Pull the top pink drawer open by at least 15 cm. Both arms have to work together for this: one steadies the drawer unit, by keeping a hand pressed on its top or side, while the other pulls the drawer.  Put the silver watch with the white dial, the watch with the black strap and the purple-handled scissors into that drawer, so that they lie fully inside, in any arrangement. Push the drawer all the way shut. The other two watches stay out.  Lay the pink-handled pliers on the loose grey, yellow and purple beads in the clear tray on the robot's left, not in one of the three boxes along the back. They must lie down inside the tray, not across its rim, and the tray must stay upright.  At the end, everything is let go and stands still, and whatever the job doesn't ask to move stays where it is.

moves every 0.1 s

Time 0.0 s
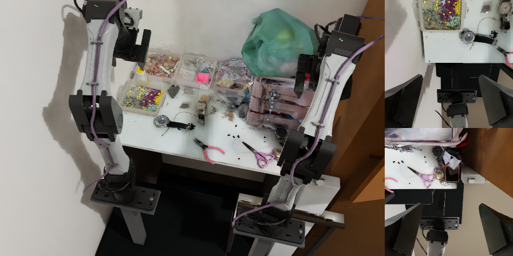C553 R593684410513588545597498477087 L459684444512588547597499477087

R497504500500498500500
R494509501500495500500
R485520502501490500494
R476525503504484499494
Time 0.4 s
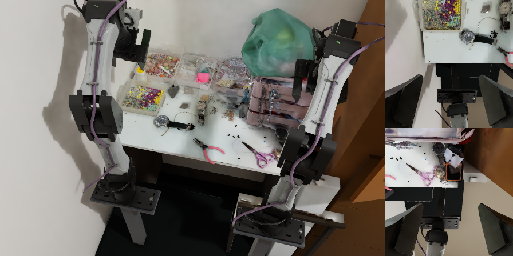C553 R591690410509591541598499481083 L459684444512588547597499477087

R478515503506485499500
R479512506509485499491
R479515509510484499491
R474524507509483499495
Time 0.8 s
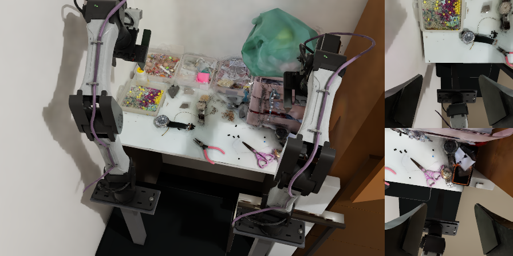C553 R583699409503590544600500495073 L459684444512588547597499477087

R472526508509482499490
R474525511511482499490
R474525512511482499494
R475526512511482499490
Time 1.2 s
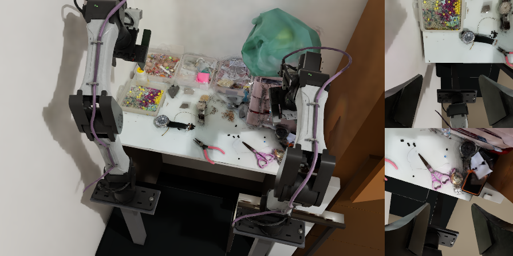C553 R575712409495589546599500512062 L459684444512588547597499477087

R475526512512481499490
R476526512512482500494
R476526513511481500493
R476526514511480499493
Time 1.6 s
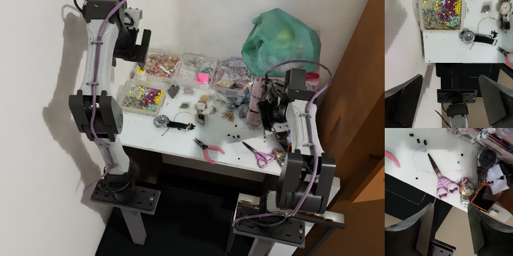C553 R568724410486587548596499528050 L459684444512588547597499477087

R479522514510481499495
R482520512510481499500
R485515513509482500500
R486514511508482500500
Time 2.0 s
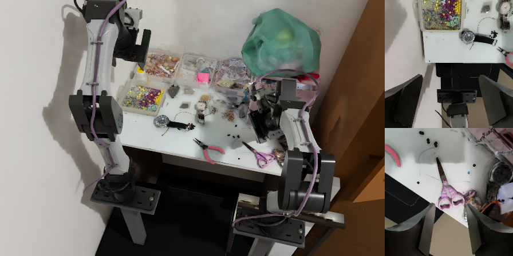C553 R563733411479585549590497543047 L459684444512588547597499477087

R488510510506485500500
R489511508505486500500
R490510506504487500500
R491510504503487501500
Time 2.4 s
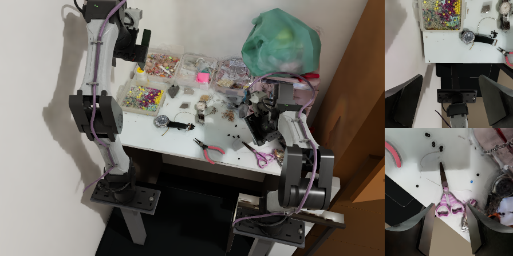C553 R562737413475584548585495553047 L459684444512588547597499477087

R491509503502488501500
R491508503502488501500
R493506502502491501500
R493506502502490501500
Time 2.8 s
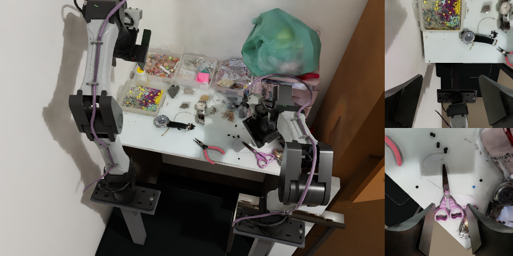C553 R561739413471583547580494559047 L459684444512588547597499477087

R493507501501490501500
R494506501501491501500
R495504500501494501500
R495502500501496502500
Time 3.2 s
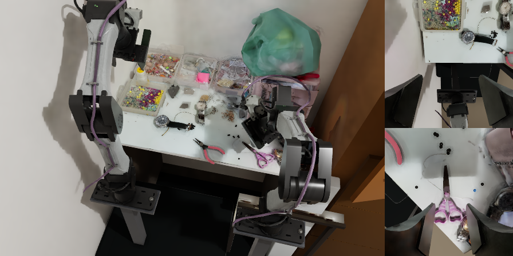C553 R560741414469583546577494564047 L459684444512588547597499477087

R495501500501497502500
R496501499501497502500
R496501499500497502500
R497501499
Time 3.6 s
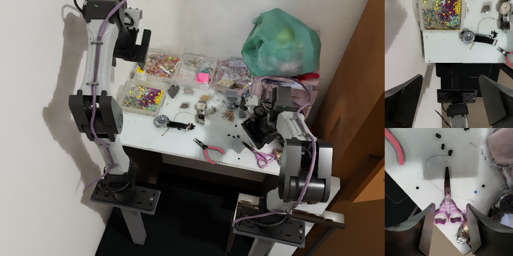C553 R559741414467583545576494565047 L459684444512588547597499477087

R497500499
hold
hold
hold
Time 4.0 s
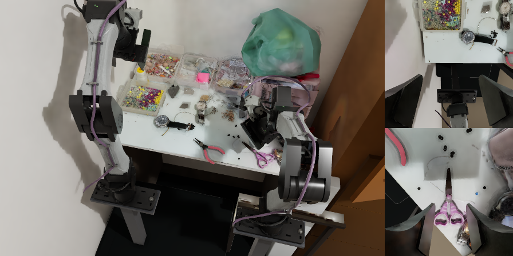C553 R559741414466582545575495566047 L459684444512588547597499477087

hold
R501505499
R501509499500499500500
R501520498
R501527499
R502529501501499499500
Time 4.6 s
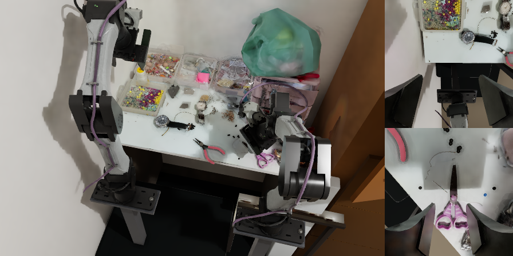C553 R558748411465584542574497567047 L459684444512588547597499477087

R503526504
R503516508504500499500
R503509508505500499500
R503505509505500500500
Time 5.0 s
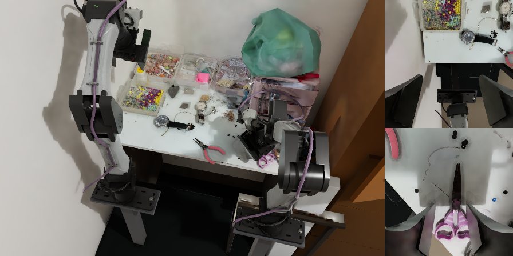C553 R558755411465584542573496568047 L459684444512588547597499477087

R503506507504500500500
R503506505
R502506503
R503506500500501499488
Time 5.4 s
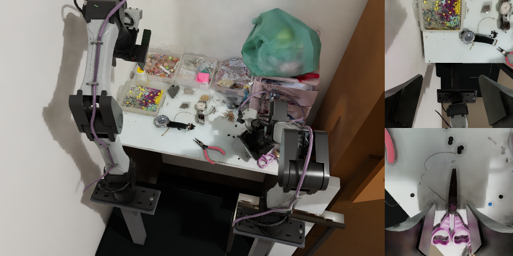C553 R558755413464582545573494569045 L459684444512588547597499477087

R503506498499501499488
R504506498498502499485
R504507498498502498492
R505506498498502498490
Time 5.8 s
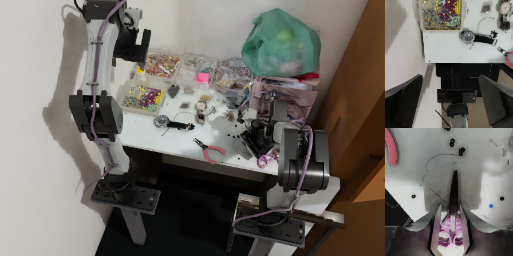C553 R558755413462581545572495569028 L459684444512588547597499477087

R506505498498502497494
R506506497498502497492
R506506498498502497495
R506506498498502497491
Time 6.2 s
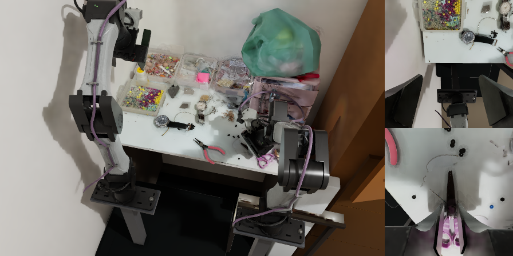C553 R557755413462581545572495569018 L459684444512588547597499477087

R506505498498502497494
R506505497498502497492
R506506497498502497495
R506505497498502497493
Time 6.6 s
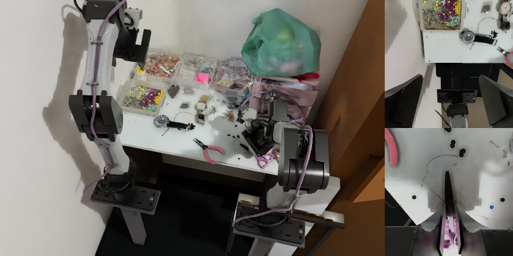C553 R557755413462581545572495569014 L459684444512588547597499477087

R506505497498502497493
R506505497498502497487
R506506497498502497490
R503500498498502497490
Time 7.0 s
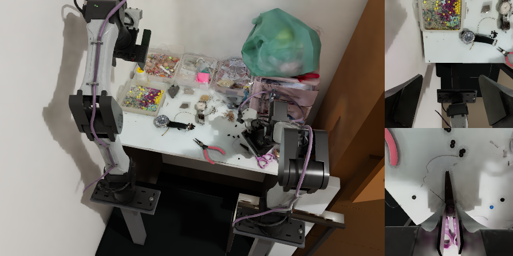C553 R557755413462581545572495569014 L459684444512588547597499477087

R501495498498502497490
R500487499498502497490
R500479499498503497490
R500462501499503498490
R499448503
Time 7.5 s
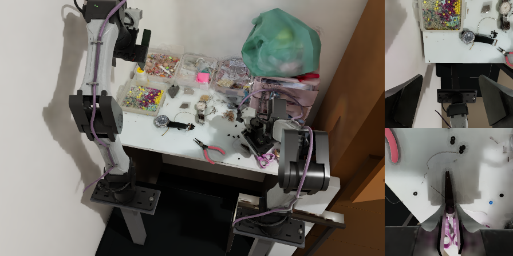C553 R558752413465583543573495568014 L459684444512588547597499477087

R498453505
R497468501
R496485494
R497489495
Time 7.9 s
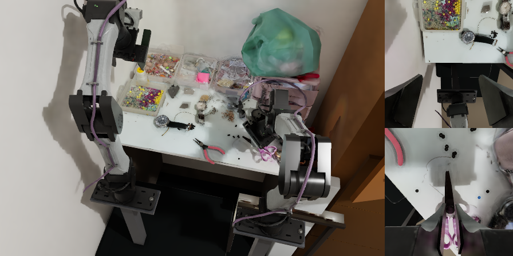C553 R558745414466583544573494568014 L459684444512588547597499477087

R497487499
R497486502
R498488504
R499493503
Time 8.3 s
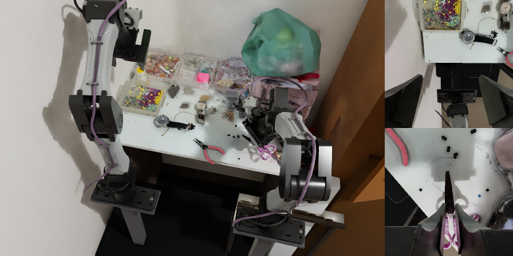C553 R557742414466583545574494567014 L459684444512588547597499477087

R500498501
hold
hold
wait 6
R498497502500503500490
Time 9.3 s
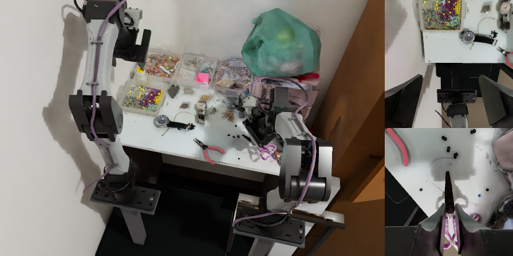C553 R557742413466583544574495567014 L459684444512588547597499477087

R497494503500506500490
R490487507500513500490
R486482510501519499490
R479481517501525499490
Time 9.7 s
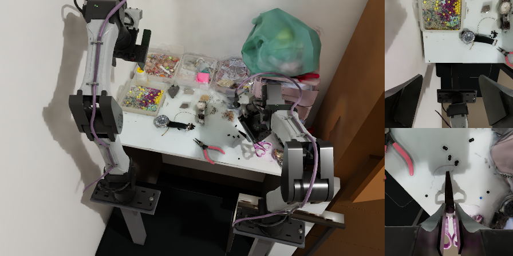C553 R553738415470583547579495561014 L459684444512588547597499477087

R477483522501530499490
R476490529501532499490
R477498535501534498490
R487504529501528498490
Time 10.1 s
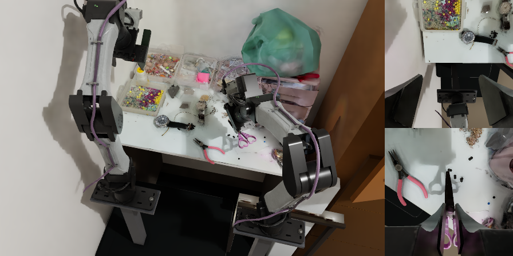C553 R542734422482584551591494542014 L459684444512588547597499477087

R488507532503528498490
R487508536504528499490
R488508535504524499490
R485514536504525499490
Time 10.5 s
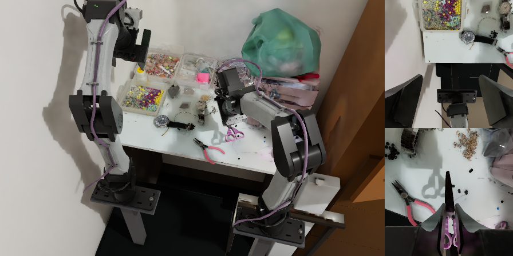C553 R536736430494584553597493521014 L459684444512588547597499477087

R487518536504527499490
R489517531504523499490
R491521528504524499490
R494522525503524499490
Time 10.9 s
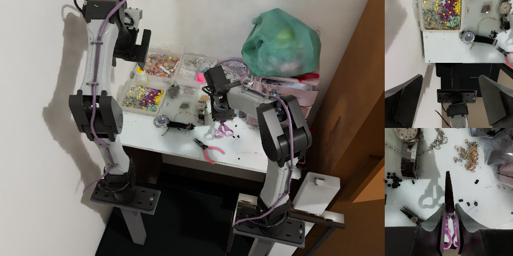C553 R532741437506584553600493501014 L459684444512588547597499477087

R495520523503521499490
R498523517503518499490
R502523510502516498490
R502523510502514498490
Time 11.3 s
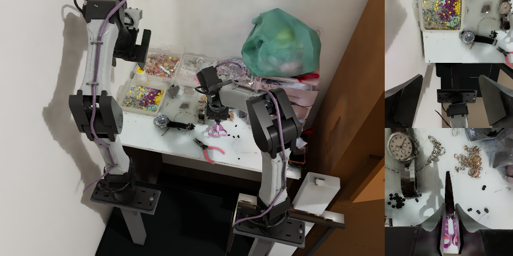C553 R530747441513584552599493485014 L459684444512588547597499477087

R501519510503511498490
R502517508503507498490
R502515507503505498490
R503517506502504497490
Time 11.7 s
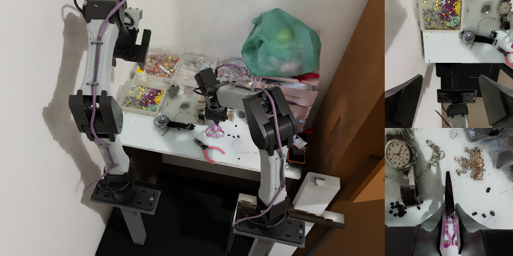C553 R529749442515584552598495480014 L459684444512588547597499477087

R504521504501503497490
R504520502501503496490
R504519501501502496490
R506521499500502496490
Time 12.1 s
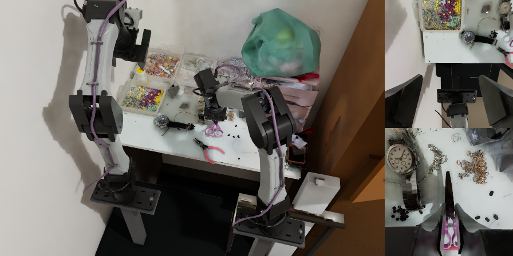C553 R529750444515583554598496479014 L459684444512588547597499477087

R506521498499502496490
R507522496499502495490
R508521496498502495514
R508520496498502495513
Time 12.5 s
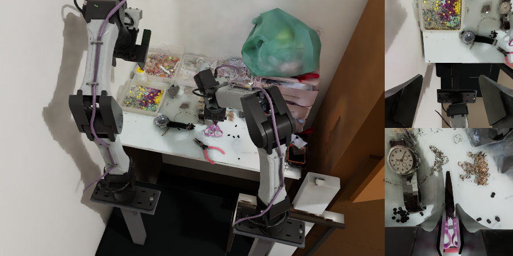C553 R528750444515583554598496479020 L459684444512588547597499477087

R508519496498502495511
R508519496499502495500
R507516495499502496500
R504510497499501497500
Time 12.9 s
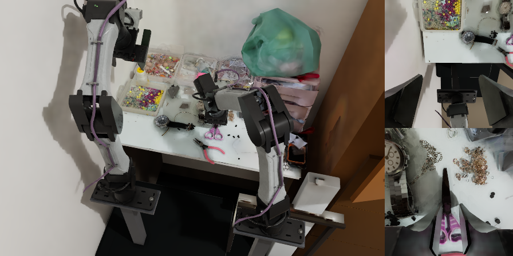C553 R530755443519583552597492478026 L459684444512588547597499477087

R501502500
hold
hold
hold
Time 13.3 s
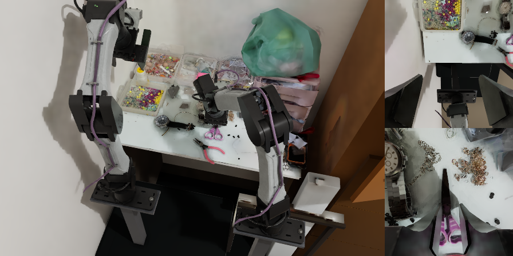C553 R530755443520583553597491477026 L459684444512588546597499477087

hold
R500494500 L505503500499500498500
R500488500 L511507501497500496500
R501475498499497499500 L523515503494501491489
R503463496498494498500 L535522504492502487489
R503457496498492497500 L538524506492503486493
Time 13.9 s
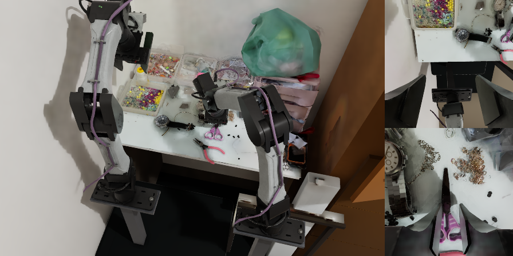C553 R531753443520583552597490479026 L463688443517590541597493476077

R506450493498489496500 L542524508492503484485
R509448489497486495500 L544522510493503483486
R512448486495484494500 L547523510492503482491
R510457487495486496500 L539517509494502485500
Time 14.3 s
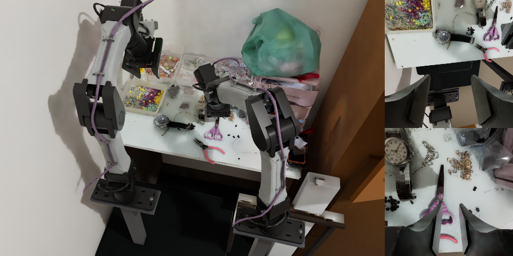C553 R532742442520583552598484489026 L474696445529590532594479475063

R511459485495485496500 L540516509493501485484
R514460483494484495500 L542516509493501484484
R516455481494483494500 L548520509491502483490
R513458485496485496500 L541518507492502485500
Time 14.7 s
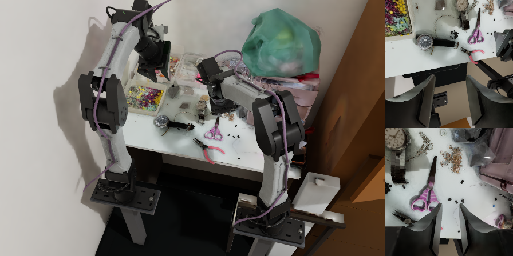C553 R535734439519584551597477502026 L485702447539589524591466476047

R514457484496485497500 L542516508492502485486
R517458482495484496500 L544514508493501484486
R520455481494483495500 L549516509491502482491
R516460483495485496500 L542514506492501485500
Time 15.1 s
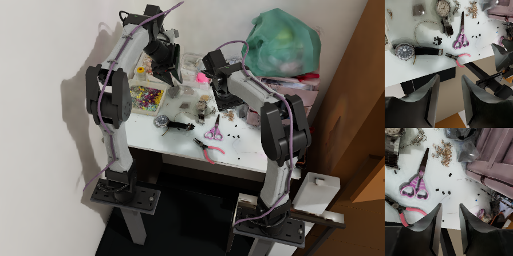C553 R540725436517585550595472514026 L495708449549585518586455478034

R517460482495485496500 L543514507492501484487
R519461480494484496500 L545512506492501483487
R522458479494483495500 L551513507491502482492
R518461481496485497500 L543512506491502484500
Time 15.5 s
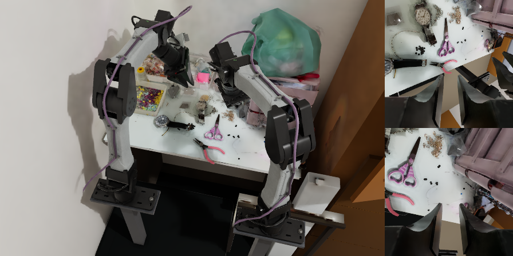C553 R545717434517586548591467527026 L507713452559580512580443481021

R519462480496484497500 L544512505491502484489
R520464480495483496500 L545510504491501483489
R523462480494482495500 L551511504490502481493
R519465482495484497500 L543509502491502484500
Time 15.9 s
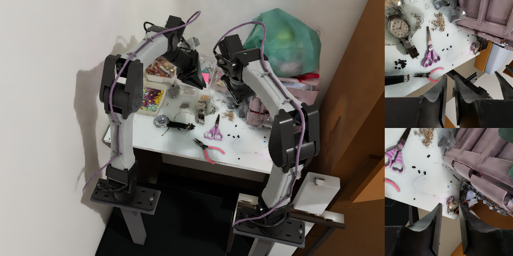C553 R551710432516587547585464539026 L518718453568573506573433485011

R519466481495483497500 L543509502491502483500
R521467481494482496500 L545508502491503482500
R524465481494481496500 L551509502491503480500
R518470483496484497500 L541508500492504484500
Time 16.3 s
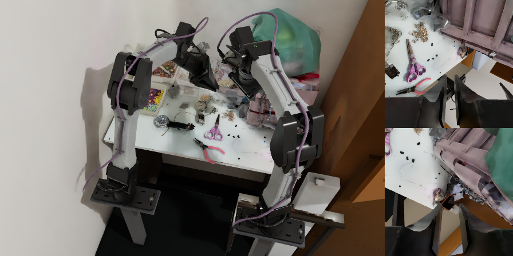C553 R557703430515588544577461551026 L530722455577564500563423489011

R520472483495482497500 L541507498492504482494
R522472483494480496500 L543504499492505480494
R523472485495481497500 L542504498493505481500
R526473487494478495500 L542506496492507480496
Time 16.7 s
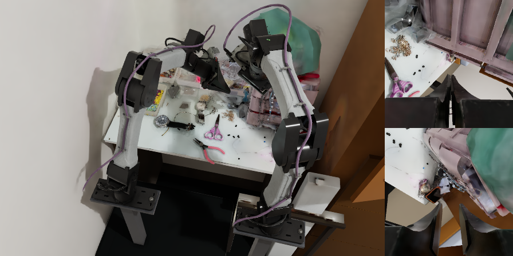C553 R565697430515589543567459562026 L541726455585552495552415493000

R526477488493475494500 L539504495492507479500
R518481489494478496500 L529500496494506482500
R516486492494478496500 L521497495495506485500
R513491494493477496500 L515494495496506487500
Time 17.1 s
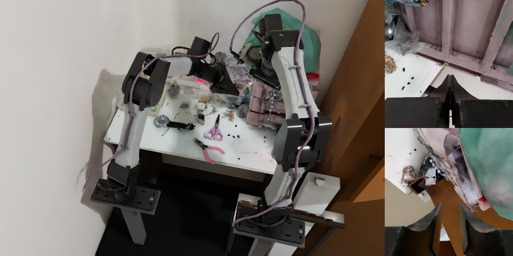C553 R573693429515590541553457574026 L549727455591540491540408496000

R515493497493478496500 L513495495497506489500
R509495496495483498500 L509499493497505492500
R505497497496484499500 L507502492497505494500
R502498497496485499500 L505502492497504496500
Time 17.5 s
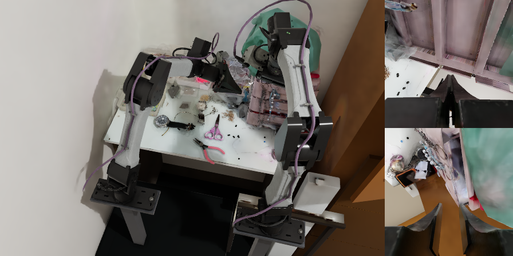C553 R577692430514591540540458582026 L550726456593535490535406496000

R504499498497486499500 L504501492497504496500
R504500499497486499500 L504503492497504497500
R504501499497487500500 L504503491497504497500
R503503500498487500500 L503503493498504498500
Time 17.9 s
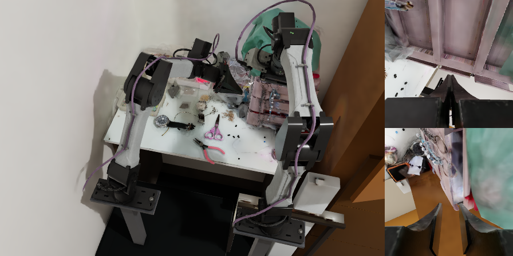C553 R580692431514591540530458586026 L551726455594533488532405497000

R502505501498487499500 L502502495498503499500
R499504500498489500500 L500501498
R497501500500492502500
R497498500501494503500 L500498501
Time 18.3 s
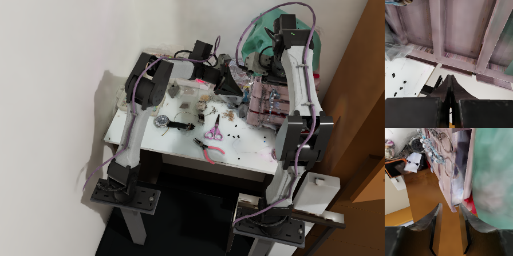C553 R581693431514591538523460589026 L551727453594532485532405498000

R497499499501496503500 L500498501
R497499499501496503500 L500499502
R496499498501497504500 L500498502
R497499498501497503500 L500498502
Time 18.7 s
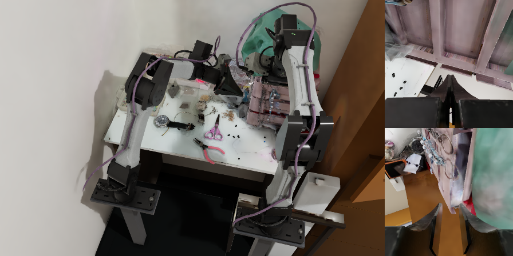C553 R581694432512592538521460589026 L551727453594532485532405498000

R497497498501498502500 L500499502
R498497498 L500499502
R499495498
R500495498
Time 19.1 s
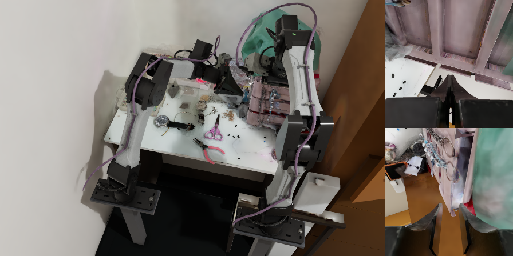C553 R580694432509592538520460590026 L552726454594531485531405497000

R500496498
R500497498
hold
hold
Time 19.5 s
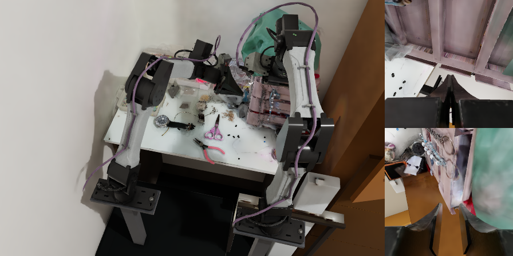C553 R580693431509591540520459589026 L551727454594532485532405498000

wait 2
R502504503 L505499499
R504508506 L510498497
R505512508 L515497495
R506516511 L519497494
R505512510 L516497497
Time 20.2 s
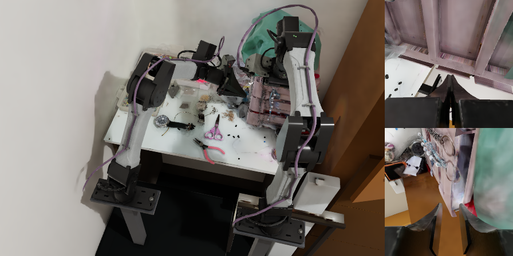C553 R581695432510591539521460589026 L554726451593532482532405498000

R503512510 L512498502502497500500
R502514509 L509498505502496500500
R501516508 L509498507503496500500
R501514507 L510498505502497499500
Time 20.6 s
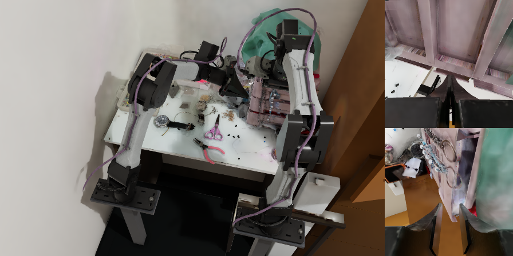C553 R582698433510592539521460589026 L556726450593532483532405499000

R501512508 L511498504503497499500
R501509507 L510499504502497499500
R501508506 L509498504503497499500
R501507506 L509499504503497499500
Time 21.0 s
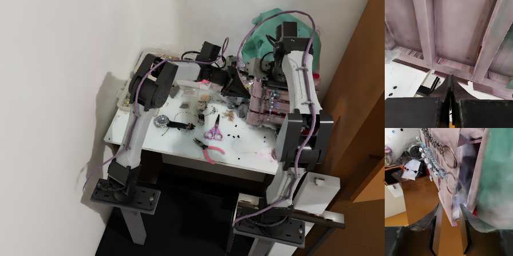C553 R582700434510592539521460589026 L557726450593532483532405499000

R501506505 L509499504503497500500
R501505504 L509499504502497500500
R501504503500500500474 L508499504502498500500
R501504503500500501474 L508499505502497500500
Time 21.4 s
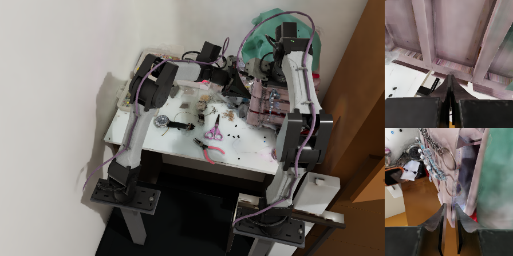C553 R582701434510591539521459589008 L558726450593532483532405498000

R501504503500500501488 L508499504502497500500
R501504502 L508498504502498500500
R501504502 L508499503502498500500
R501504502 L507498503502498500500
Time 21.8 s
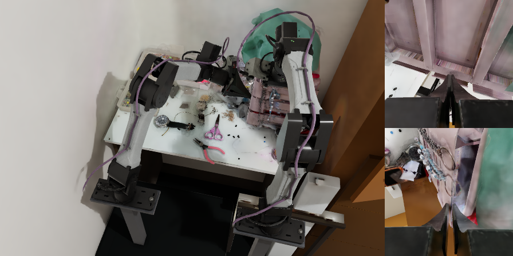C553 R582701434510591540521459589005 L558726451593532483532405499000

R501504502 L507498502502498499500
R501504502 L507498502502498499500
R501504502 L507498502503498499500
R501504502 L507498503503498499500
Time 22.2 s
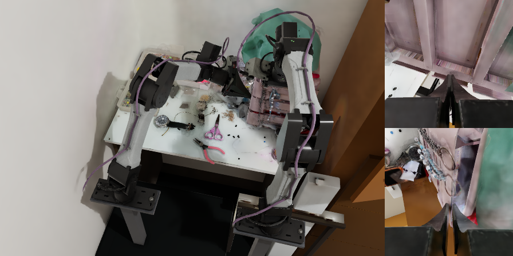C553 R582701434510591540521459589005 L558726451593532483532405500000

R501504502 L507498502503498499500
R501504502 L507498502503498499500
R501504502 L507498502503498499500
R501504502 L507498502503498499500
R500504499 L507498502503498499500
R500504497 L507498502503499499500
R498504488 L507498502503499499500
R496504480 L507498502503498499500
R493504466 L507498502503498499500
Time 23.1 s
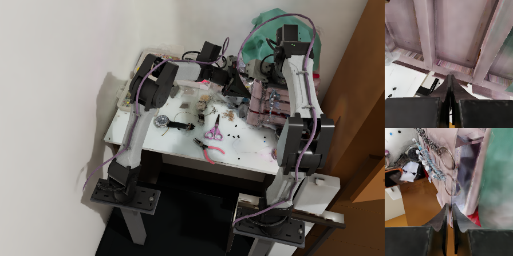C553 R581701433509590543521456587006 L558726451593532483532405500000

R490504455496500500496 L507498502503498499500
R489504448495500499495 L507498502503499499500
R489504445495501499495 L507498502503499499500
R491503455494501499495 L507498502503499499500
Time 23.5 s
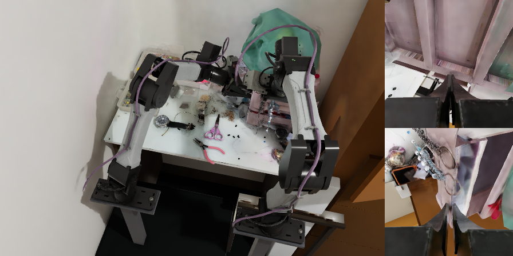C553 R578701421508589545520454587006 L558726451593532483533405500000

R491503453494501499495 L507498502504498499500
R490503451494501499495 L507498502504498499500
R491503455494501499495 L507498502504498499500
R491503452494501499495 L507498502503499499500
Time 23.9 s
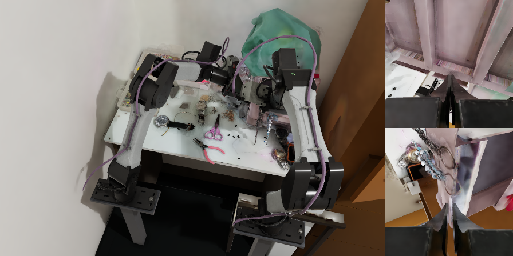C553 R576701410509589545521455587006 L558726451593532483533405500000

R490503450494501499495 L507498502503499499500
R492503456494501499495 L507498502503499499500
R492502454494501499495 L507498502504498499500
R492502452494501500495 L507498502504498499500
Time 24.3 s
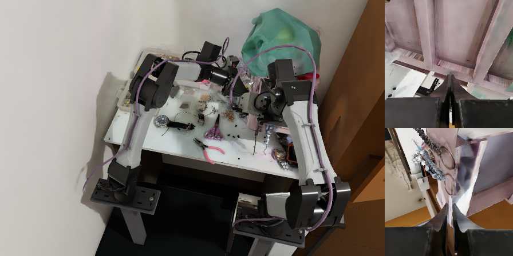C553 R573701400509589544521455587006 L558726451593532483533405500000

R492502453495501499496 L507498502504498499500
R492502454495501500496 L507498502503499499500
R495502465495501500496 L507498502503499499500
R496502474495501500496 L507498502503499499500
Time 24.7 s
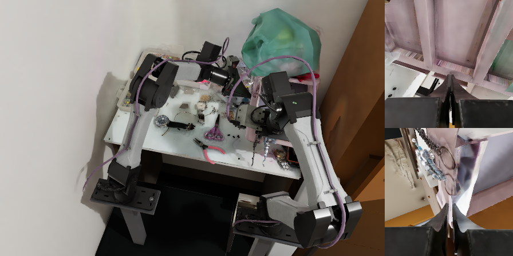C553 R571701389509590543521456587005 L558726451593532483533405500000

R498502483496501499496 L507498502504498499500
R499501487496501499496 L507498502504498499500
R500501489496501499514 L507498502504498499500
R500501491496501500512 L507498502503499499500
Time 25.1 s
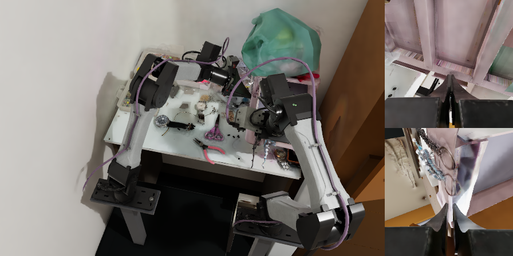C553 R571701388510590543521456588011 L558726451593532483533405500000

R500501491497500500509 L507498502503499499500
R500501491497501499500 L507498502503499499500
R500501492497500499500 L507498502504498499500
R501500494 L507498502504498499500
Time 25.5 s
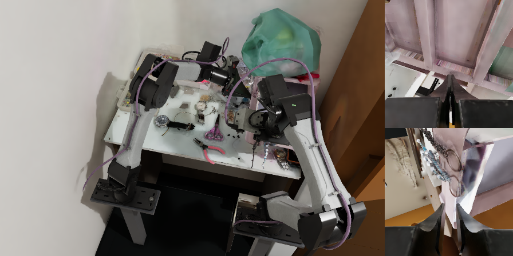C553 R570701387509591541520458588016 L558726451593532483533405500000

R502495494499500501500 L507498502504498499500
R501491493500499503500 L507498502503499499500
R500484491502498504500 L507498502503499499500
R499481491504497504500 L507498502503499499500
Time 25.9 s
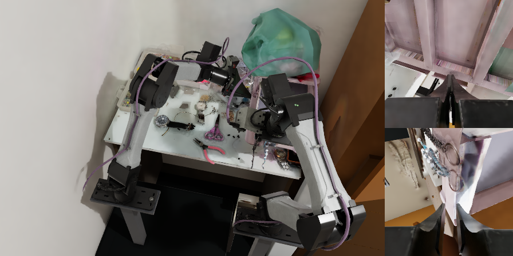C553 R570699385507591541522458588016 L558726451593532483533405500000

R498483493505496503500 L507498502504498499500
R498484497506496503510 L507498502504498499500
R499485502507496503510 L507498502504498499500
R499484505508496502506 L507498502503499499500
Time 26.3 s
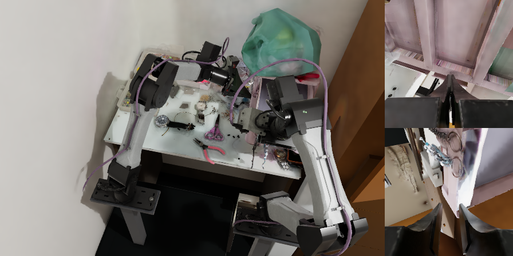C553 R570695382504589546523455586026 L558726451593532483533405500000

R499485507509495502500 L507498502503499499500
R498484508509494502500 L507498502503499499500
R498483509511495502500 L507498502504498499500
R497483510510495502500 L507498502504498499500
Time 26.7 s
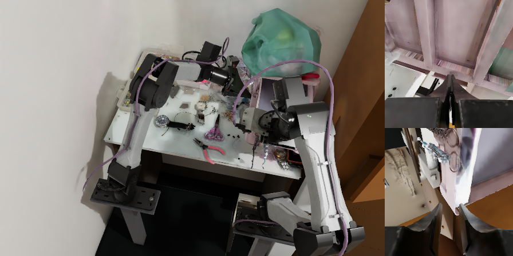C553 R570693381501587549522452585026 L558726451593532483533405500000

R497486510509495501500 L507498502504498499500
R498487511508496501500 L507498502503499499500
R498489511507497500500 L507498502503499499500
R498489511507497500500 L507498502503499499500
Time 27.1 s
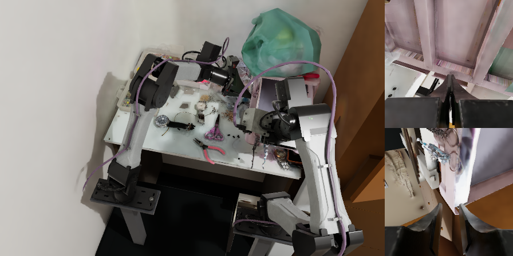C553 R570693381500587550521451585026 L558726451593532483533405500000

R498489511507497500500 L507498502504498499500
R498489511507498500500 L507498502504498499500
R498490511507498500500 L507498502504498499500
R498492509506499500500 L507498502503499499500
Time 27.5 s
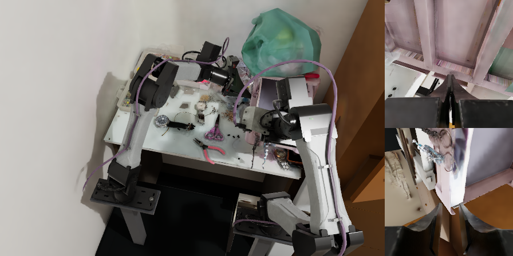C553 R570691383500585553520448583026 L558726451593532483533405500000

R499495506504499500500 L507498502503499499500
R500497503 L507498502504499499500
R500498502 L507498502504498499500
L507498502504498499500
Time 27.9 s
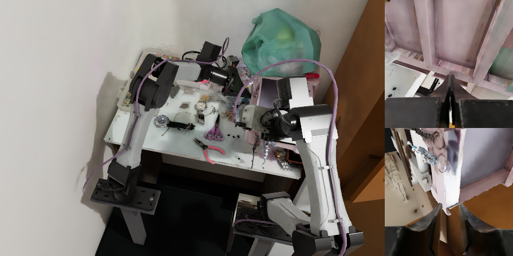C553 R570690384499583556519446582026 L558726451593532483533405500000

L507498502503499499500
L507498502503499499500
L507498502504499499500
R498499503499503501500 L501498503504498500500
R495496507499505502500 L495497504504498500500
R491493517499511505500 L481495504505497504514
R489493524499516506500 L466492503506496507507
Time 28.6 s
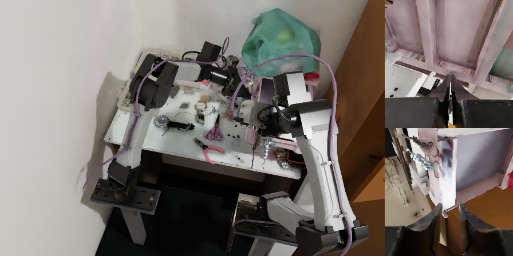C553 R567687387496583556522446581026 L557727451593534484534406499005

R492495525499518505500 L460490501506497508505
R491496525500520505500 L452481498507496511500
R492496524502521505500 L447478493508496513506
R489496526503522506500 L444480488507496515506
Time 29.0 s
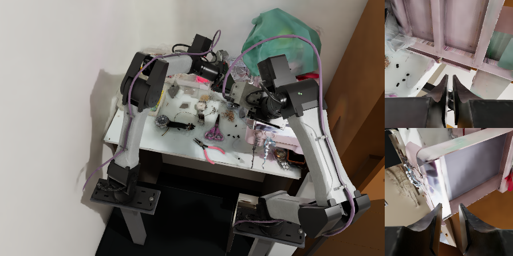C553 R562686395499583555535449578026 L547723453590543491542410493008

R494498520503519504500 L454486486505497513500
R492500521503519505506 L453491485504497514509
R490502522503519505506 L450493483504497515509
R486501525503520506500 L444491481505496517506
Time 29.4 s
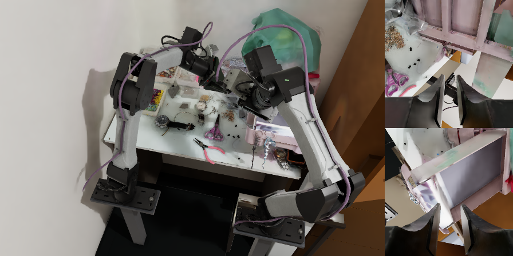C553 R557687402502583555549451572031 L536719452585553497553416489018

R490501521503517504500 L451489483504497514500
R489504521503517505500 L452487482505497513510
R488506521503518505500 L451488480505497514510
R483508525503519506500 L446487480506496515506
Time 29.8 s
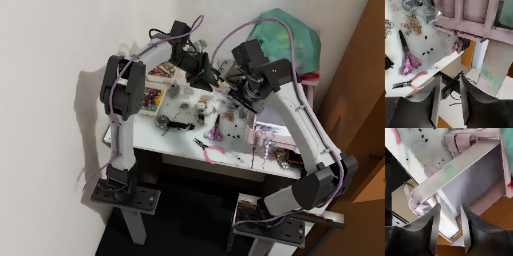C553 R552688408504583556560453565031 L525715450578563504562423485028

R487507521503516505500 L453488481505497513500
R487510520503517505505 L452488479505497513509
R486512520503517506505 L451489478505497514509
R482516523503518506500 L446487477506496516506
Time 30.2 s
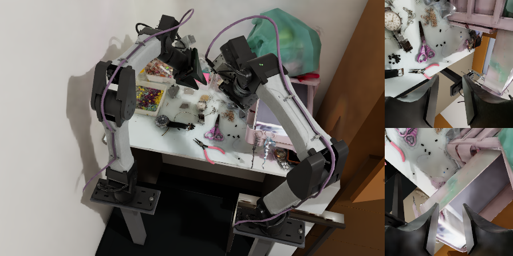C553 R546691413505582556571457556035 L513710448570570512571432481036

R486515520502516505500 L454489479505497513500
R487517520503516505500 L454488477505497513509
R487520520502517506500 L453488477506497514509
R484526521502518507500 L448485477507497515505
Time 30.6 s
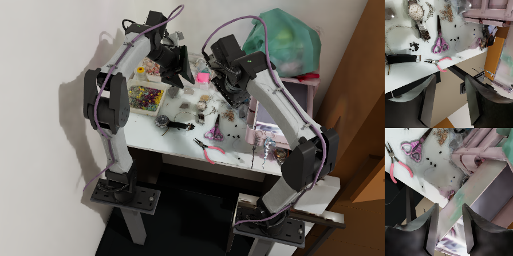C553 R541695419505582557580462546035 L502706446562576520579442479045

R487526517500515505500 L456486479506497512500
R488531516500515505505 L456484479506498513507
R489535517499516505505 L454483479506498514507
R488541519498517506500 L449480478508497515505
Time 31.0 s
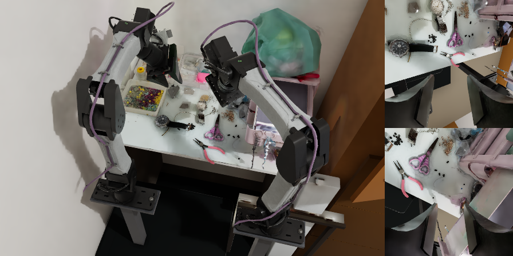C553 R536702424505582557588469536040 L491702444552581527585452478051

R491536515498515504500 L457481479507498512500
R492537515499515505500 L457481478507498513505
R492538516499516506500 L455482478507498514505
R491544518498517507500 L449482478507497516500
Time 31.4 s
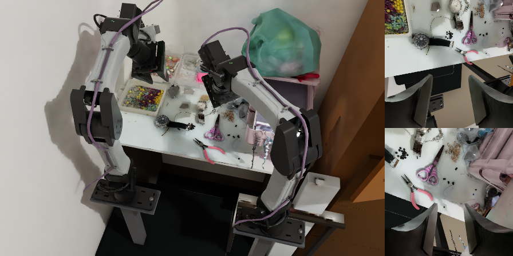C553 R532710429506582557594476526040 L479697442543583535590463477055

R494539514498514505500 L459484478505498513500
R496541514498515506500 L461484478506499514500
R497543517498517508500 L460486478506499515500
R497546519498518508500 L457486478506499516500
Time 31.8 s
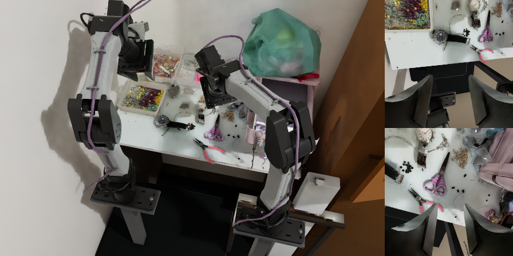C553 R529719434507583556597483514040 L469693440532585541594476477055

R498549518497518508500 L460486479507499516500
R499546514498517508500 L466487480507500515500
R500540512499516508500 L471490481506500514500
R501534509499514506500 L476492483504499512500
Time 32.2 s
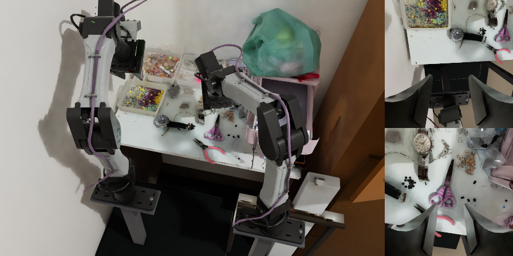C553 R528729439507583555600491501040 L461690438523585547596488475055

R502531507499513505500 L480494485503499510500
R503529505498513504500 L484495486503499508500
R505529503498512503500 L486495486503499507500
R506529501497511502500 L487494486503499506500
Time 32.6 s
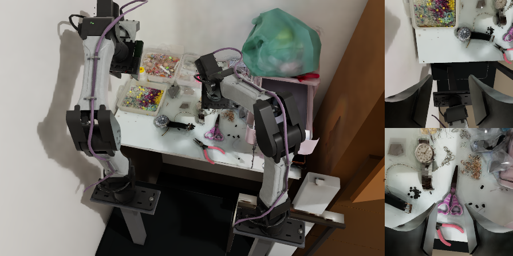C553 R526732442507582557600497492040 L458689437518585549597494475055

R507528500497510501500 L488495487503499505500
R508526499497509500500 L488497487502498505500
R509526498497510500500 L489497488502498504500
R510527498497511500500 L490498488501498504500
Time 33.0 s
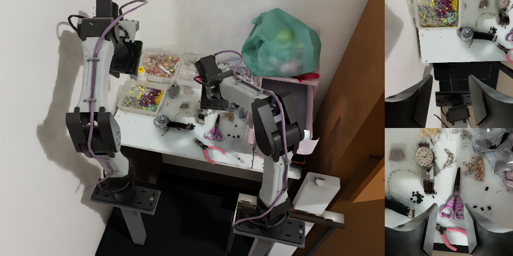C553 R526735444507582557599501487040 L457688437516585550597496475055

R510526497497510499500 L491498488501499503500
R511523496497508498500 L492498489501499503500
R511521496497507497500 L492498489501499503500
R512519496497506496500 L494499489
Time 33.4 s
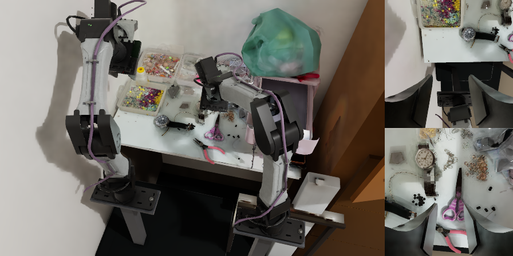C553 R525736444507582557599503483040 L456687436515584552597499475055

R512519495496505496500 L496502491
R512519495496505495500 L498505494
R511517495496504496500 L499506498497499500500
R508511496498503497500 L500504499
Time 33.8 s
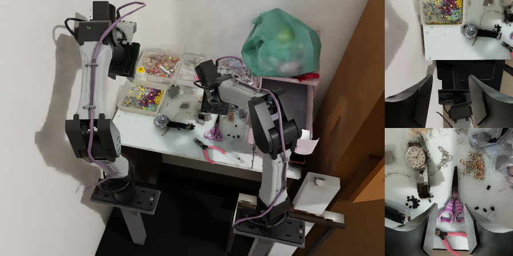C553 R527740443511583555598500480040 L455687434513584552597500476055

R505504498 L500503501
R502500500 L500502501
R500498501
hold
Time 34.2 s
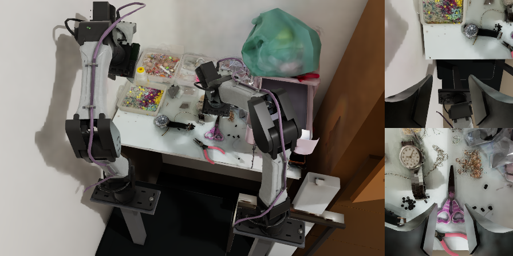C553 R528741443513583554598499479040 L455688434513585552597500476055

hold
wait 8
R500503500
R500508500
R501519500500501500500
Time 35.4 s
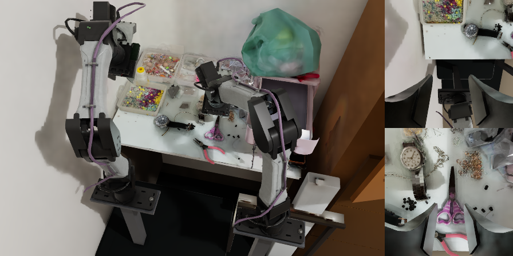C553 R528741443513583555598499479040 L455688434513585551597499476055

R502531498
R503537497
R503537498
R501527501
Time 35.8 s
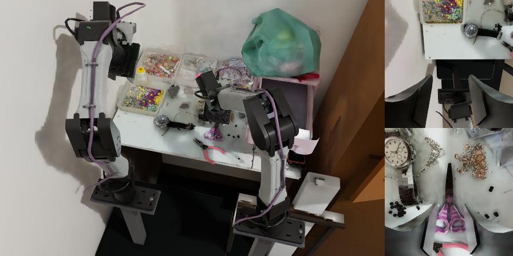C553 R529751441514584553598498478040 L455688434513585551597499476055

R499518503
R499513503
R500513500
R501513498
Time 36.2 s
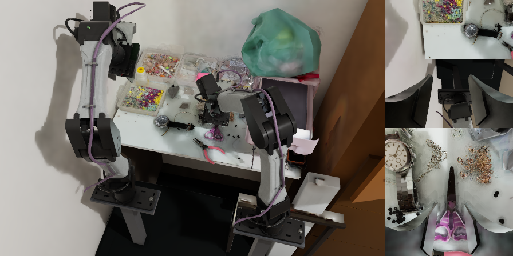C553 R529754443513583555598499478040 L455688434513585551597499476055

R502513497
R501511497499501500495
R502509497499501500495
R502509497498501499489
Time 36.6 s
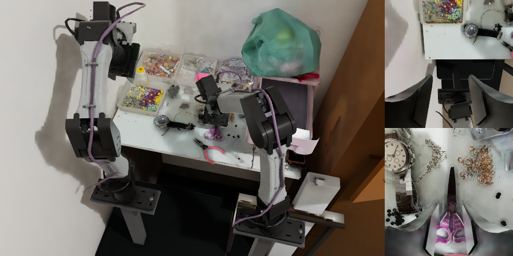C553 R529755443513582555598500478034 L455688434513585551597499476055

R502509497498501499492
R502509496498501499490
R502505497499500500495
R501506497499500500492
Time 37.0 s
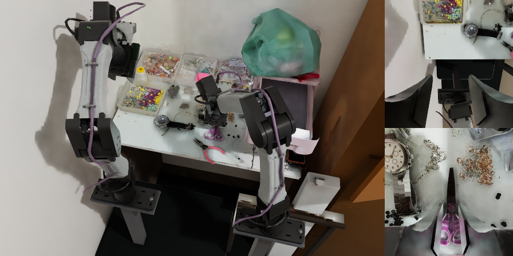C553 R529755443513582556597499477023 L455688434513585551597499476055

R501507496498500500494
R501506495498500500491
R500506495497499500494
R500506495497499500493
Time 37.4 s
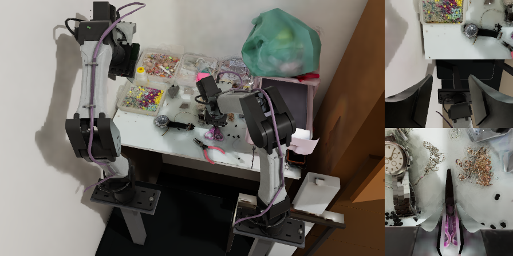C553 R529755443514582556597499477014 L455688434513585551597499476055

R499507495497499500495
R499506495497499500493
R500505495497499500493
R499506495497499500487
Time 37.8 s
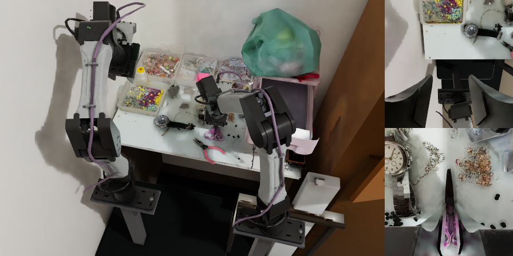C553 R529755443514582556597499477013 L455688434513585551597499476055

R499506495
R500501495
R499496495
R499487495
R500479495
R498463498
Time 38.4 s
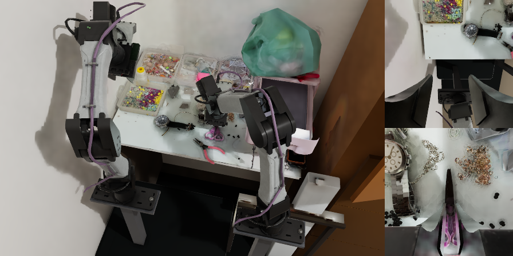C553 R530755442515583554597498477013 L455688434513585551597499476055

R497447500
R497450503
R497457503503500502490
R499468500503500502490
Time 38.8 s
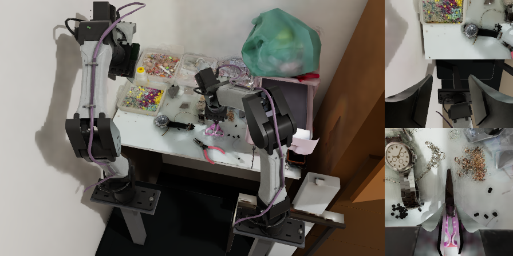C553 R529749442515585551597496477013 L455688434513585551597499476055

R499472501503500502490
R497471504505500503490
R497470506506500503490
R496472507506500503490
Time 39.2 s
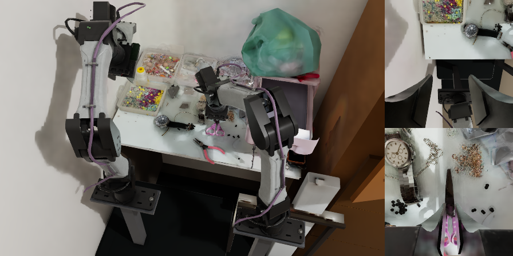C553 R529746442515584551597496477013 L455688434513585551597499476055

R497479506505500502490
R499491502
R501501499
R501504498
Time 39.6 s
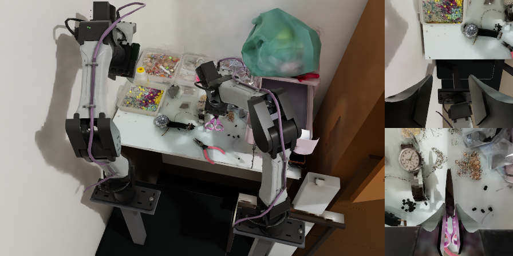C553 R529741443514583554597499477013 L455688434513585551597499476055

R500504499
R500503499
R500504499
R500503499
R500503499
R501503499
R501503500
R501503500
R501503499
R500503500
R501503500
R501503500
R501503500
R501503499
R500502500
hold
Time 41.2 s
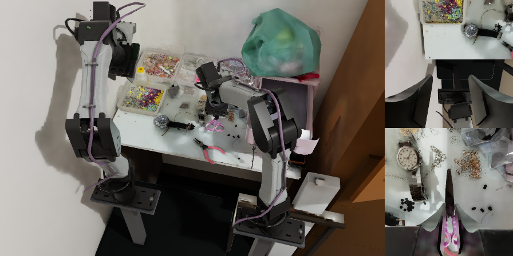C553 R529742443514583554597499477013 L455688434513585551597499476055

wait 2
R499495501
R498490500500499500490
R495472497498498501490
R492456494497497502490
R491436488496496503490
R492428479494495504490
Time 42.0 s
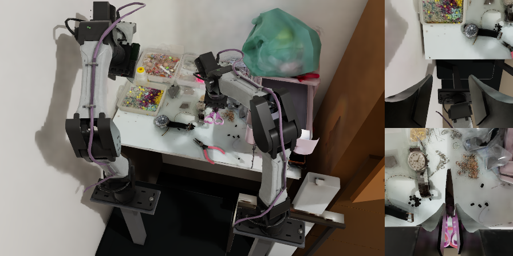C553 R528731444513584553598499478013 L455688434513585551597499476055

R500424467492494504490
R508423460491495504490
R520426456491495504490
R528430454491496503490
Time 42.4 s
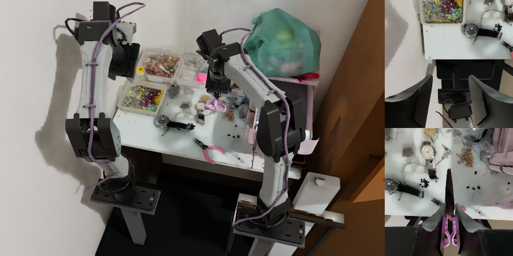C553 R528710439509586551598502480013 L455688434513585551597499476056

R541438454492497502490
R548442455493497501490
R548455458494497501490
R544464463496496501490
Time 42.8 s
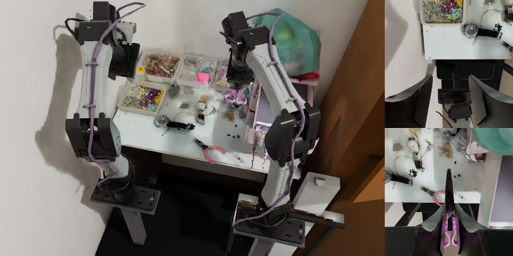C553 R543694431510587548597502477013 L455688434513585551597499476056

R540472467497496501490
R525479474498495502490
R525483479500495502490
R529486481502495502490
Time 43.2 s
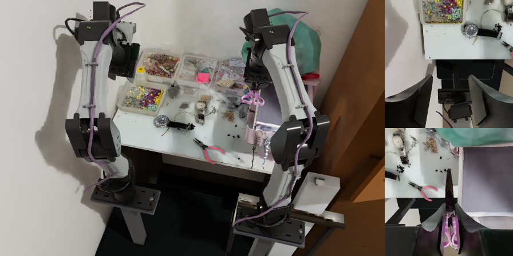C553 R554691427511588546597500476013 L455688434513585551597499476056

R538488482504496501490
R540498484505496500490
R535505492506495500490
R530509499508494500490
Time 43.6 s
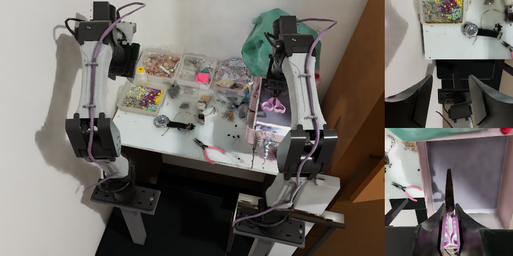C553 R569693421514588544596499472013 L455688434513585551597499476056

R526512507509494500490
R520513510511493500490
R514509511511493500490
R507506511511493500490
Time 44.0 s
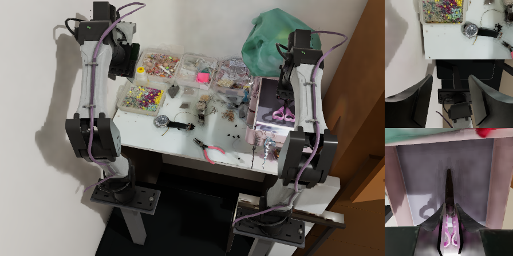C553 R578702420516588545596497472013 L455688434513585551597499476056

R503502512511494500490
R500501510510494500490
R500498509509495500490
R499497507509495501490
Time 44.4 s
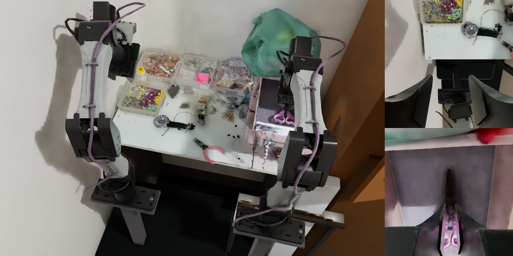C553 R579707422516587548596497474013 L455688434513585551597499476056

R498496506508496501490
R497496504508496501490
R496496505507496501490
R496495504506496501490
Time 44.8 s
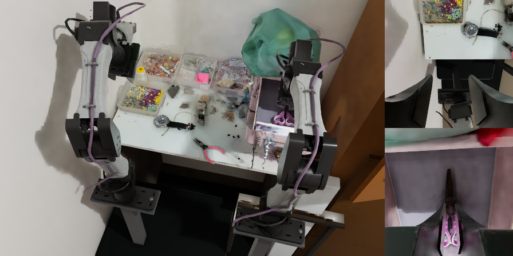C553 R580708422516585550596497474013 L455688434513585551597499476056

R496496503505496502490
R496498502504496502490
R495498501504496502490
R495497500503496502490
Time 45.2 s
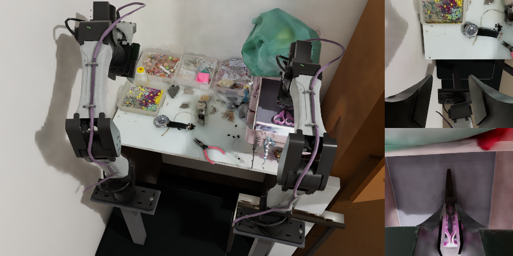C553 R580709423516584552596497474013 L455688434513585551597499476056

R495497499503496502514
R495497499502496502513
R495496499502496502511
R495496499502496502500
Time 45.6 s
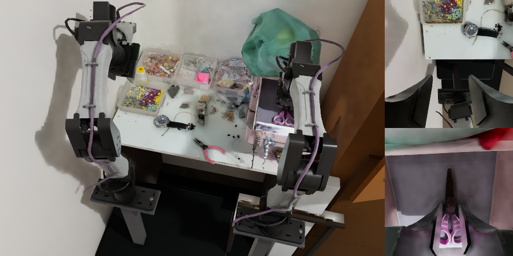C553 R580709423515584552597498475025 L455688434513585551597499476056

R496496499502497502500
R497496499502498501500
R499496500
R500497500
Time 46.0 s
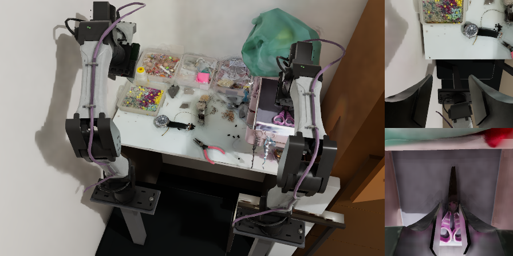C553 R579708423513584553597500477025 L455688434513585551597499476056

hold
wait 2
R500493501
R500487501
R493471503
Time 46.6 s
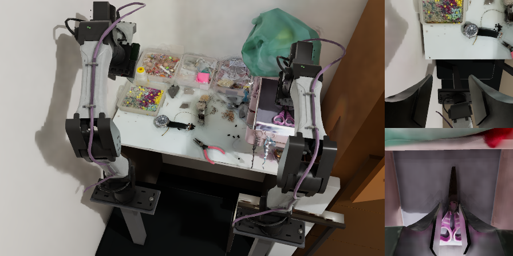C553 R579707423513583554597500477025 L455688434513585551597499476056

R487457505501499500500
R471452510501498500505
R456461510498498501505
R453480508495500501509
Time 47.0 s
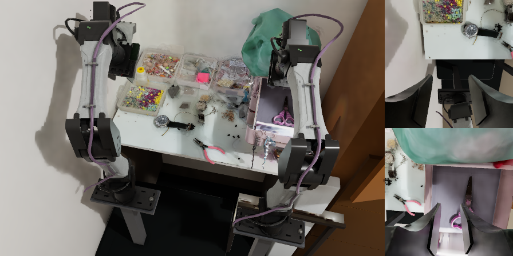C553 R568689429508578563599502485031 L455688434513585551597499476056

R458492506494503500506
R464499506495505499500
R478501505496506498500
R478505508498506498505
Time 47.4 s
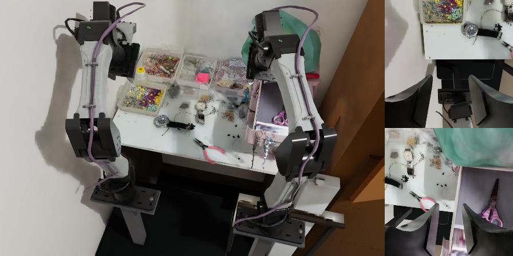C553 R555687431505579561599503488036 L455688434513585551597499476056

R475510511499506498505
R467512515500505498500
R474510515500505499500
R477514519502506500500
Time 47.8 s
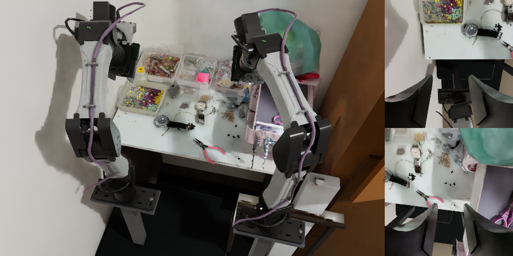C553 R545691432505580560599502488040 L455688434513585551597499476056

R476517523504506500500
R471522526504505500500
R474523522502504500500
R477528523501504500506
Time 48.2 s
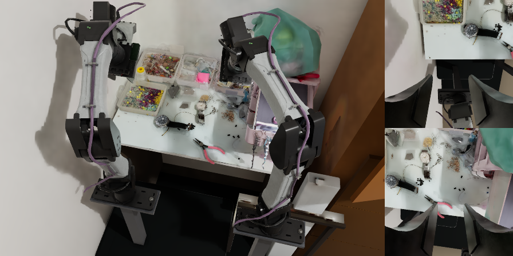C553 R537695437504579561599504488041 L455688434513585551597499476056

R478531523501505501506
R473536524501504501500
R477531521501504500500
R478533521501504501500
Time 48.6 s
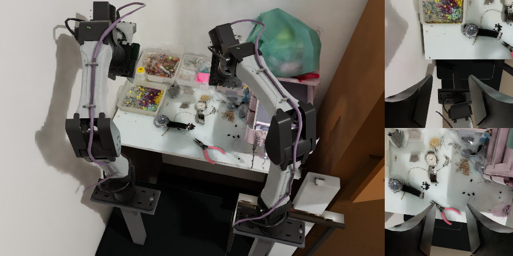C553 R531704441502579561599506488045 L455688434513585551597499476056

R479534522501504502500
R477540524500504502500
R480535520500503501500
R479536520499503502500
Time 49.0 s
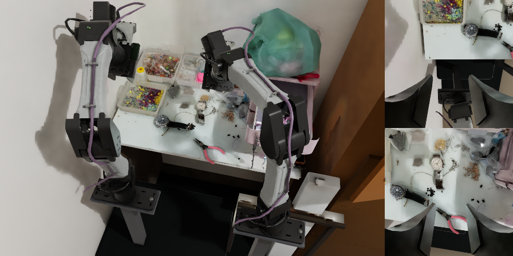C553 R526713445501580560599508487045 L455688434513585551597499476056

R478537519499503502500
R476543521499502503500
R480538515498502502500
R481538513497501503500
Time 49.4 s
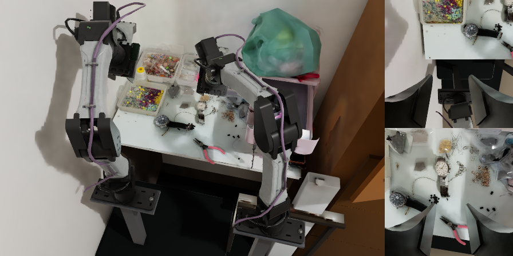C553 R522722450501581559599510486045 L455688434513585551597499476056

R482534513498501504500
R481535513498501504500
R484535510497501503500
R486532507497501502500
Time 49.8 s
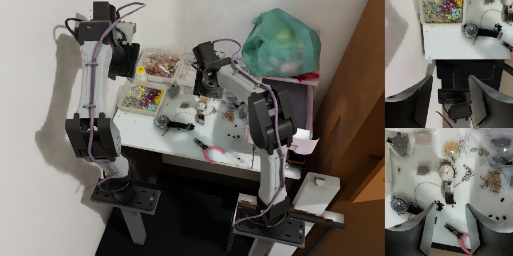C553 R519729453498581559598513486045 L455688434513585551597499476056

R488528505
R489526505
R489525504
R490525503497500501500
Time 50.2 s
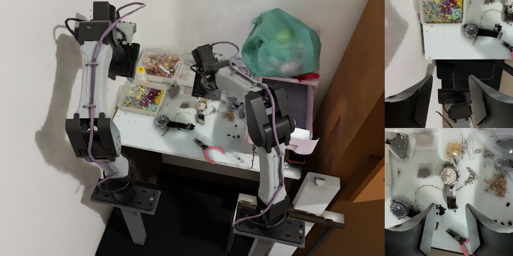C553 R517732454497581559598514486045 L455688434513585551597499476056

R490524501497500501500
R491524500497500501500
R492525501
R493524501
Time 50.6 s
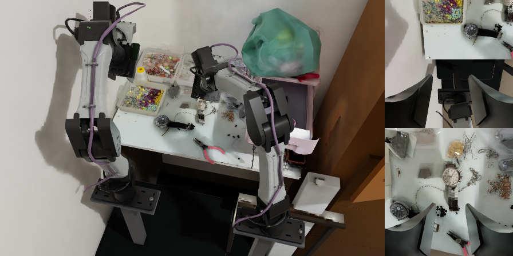C553 R516735455496581559598515487045 L455688434513585551597499476056

R494522500497501500500
R494519500497501500500
R495517500
R495516500
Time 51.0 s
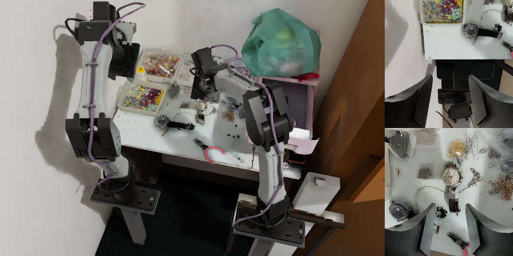C553 R516736455495581558598515487045 L455688434513585551597499476056

R495517499497501499500
R496514499
R496508499
R498501500
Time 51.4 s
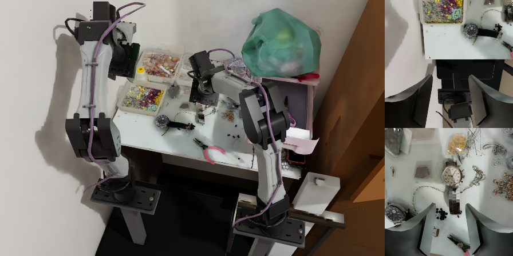C553 R515740454496583556598514486045 L455688434513585551597499476056

R500498501
R501498501
R501498501
R501498501
R501498501
R501498501
R501498501
R501498501
R501498501
R501498501
hold
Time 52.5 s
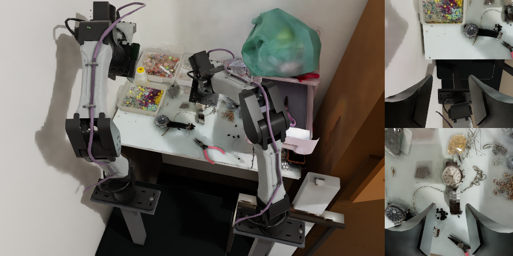C553 R515740454496583556598514486045 L455688434513585551597499476056

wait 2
R499503500
R499507500501498500500
R499517499501496500500
R500528497500495500500
R500535494499495500500
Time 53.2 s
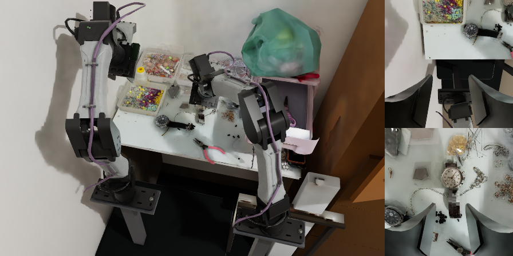C553 R515743454496582557598514487045 L455688434513585551597499476056

R499535496499495500500
R498531498499495501500
R498527499499496501500
R498520498499496501500
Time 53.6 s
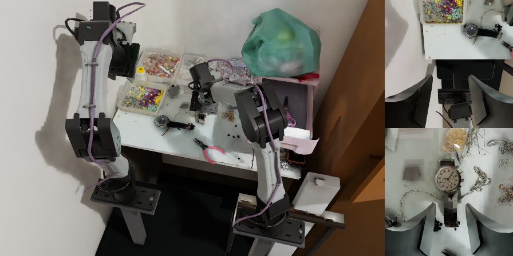C553 R515751454496582558598514488045 L455688434513585551597499476056

R498516497499497502500
R498514496498497501495
R499513495497497501495
R499512495497497501490
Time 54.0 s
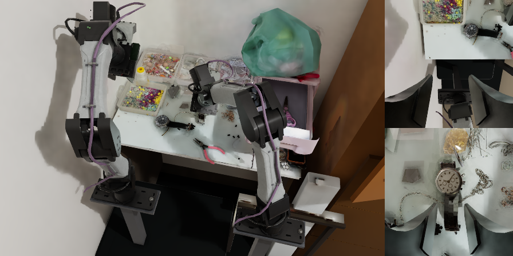C553 R515752455495581559598514489040 L455688434513585551597499476056

R500511495497497501490
R499511495497497501490
R499511494497497501490
R499511494497497500490
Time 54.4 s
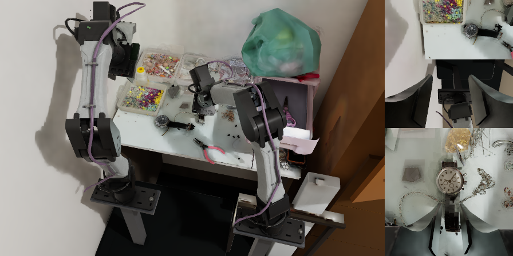C553 R515753454494581558598515490025 L455688434513585551597499476056

R500508495497498500490
R499504498499499500490
R499501499499499501490
R500501499500500500495
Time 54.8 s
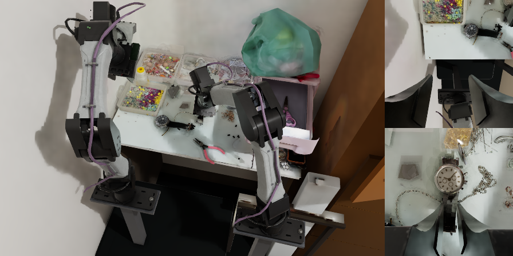C553 R515754453494582557599514491019 L455688434513585551597499476056

R500501499500500501495
R500496499500500501495
R500490499499500500505
R500482499
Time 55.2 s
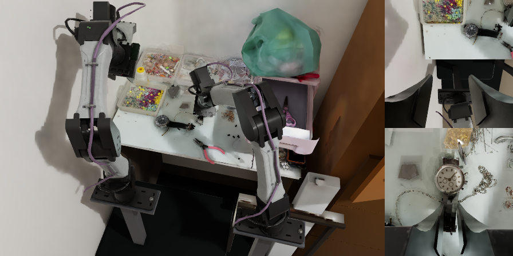C553 R515754453493582557599514491019 L455688434513585551597499476056

R500474499
R500461499
R500449501
R500452503502501501505
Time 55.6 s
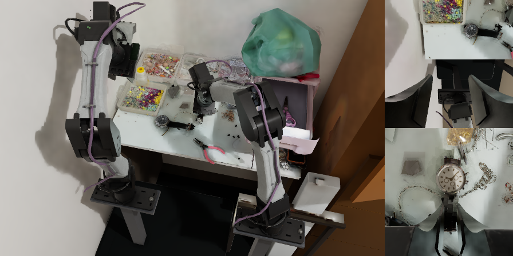C553 R514751453493584553599513492017 L455688434513585551597499476056

R501457504504501501500
R502466501504501501500
R502469502504501501500
R501468504505501501500
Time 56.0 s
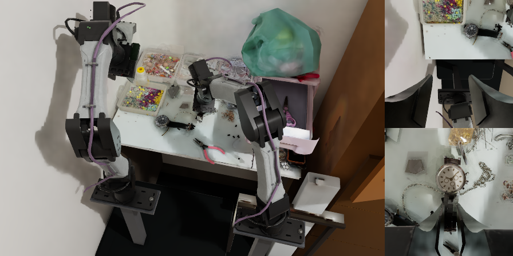C553 R514749452493585552599513492017 L455688434513585551597499476056

R501467505505501501500
R501469506506501502500
R500476506505501501500
R502489503
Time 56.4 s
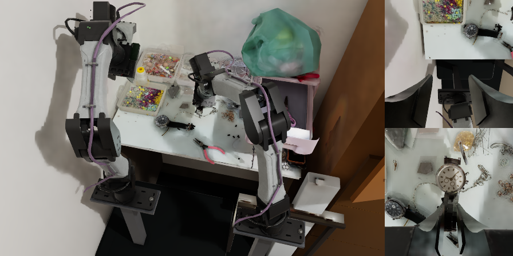C553 R513740453491582556598516493017 L455688434513585551597499476056

R502501502
R503506500
R503506500
R503506501
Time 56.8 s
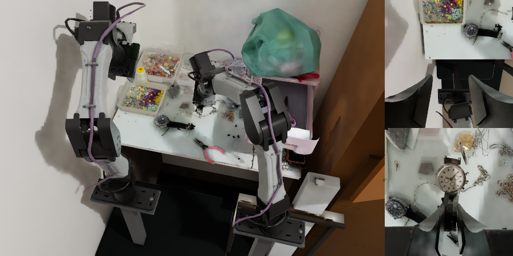C553 R514740453491582556598515492017 L455688434513585551597499476056

R502505501
R501505501
R501505501
R501505500
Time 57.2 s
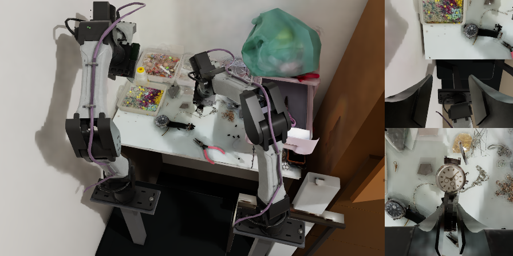C553 R514740454492582557599515492017 L455688434513585551597499476056

R500505500
R500505500
R500505500
R500505500
R500504500
R500503500
hold
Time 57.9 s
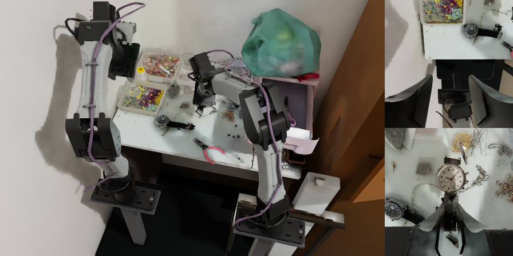C553 R514741453493583556599514492017 L455688434513585551597499476056

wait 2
R501495499
R502490497
R506475489497500499500
R511460480495499498500
R517443468495499498500
R521430459495499498500
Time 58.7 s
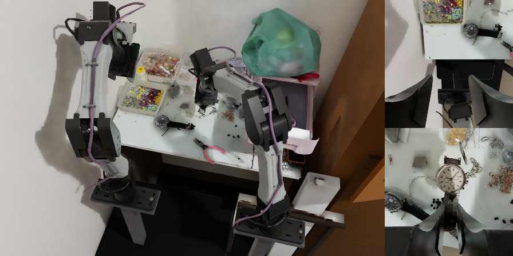C553 R517735449495586551599511491017 L455688434513585551597499476056

R517440464497499499500
R519441461497500499500
R523446454496501498500
R530444446495502497500
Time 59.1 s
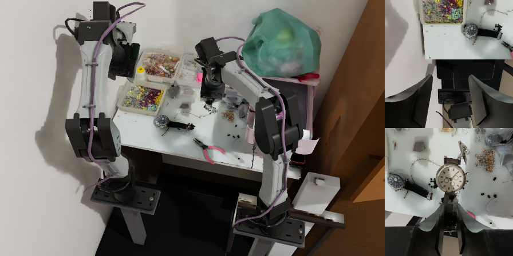C553 R522720440496587549599509490017 L455688434513585551597499476056

R534435444497504498500
R526448458499503499500
R530451458499504499500
R534455454497505498500
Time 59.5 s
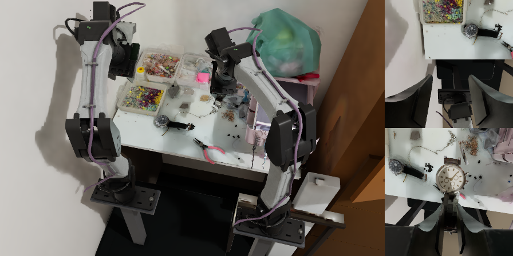C553 R529705430498587549599509488017 L455688434513585551597499476056

R544451450498507499500
R550444449501507500500
R538458458501505500500
R536471466501503500500
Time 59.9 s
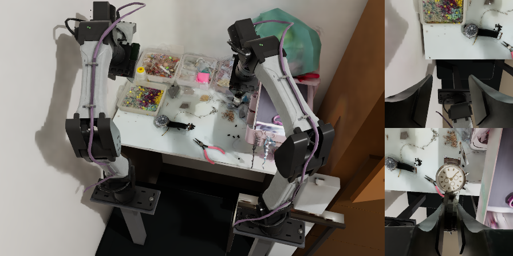C553 R541691421502586552598510480017 L455688434513585551597499476056

R535483472500501500500
R540486475500502501500
R540494480502500502500
R536504485502498504500
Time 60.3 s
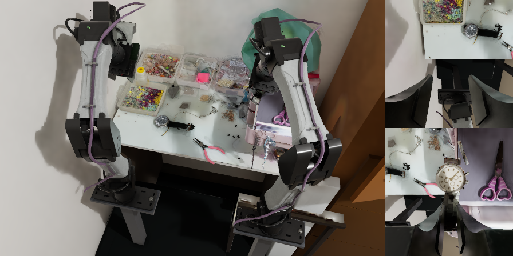C553 R556688417507585552596509473017 L455688434513585551597499476056

R529512491502496504500
R520517503505494505500
R511519510508493505500
R505516511509492505500
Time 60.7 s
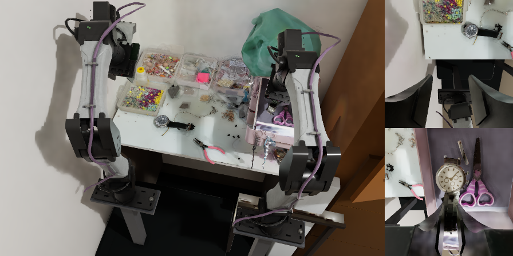C553 R567697416507587549595509470017 L455688434513585551597499476056

R499511510509493504500
R495506509510494504500
R493504507509495504500
R494501504508496504500
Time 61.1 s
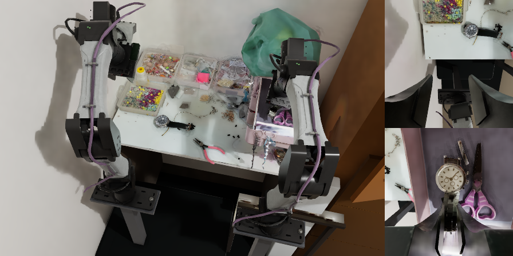C553 R568703418505586551596511473017 L455688434513585551597499476056

R494500503507496503500
R493500502507496503500
R492500500506496503500
R492500500506497503500
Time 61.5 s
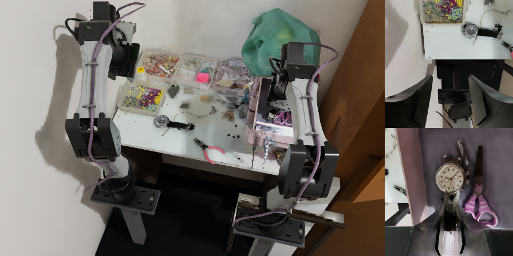C553 R568706419504585552596511473017 L455688434513585551597499476056

R493497500506497503500
R493496500506497503500
R493497499505497503500
R493497498505497503500
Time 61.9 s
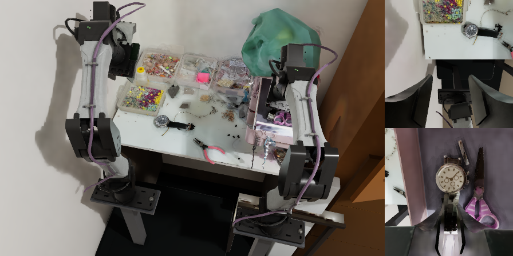C553 R568707420504584554596512474017 L455688434513585551597499476056

R492497497504497503500
R492496497504497503514
R492496497503497503514
R492496496503497503510
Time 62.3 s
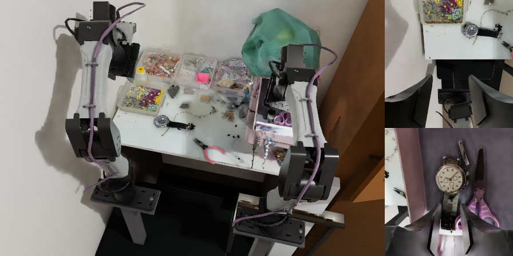C553 R568707420504583555596512474029 L455688434513585551597499476056

R492496496503497503500
R493496496502497503500
R495497498502498502500
R497500500
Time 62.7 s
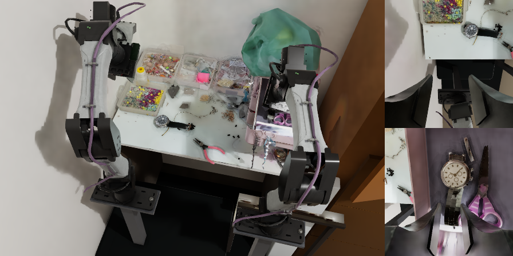C553 R567706419501582557596515476030 L455688434513585551597499476056

hold
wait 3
R500494500
R500488500
R499469500500497500500
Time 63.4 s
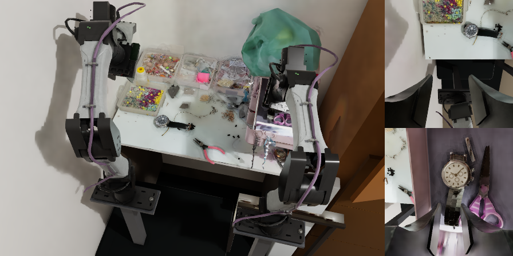C553 R567705419501582558596516477030 L455688434513585551597499476056

R497450500499495499500
R487441501498489499500
R477448498495485498500
R465475495491482498505
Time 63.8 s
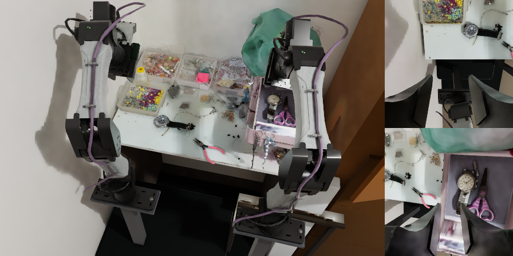C553 R563683424496576565598515488030 L455688434513585551597499476056

R458495495490481498505
R461509495490483497500
R463516499492485497500
R464518504495486497500
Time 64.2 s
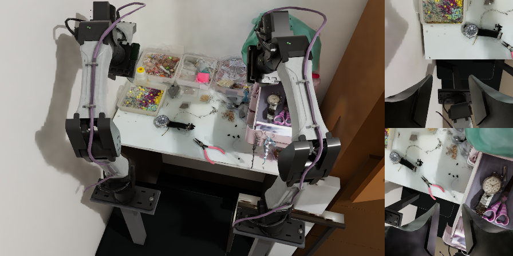C553 R549684424485579559599513507034 L455688434513585551597499476056

R463521507496486497500
R474520509497490498500
R474525513497491497508
R472527515498490497508
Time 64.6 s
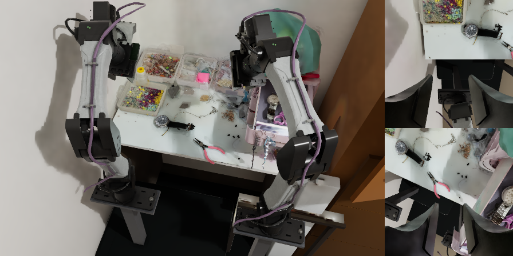C553 R539689425479581555597512520039 L455688434513585551597499476056

R465530517499487497505
R472525515499490498500
R473525516499490498500
R471526517500488498500
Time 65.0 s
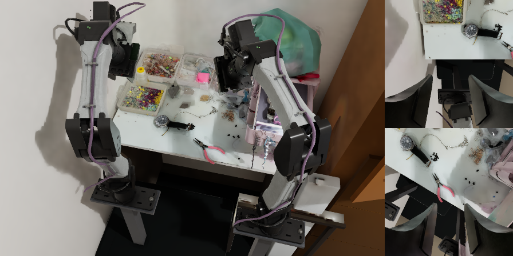C553 R530696428474582551594511531042 L455688434513585551597499476056

R465531517499486497500
R471529514498488497500
R471529514499488497506
R470529514499487497506
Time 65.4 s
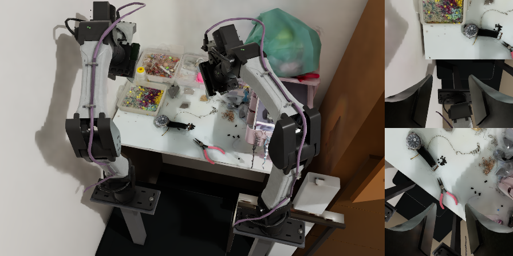C553 R521703431469583547590509543046 L455688434513585551597499476056

R465533514499485497500
R472530512498487497500
R472530512498487497500
R471531512499486497500
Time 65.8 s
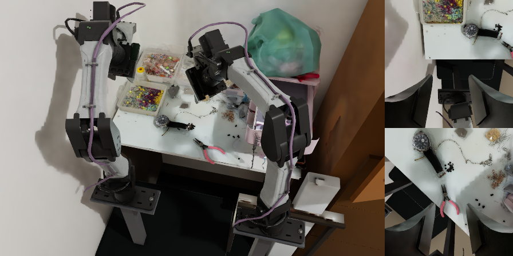C553 R513711434465584542583507555047 L455688434513585551597499476056

R466535513499484497500
R472528510499487497500
R472527511499487497500
R471526513500486498500
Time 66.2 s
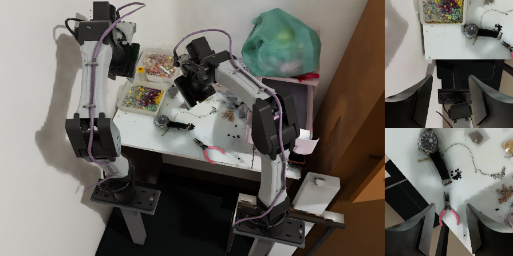C553 R505721436463586535575506566047 L455688434513585551597499476056

R465530515501484498500
R472524512501487498500
R474523510501487498505
R476520510502487499505
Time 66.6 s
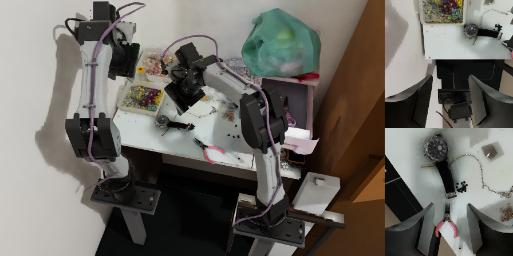C553 R498729439460587530565504576050 L455688434513585551597499476056

R475520511502487499500
R478521509500489498500
R482520507500490498500
R485517506500490499500
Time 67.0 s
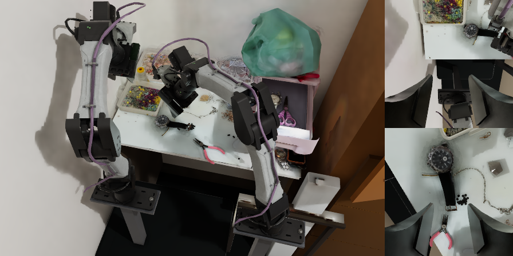C553 R493734440458587526557502582052 L455688434513585551597499476056

R487515505500491499500
R488514505500492499500
R488514504500493499500
R489513503499493499500
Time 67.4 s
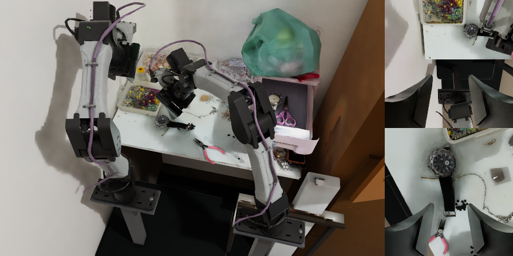C553 R491737441457587524551501586052 L455688434513585551597499476056

R489513503499493499500
R490514503499492499500
R492513501499493498500
R493511501499495499500
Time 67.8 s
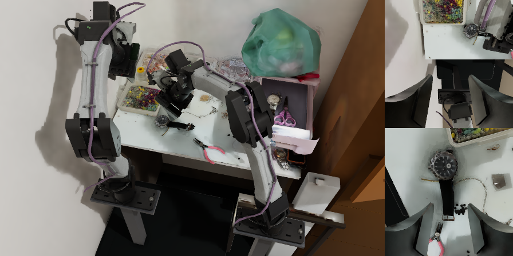C553 R490739442456587522546500589052 L455688434513585551597499476056

R493508501499497499500
R494507501
R494507501
R495507501
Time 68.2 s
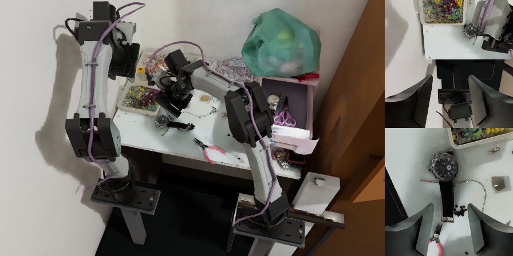C553 R489739442456587522545500589052 L455688434513585551597499476056

R496507500
R499505499
R500502498
R501500498
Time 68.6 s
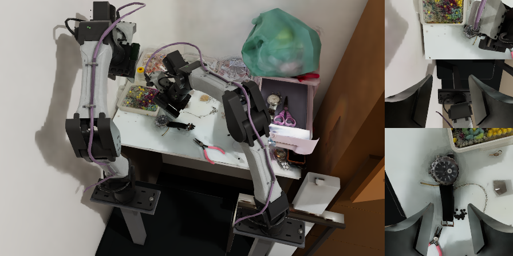C553 R488740442456587521544500590052 L455688434513585551597499476056

R501500498
R501501498
R501501498
R502501498
R502502498
R502501498
R501501499
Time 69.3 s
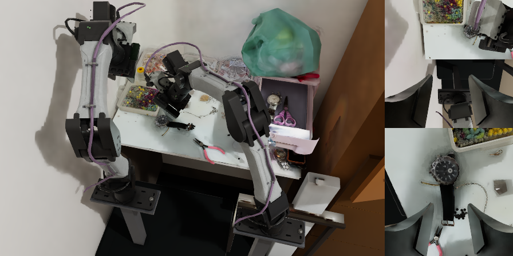C553 R488740442456587521544501590052 L455688434513585551597499476056

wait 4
R500504499
R500508498
R500519497500499500500
R500529495500498500500
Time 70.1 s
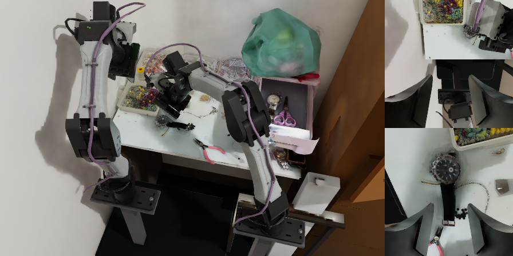C553 R489742441457588520544501590052 L455688434513585551597499476056

R500535495
R498534498
R496528502502498502500
R496523504503499502500
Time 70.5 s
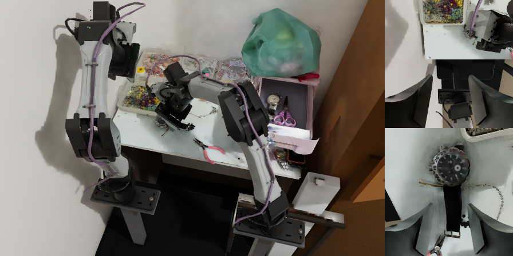C553 R489751439458589517543503590052 L455688434513585551597499476056

R496517504503499502500
R497513503503499502500
R498509502503499502495
R499508501502499501495
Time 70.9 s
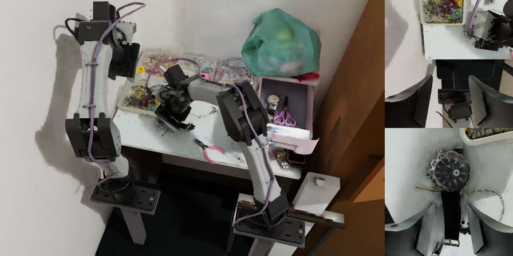C553 R489754440457588518542502591049 L455688434513585551597499476056

R499507501502500501490
R499506501501500501490
R499506500501500501490
R500505500501500501490
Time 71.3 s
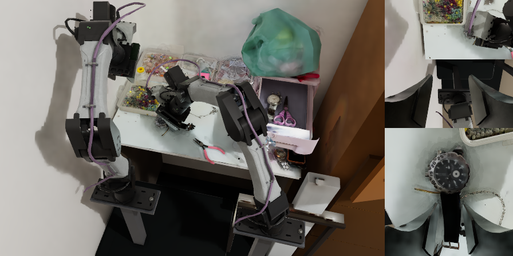C553 R489755440456588519542501591035 L455688434513585551597499476056

R500503500501500500490
R499500501501500500490
R500500500500500500490
R500500499500500500490
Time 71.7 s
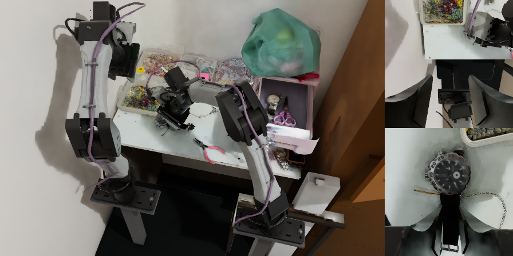C553 R488755440456588520542501591022 L455688434513585551597499476056

R501500499500500500490
R501500500500500500495
R501500500500500500495
R503495497500500500495
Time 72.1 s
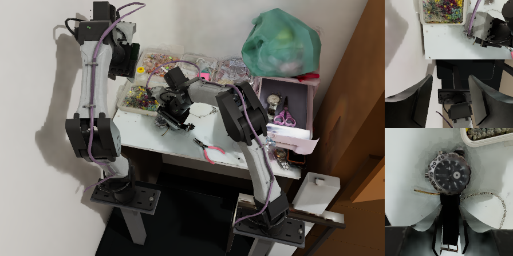C553 R488755440456588520542501591022 L455688434513585551597499476056

R505490494500500500505
R506482492
R507473490
R506460492
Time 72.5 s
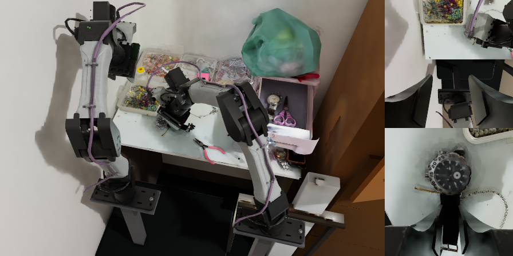C553 R489755439456588519542502591022 L455688434513585551597499476056

R504447494
R501448498
R498452503504500503500
R499461502504500503500
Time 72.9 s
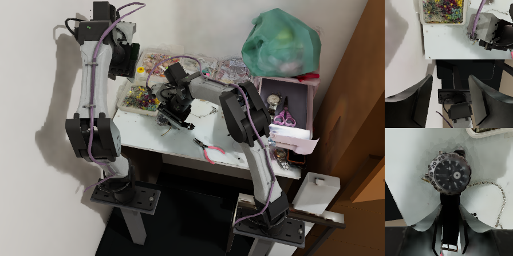C553 R490750438458589517542503591022 L455688434513585551597499476056

R499468501503500502500
R498469502503500502500
R498469503504500503500
R497471504504500503500
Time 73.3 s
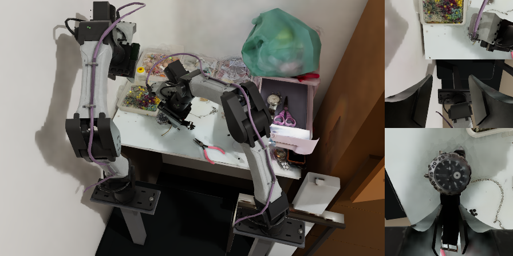C553 R490746437457589517542503591022 L455688434513585551597499476056

R498479503503500502500
R498490502
hold
R502506498
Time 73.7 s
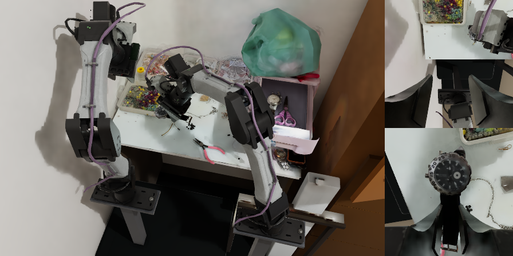C553 R489741438456587520542501591022 L455688434513585551597499476056

R501506499
R500505500
R500505500
R500505500
R500505500
R500505500
R500504500
R500504500
R500504500
R500504500
R500504500
R500504500
R500504500
R500504500
R503499500500503500500
R506494499500505500500
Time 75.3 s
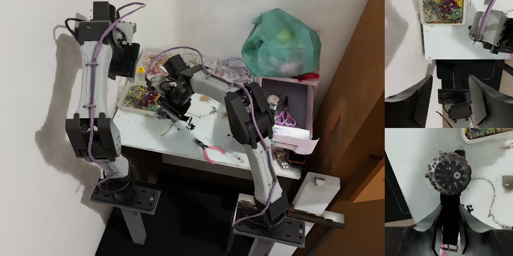C553 R490741438456588519542501591022 L455688434513585551597499476056

R516480496499512501500
R526466494499518501500
R538449488499524502500
R547433485500527503500
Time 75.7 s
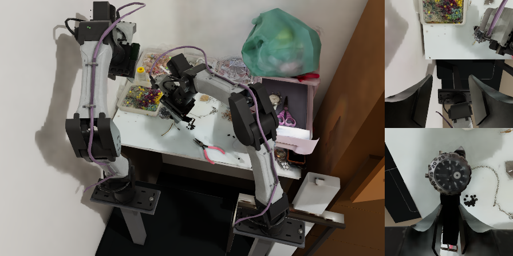C553 R494736435458588521553505585022 L455688434513585551597499476056

R553428480500529503500
R555432475499529502500
R556441469497528500500
R557447465495528500500
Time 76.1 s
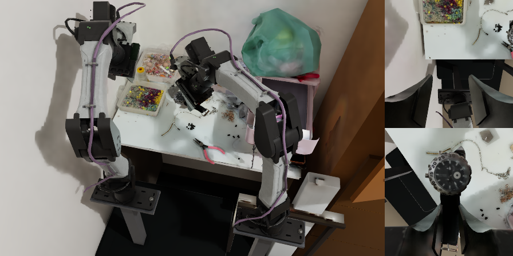C553 R507715430461586532571506570022 L455688434513585551597499476056

R559451464495528499500
R561450464496528499500
R564450465497528499500
R565449467499529500500
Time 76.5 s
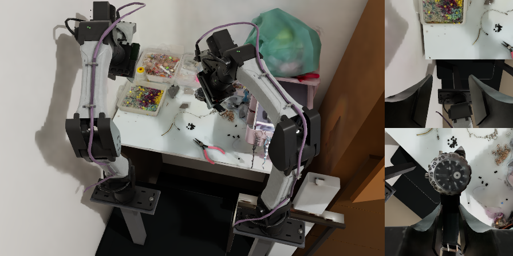C553 R523703421469588536586509550022 L455688434513585551597499476056

R562455472501527500500
R557463474501524499500
R553470477501521498500
R538479483501515498500
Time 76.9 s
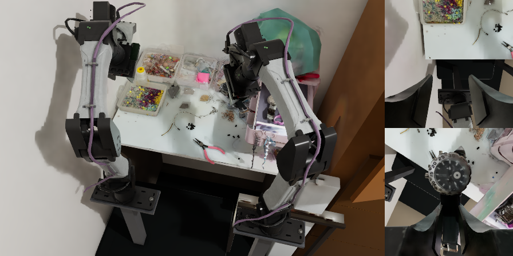C553 R538694416478588542595509531022 L455688434513585551597499476056

R539482486502515498500
R543483487502516498500
R551481488503519498500
R539481489504514498500
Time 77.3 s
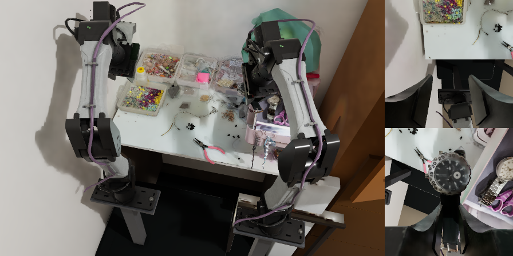C553 R550692414485589542598509515022 L455688434513585551597499476056

R538485490505512497500
R541489493505512496500
R549492495504515496500
R538494494504511496500
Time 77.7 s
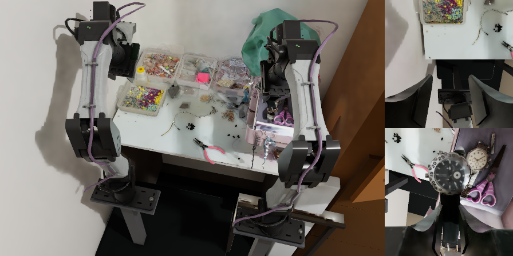C553 R562691414493589545600508501022 L455688434513585551597499476056

R535499496503510496500
R537504499503510495500
R543507502503512495500
R544509507505513494500
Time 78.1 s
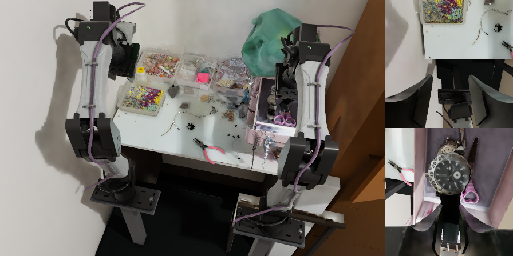C553 R572694414499590543599506490022 L455688434513585551597499476056

R539509511506511494500
R534509512505510494500
R528509511505508494500
R523510510505507494500
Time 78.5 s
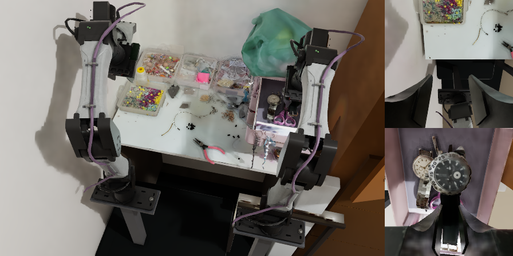C553 R580699416504589545598504482022 L455688434513585551597499476056

R519512508504506495500
R516507506504505495500
R514504505505505495500
R512503504505504496500
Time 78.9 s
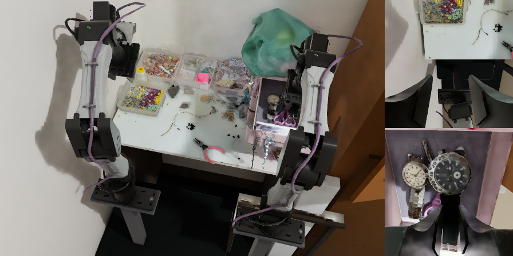C553 R582703417506590544598503480022 L455688434513585551597499476056

R511504502504504496500
R510502502504504496500
R510500502505503496500
R509499501505503496500
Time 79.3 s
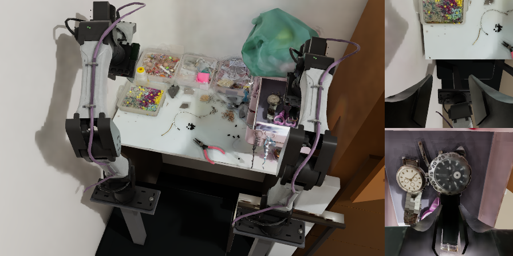C553 R582707417506590543598503480022 L455688434513585551597499476056

R509497501505503496500
R509494500505503496500
R509492500505503496514
R509492499505503496512
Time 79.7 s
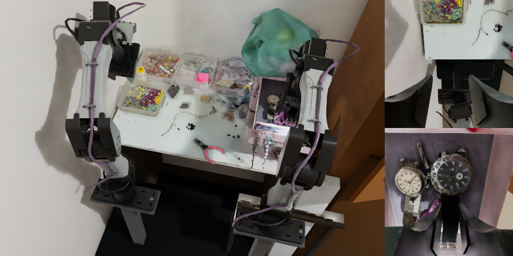C553 R583707418506590544598503480029 L455688434513585551597499476056

R508493498505503496509
R508493497504503496500
R507494497503503497500
R505496498502502498500
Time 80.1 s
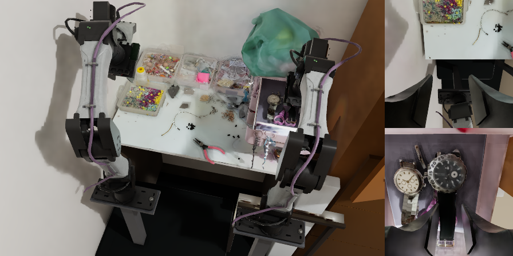C553 R584705418509588547598501478034 L455688434513585551597499476056

R503499499
hold
hold
hold
R500495500 L505504499500498500500
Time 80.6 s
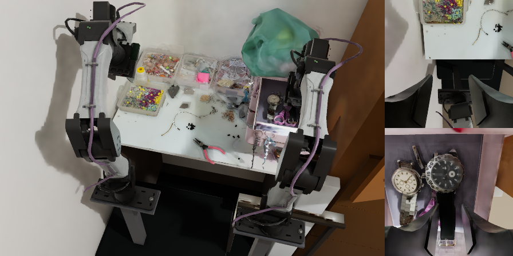C553 R585705418510588547597501478034 L455688434513585551597499476056

R500490499 L510508498500495500500
R497479495502500499500 L519518497499489500500
R494469490504500499500 L527524495500485501500
R491466486504500499500 L526523496502482501500
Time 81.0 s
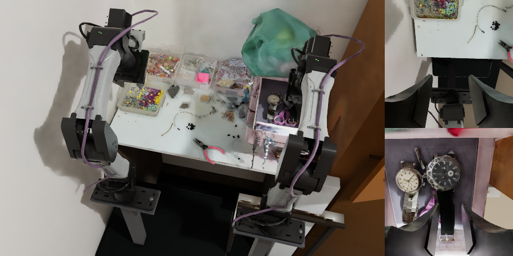C553 R585701417512586550597500477034 L462695432510587548598499481056

R486468477504499500495 L524522499503479501500
R483472470505499500495 L524522501504476500500
R479475465505499500490 L526525501504476500500
R481482470503499501493 L519520502505479500500
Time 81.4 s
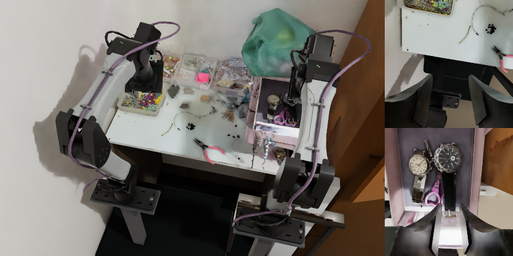C553 R582690410514579559597499478025 L472703429501588547600501495056

R483490467501500502490 L519520502505478500493
R485497464499500502490 L522522503505478500493
R483499459499500502492 L528528501504478500495
R484500464 L521526502503480500500
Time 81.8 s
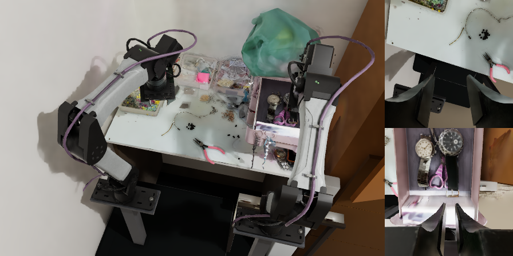C553 R578686401515575564597499477013 L481710428494587548599501510049

R486505464498500502494 L521526501503479500500
R488512464496501502495 L523525501503478500500
R487517460495501502500 L529529498503478501500
R488513466496501502500 L522527499502481501500
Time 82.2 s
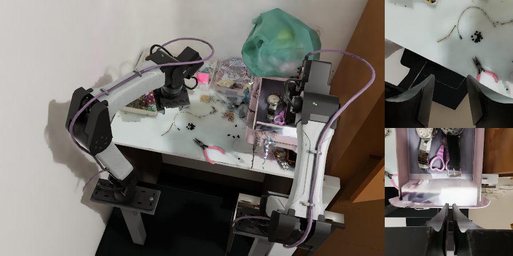C553 R575687390516574565597499477005 L490718427487588547596501526049

R490518471496500502500 L520526498503481501494
R492525475496500502500 L521526498503480501494
R491532476495500503500 L527530495502479502500
R492524482496500502500 L521524497502483502500
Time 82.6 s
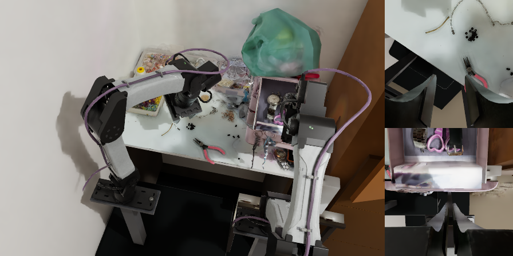C553 R573694382516574565597499476005 L499727425479588542591502541044

R493521490498500502495 L521520498503482502500
R495524495498500502495 L524516500504481500500
R497525498 L525517499504482501500
R498517504 L520521495502481503500
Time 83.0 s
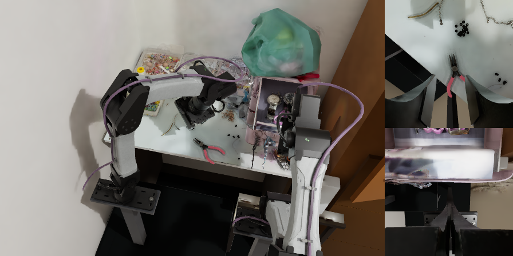C553 R571702378516577562597499477000 L508734424474588540583499555044

R499509509503500500500 L515521494501480503500
R499503512504500500505 L508515495501483504500
R500499513503499500500 L501511494500486505500
R502496522504500501500 L494505492499491505500
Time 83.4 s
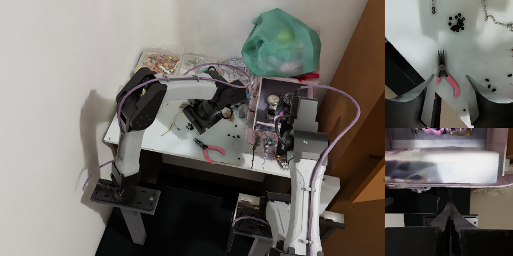C553 R572704380516575564597499477000 L514740425470588537574496568044

R504497530504500501500 L491501492498494506500
R506499541503499501500 L490500491497497506500
R506500549503498501500 L490500491497499507500
R504499543503497501500 L490500491497500507500
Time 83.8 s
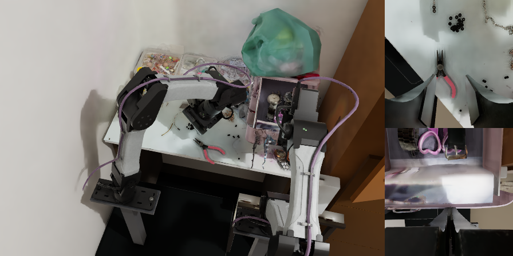C553 R574705389518575563597499474000 L514740425469588537571495570044

R504496546505496500500 L490500491497500507500
R506494551507497500500 L490500492497500507500
R505494548507497500500 L492500494498500505500
R506493552508497500500 L493500496498500504500
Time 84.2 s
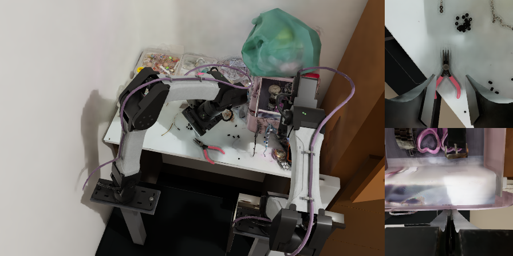C553 R577706399519575563597498474000 L513740423465587535571500571044

R506490555509496500500 L495500498
R505488551509496500500 L498500500
R506486554510496500500
R506482558512496500500
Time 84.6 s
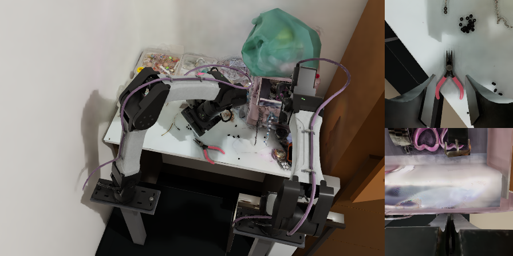C553 R580709410519576563597498474000 L512740423464587534571502571044

R505480553512497500500
R506480555512497499500
R506480557512497499500
R506481556512497499500
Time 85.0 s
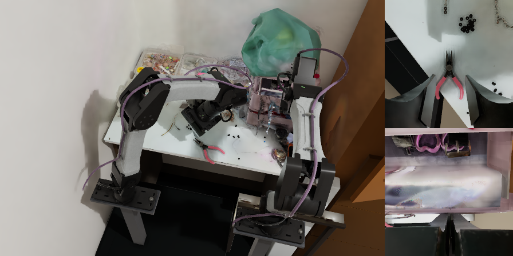C553 R582709422519574565597498474000 L512740423464587534571502571044

R506481554512496499500
R504481546511496500500
R503481541510496500500
R502482534510497500500
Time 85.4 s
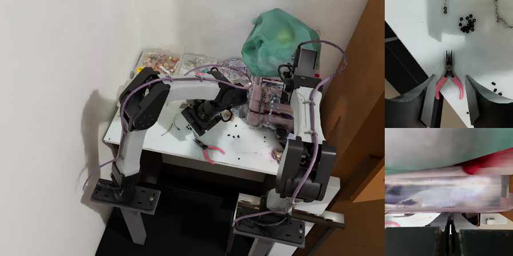C553 R584709430519572567597498474000 L512740423464587534571502571044

R501482529509497500500
R499483524508497500500
R499484522508497500500
R498485520507497500500
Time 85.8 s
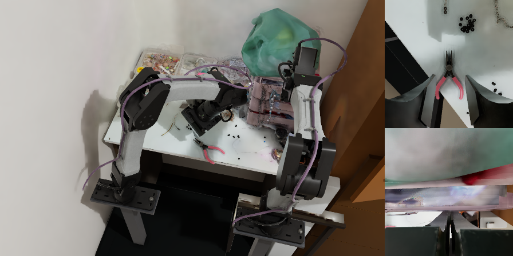C553 R585708432520570568597498474000 L512740423464587534571502571044

R498485519507497500500
R497485514506497500514
R496485510506496501506
R493480495504497501510
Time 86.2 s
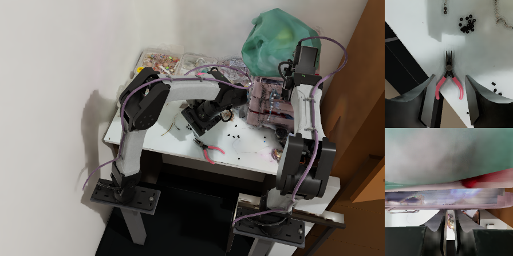C553 R585707433519569570597499474008 L512740423464587534571502571044

R490477480501497501500
R491477479500497501506
R489472472497497502526
R488473469493497503526
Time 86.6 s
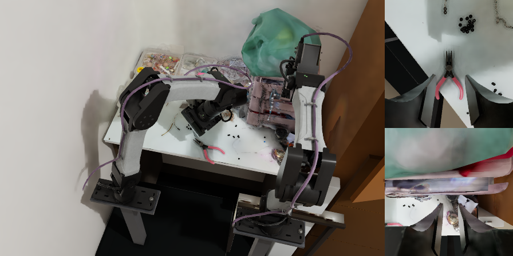C553 R584699429520567572597499475030 L512740423464587534571502570044

R487475466490497503516
R488484470491498503500
R489487473491498503524
R490489476490498503524
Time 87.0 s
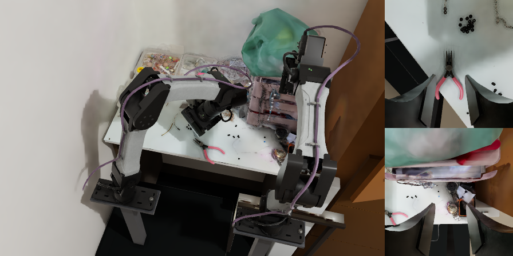C553 R583691424519569569597499475054 L512740423464587534571502570044

R491486479491498503515
R491489483492498503500
R491498485491498504500
R492503486490497504500
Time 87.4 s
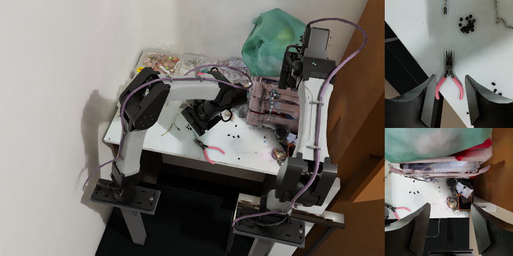C553 R582685421519570569597499475062 L512740423464587534571502570044

R492505489491498504500
R492502491493498503508
R493501491493498503508
R493498492494498503505
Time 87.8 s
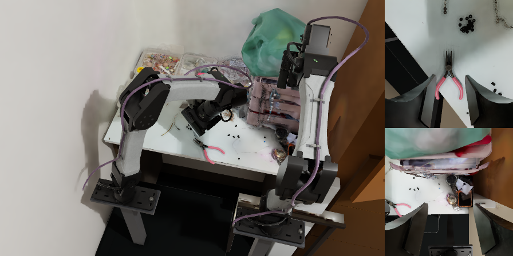C553 R582683420518572567597499475070 L512740423464587534571502570044

R493498493494498503500
R493502493494498503500
R493506493494498503500
R493508494494498503500
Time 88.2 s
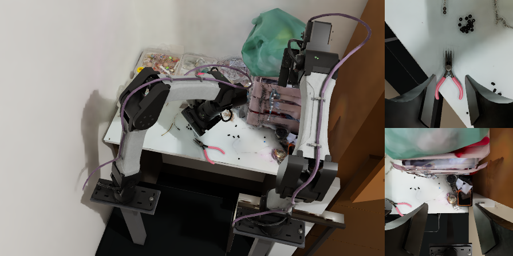C553 R582682420518572567597499475070 L512740423464587534571502570044

R493507494494498503500
R493507495494498503500
R494505496496498502500
R496503497498498502500
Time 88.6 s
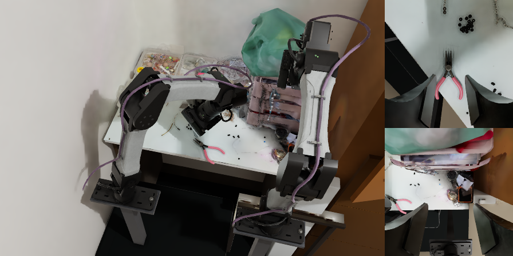C553 R581683419517575564597499475070 L512740423464587534571502570044

R497501498
R498500499
hold
hold
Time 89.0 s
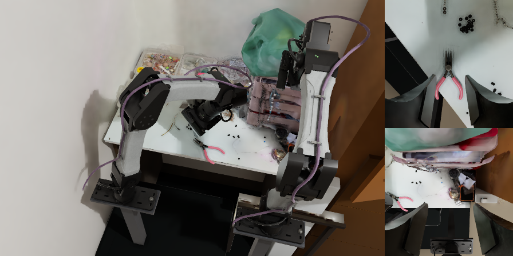C553 R580684418515576563597501477070 L512740423464587534571502570044

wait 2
L500504498
L500509497
L499520495
L498532492
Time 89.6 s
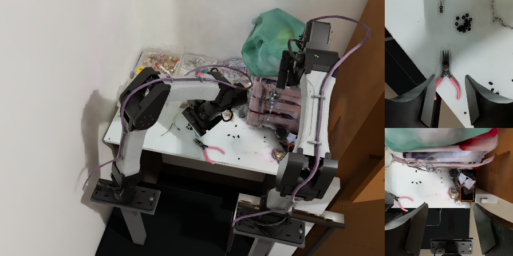C553 R580684418515576563597501477070 L513742423465587535571500570044

L495538490
L497538491
L499528494
L500521495
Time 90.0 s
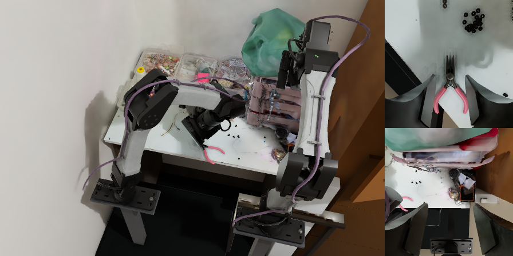C553 R580684418515576563597500477070 L512751422464587534572502570044

L499516495
L498515495
L496514494
L495513493
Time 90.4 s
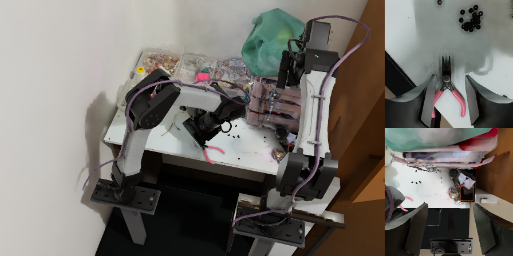C553 R580684418515576563597500477070 L513754422465587535572500570044

L494510493500498501491
L494508493499498501491
L494508493499498502487
L494508493499499502492
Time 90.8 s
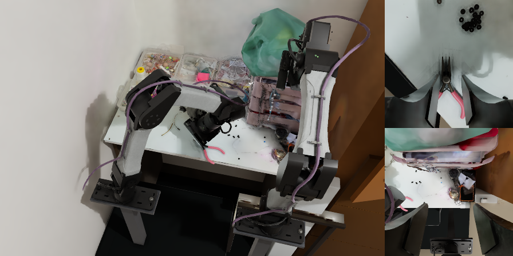C553 R580684418515576563597500477070 L513755422466587535571500570031

L494507493499499502490
L494505494499499502494
L495504495499499501491
L494504494498500502494
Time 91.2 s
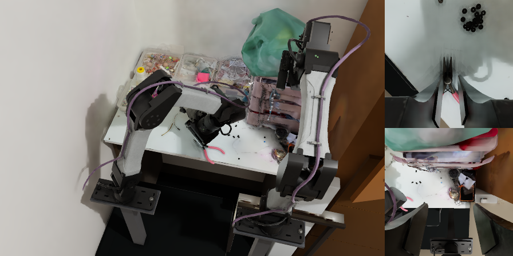C553 R580683418515576564597500477070 L513755422465586536571499570020

L494504494498500501491
L495503494497499501494
L495504495497499501492
L495504495497499501495
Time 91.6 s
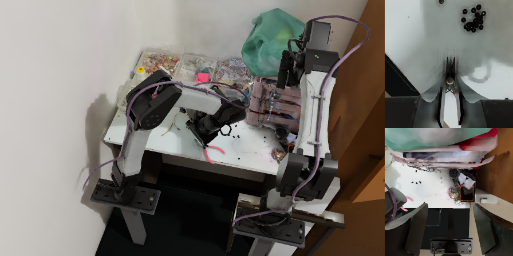C553 R580683418515576564597500477070 L513755422465586537571499570014

L495504494497499501492
L495503494497499501493
L495504495497499501487
L495504494497499501487
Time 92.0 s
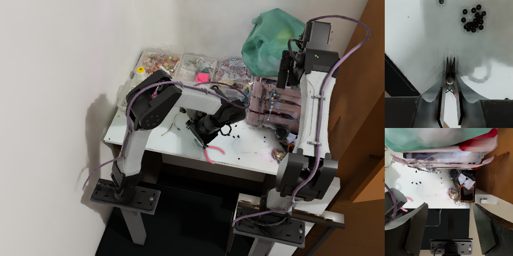C553 R580683418515576564597500477070 L513755422465586537571499570014

L495499494497499501487
L495494495497499501490
L495485495497499501490
L495477494497500501490
L497461496497500501490
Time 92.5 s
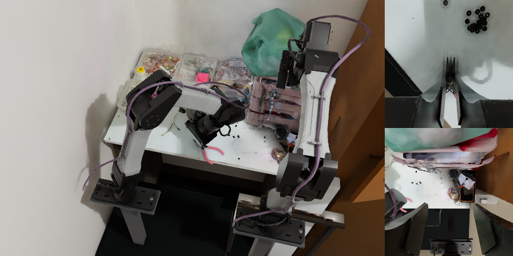C553 R580683418515575564597500477070 L511755421463586536571502571014

L501446499
L504450500
L500462498
L495475495
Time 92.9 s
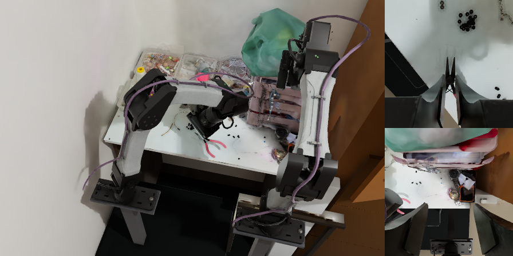C553 R580683418515575564597500477070 L513746422463586536571501571014

L496481495
L499482497
L500482498499500497490
L501484499499500497490
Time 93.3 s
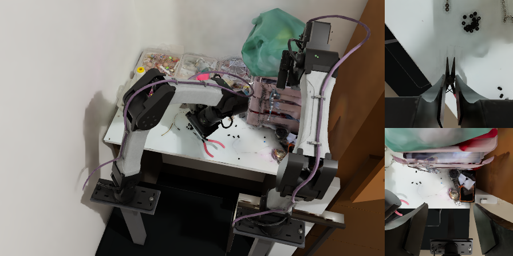C553 R580683418515575564597500477070 L512744421462586535571502571014

L502488499499500497490
L501494499
hold
L500502499
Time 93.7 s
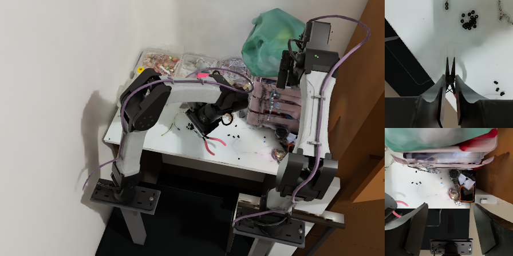C553 R580683418515575564597500477070 L512741421464587535571501571014

hold
hold
hold
hold
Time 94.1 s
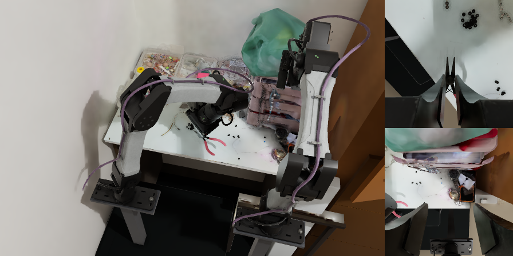C553 R580683418515575564597500477070 L512741421464587534571502570014

L497498504
L494495508500501500490
L485491518500503499490
L477487527500504498490
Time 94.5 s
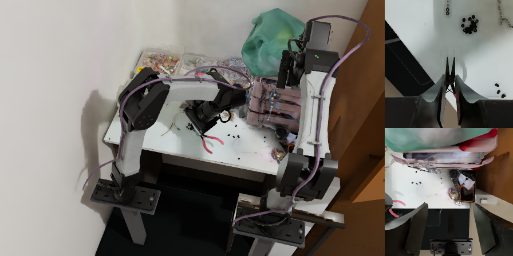C553 R580683418515575564597500477070 L510740423464587533572503570014

L478487527501504498490
L478491528501505498490
L478498529499507498490
L475500534499507498490
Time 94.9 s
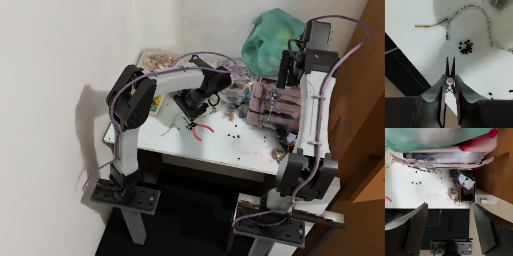C553 R580683418515575564597500477070 L501735432466588533573503568014

L481501527500505498490
L484501527500507498490
L484501529499508498490
L480501535498508497490
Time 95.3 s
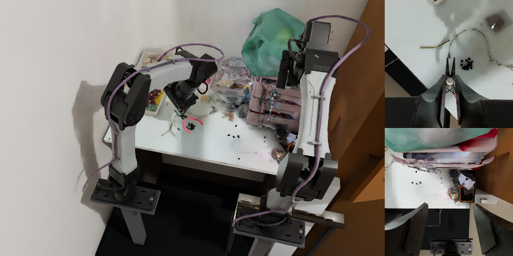C553 R580683418515575564597500477070 L493735440467589530575506565014

L484500531500505497490
L487499534501507497490
L488500537501509497490
L484501543501509497490
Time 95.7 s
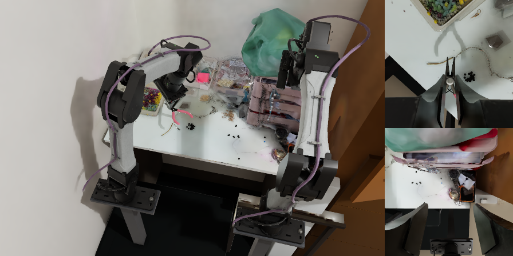C553 R580683418515575564597500477070 L485733447469591529578507562014

L487504538501507498490
L487507537501508498490
L486508538501510499490
L481507544502510498490
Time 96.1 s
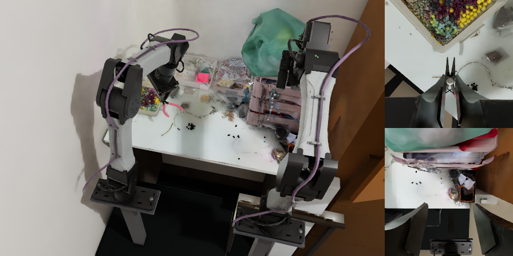C553 R580683418515575564597500477070 L477733455471592528582509557014

L485506540503508499490
L484507540505508499490
L483508541506510499490
L479509546507510498490
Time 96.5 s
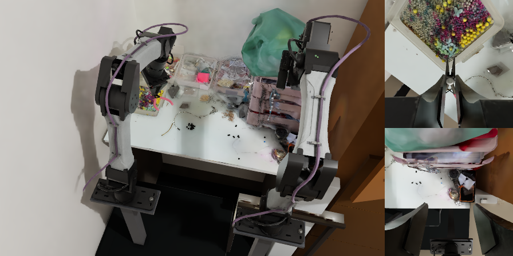C553 R580683418515576564597500477070 L470733463473591530585508552014

L482508542506508499490
L483511543507508499490
L483514544508509498490
L480516548509510498490
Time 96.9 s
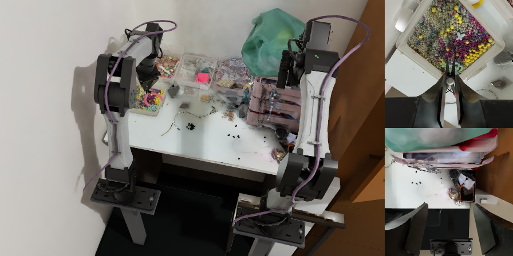C553 R580683418515576564597500477070 L462735470475591533588507546014

L477523548510509498490
L481526545510509498490
L489526540510508498490
L495530531508507498490
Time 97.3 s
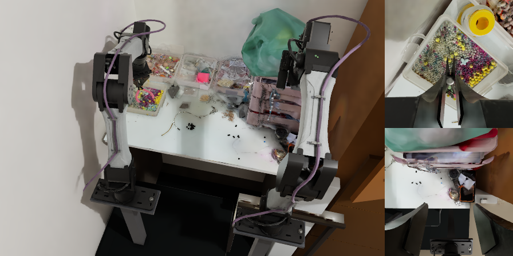C553 R580683418515576564597500477070 L455739479478589539591504541014

L498533523506505499490
L500533518505504499490
L500529517505502499490
L500525516505501498490
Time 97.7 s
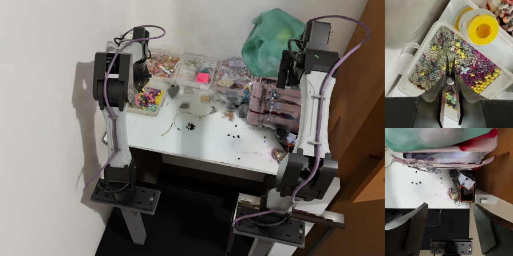C553 R580683418515576564597500477070 L455745480480589541593504538014

L500523516505500498490
L500523514504500499490
L500525513504500499490
L500523511503500499490
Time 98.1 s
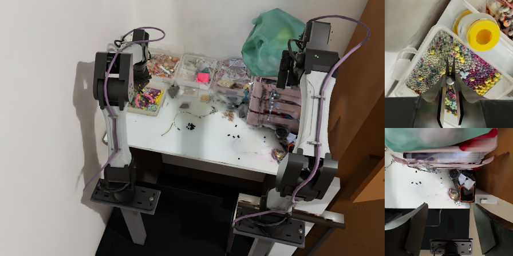C553 R580683418515576564597500477070 L455747481480589542593503537014

L500522511503500499490
L500521511504500499490
L500520511504500499490
L500518510503500499490
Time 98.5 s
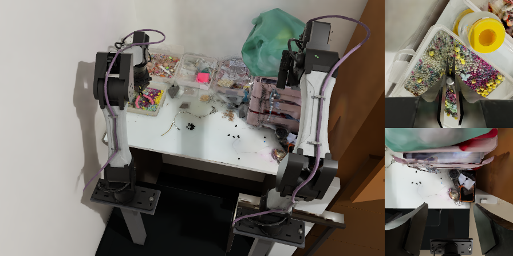C553 R580683418515576564597500477070 L455749481480589542593503537014

L500516511503500499514
L501515511503500499513
L500515511503500499511
L500513510503500499500
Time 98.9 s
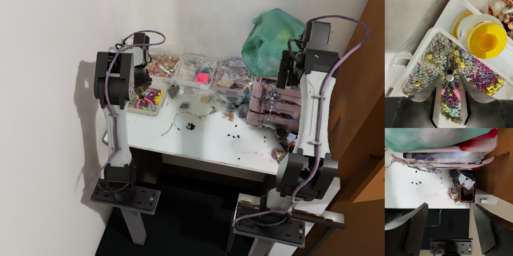C553 R580683418515576564597500477070 L455751482481589542593503537026

L500508508503500499500
L500502507503500499500
L501499506503500499500
L501499503
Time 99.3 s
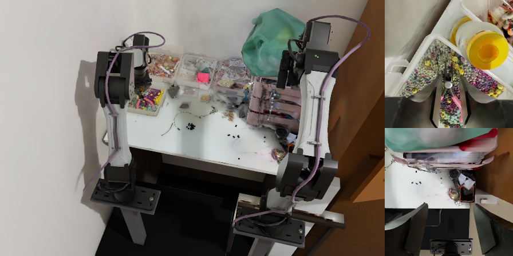C553 R580683418515576564597500477070 L454753484481588544593501537026

hold
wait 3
L500494499
L500489499
L503474494500502502505
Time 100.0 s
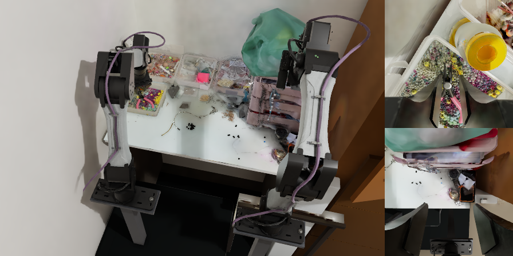C553 R580683418515576564597500477070 L455753484481588544593501537026

L506459490500503504505
L510440481501506505521
L513422476503508505518
L511431482505507505528
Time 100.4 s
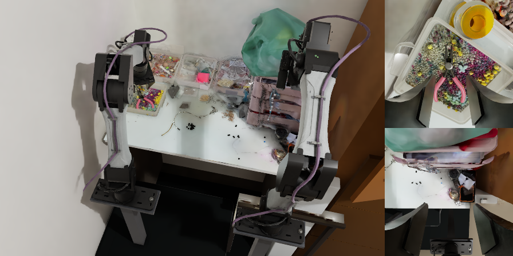C553 R580683418515576564597500477070 L457743479483588544595502532050

L505432477503506502517
L500437470500504499511
L498439465498504498505
L501436464499504497505
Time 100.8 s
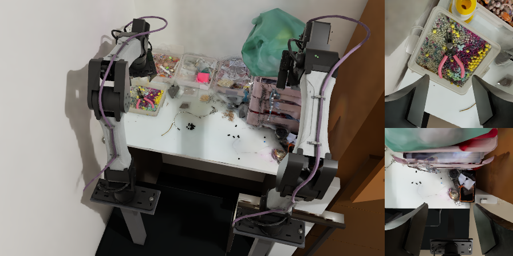C553 R580683418515576564597500477070 L458728473485588546596502528067

L500446471500503498500
L500459476
L500473482
L500480486
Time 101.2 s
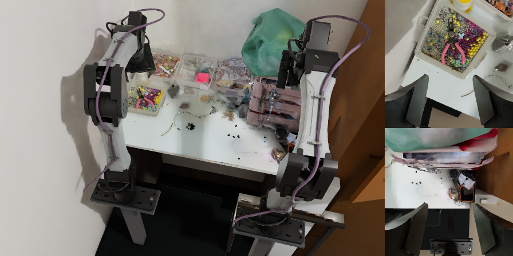C553 R580683418515576564597500477070 L458720468487588545596501527068

L500481490
L500480493
L500479495503501500500
L500479495503501500500
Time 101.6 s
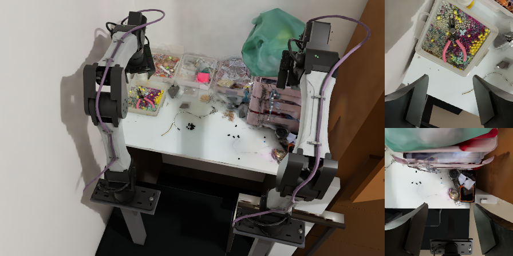C553 R580683418515576564597500477070 L458719467487589544596501526068

L500480496504501500500
L500486497
L500494498
hold
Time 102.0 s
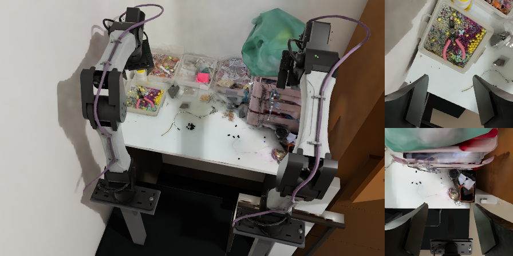C553 R580683418515576564597500477070 L458714465487587547597500526068

L501504501
L501503502
L501503502
L501503502
L501503502
L501503502
L500503502
L500503502
L500503502
L501503502
L500502502
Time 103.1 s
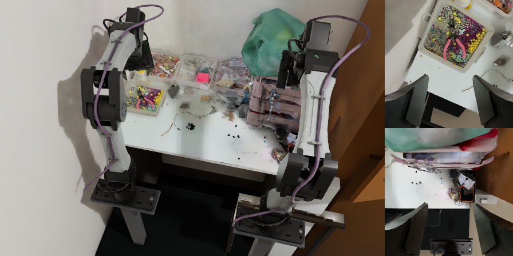C553 R580683418515576564597500477070 L458715465487588546597501526068

hold
hold
hold
hold
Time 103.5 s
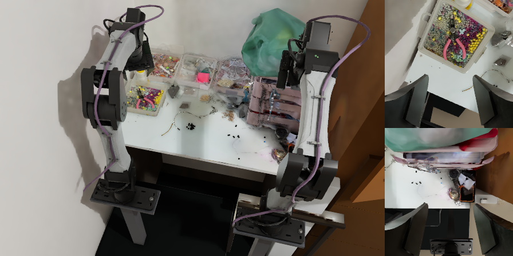C553 R580683418515576564597500477070 L458715465487588546597501526068

hold
hold
hold
hold
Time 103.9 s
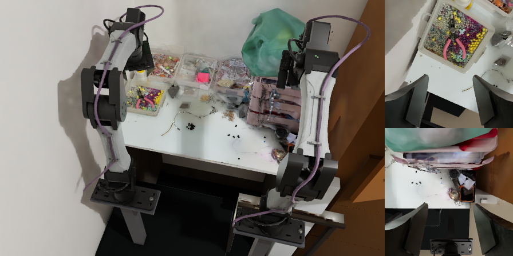C553 R580683418515576564597500477070 L458715465487588546597501526068

hold
hold
hold
hold
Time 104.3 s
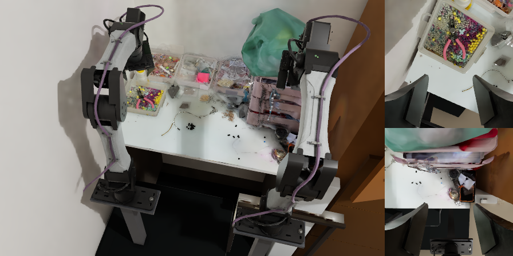C553 R580683418515576564597500477070 L458715466487588546597501526068

done
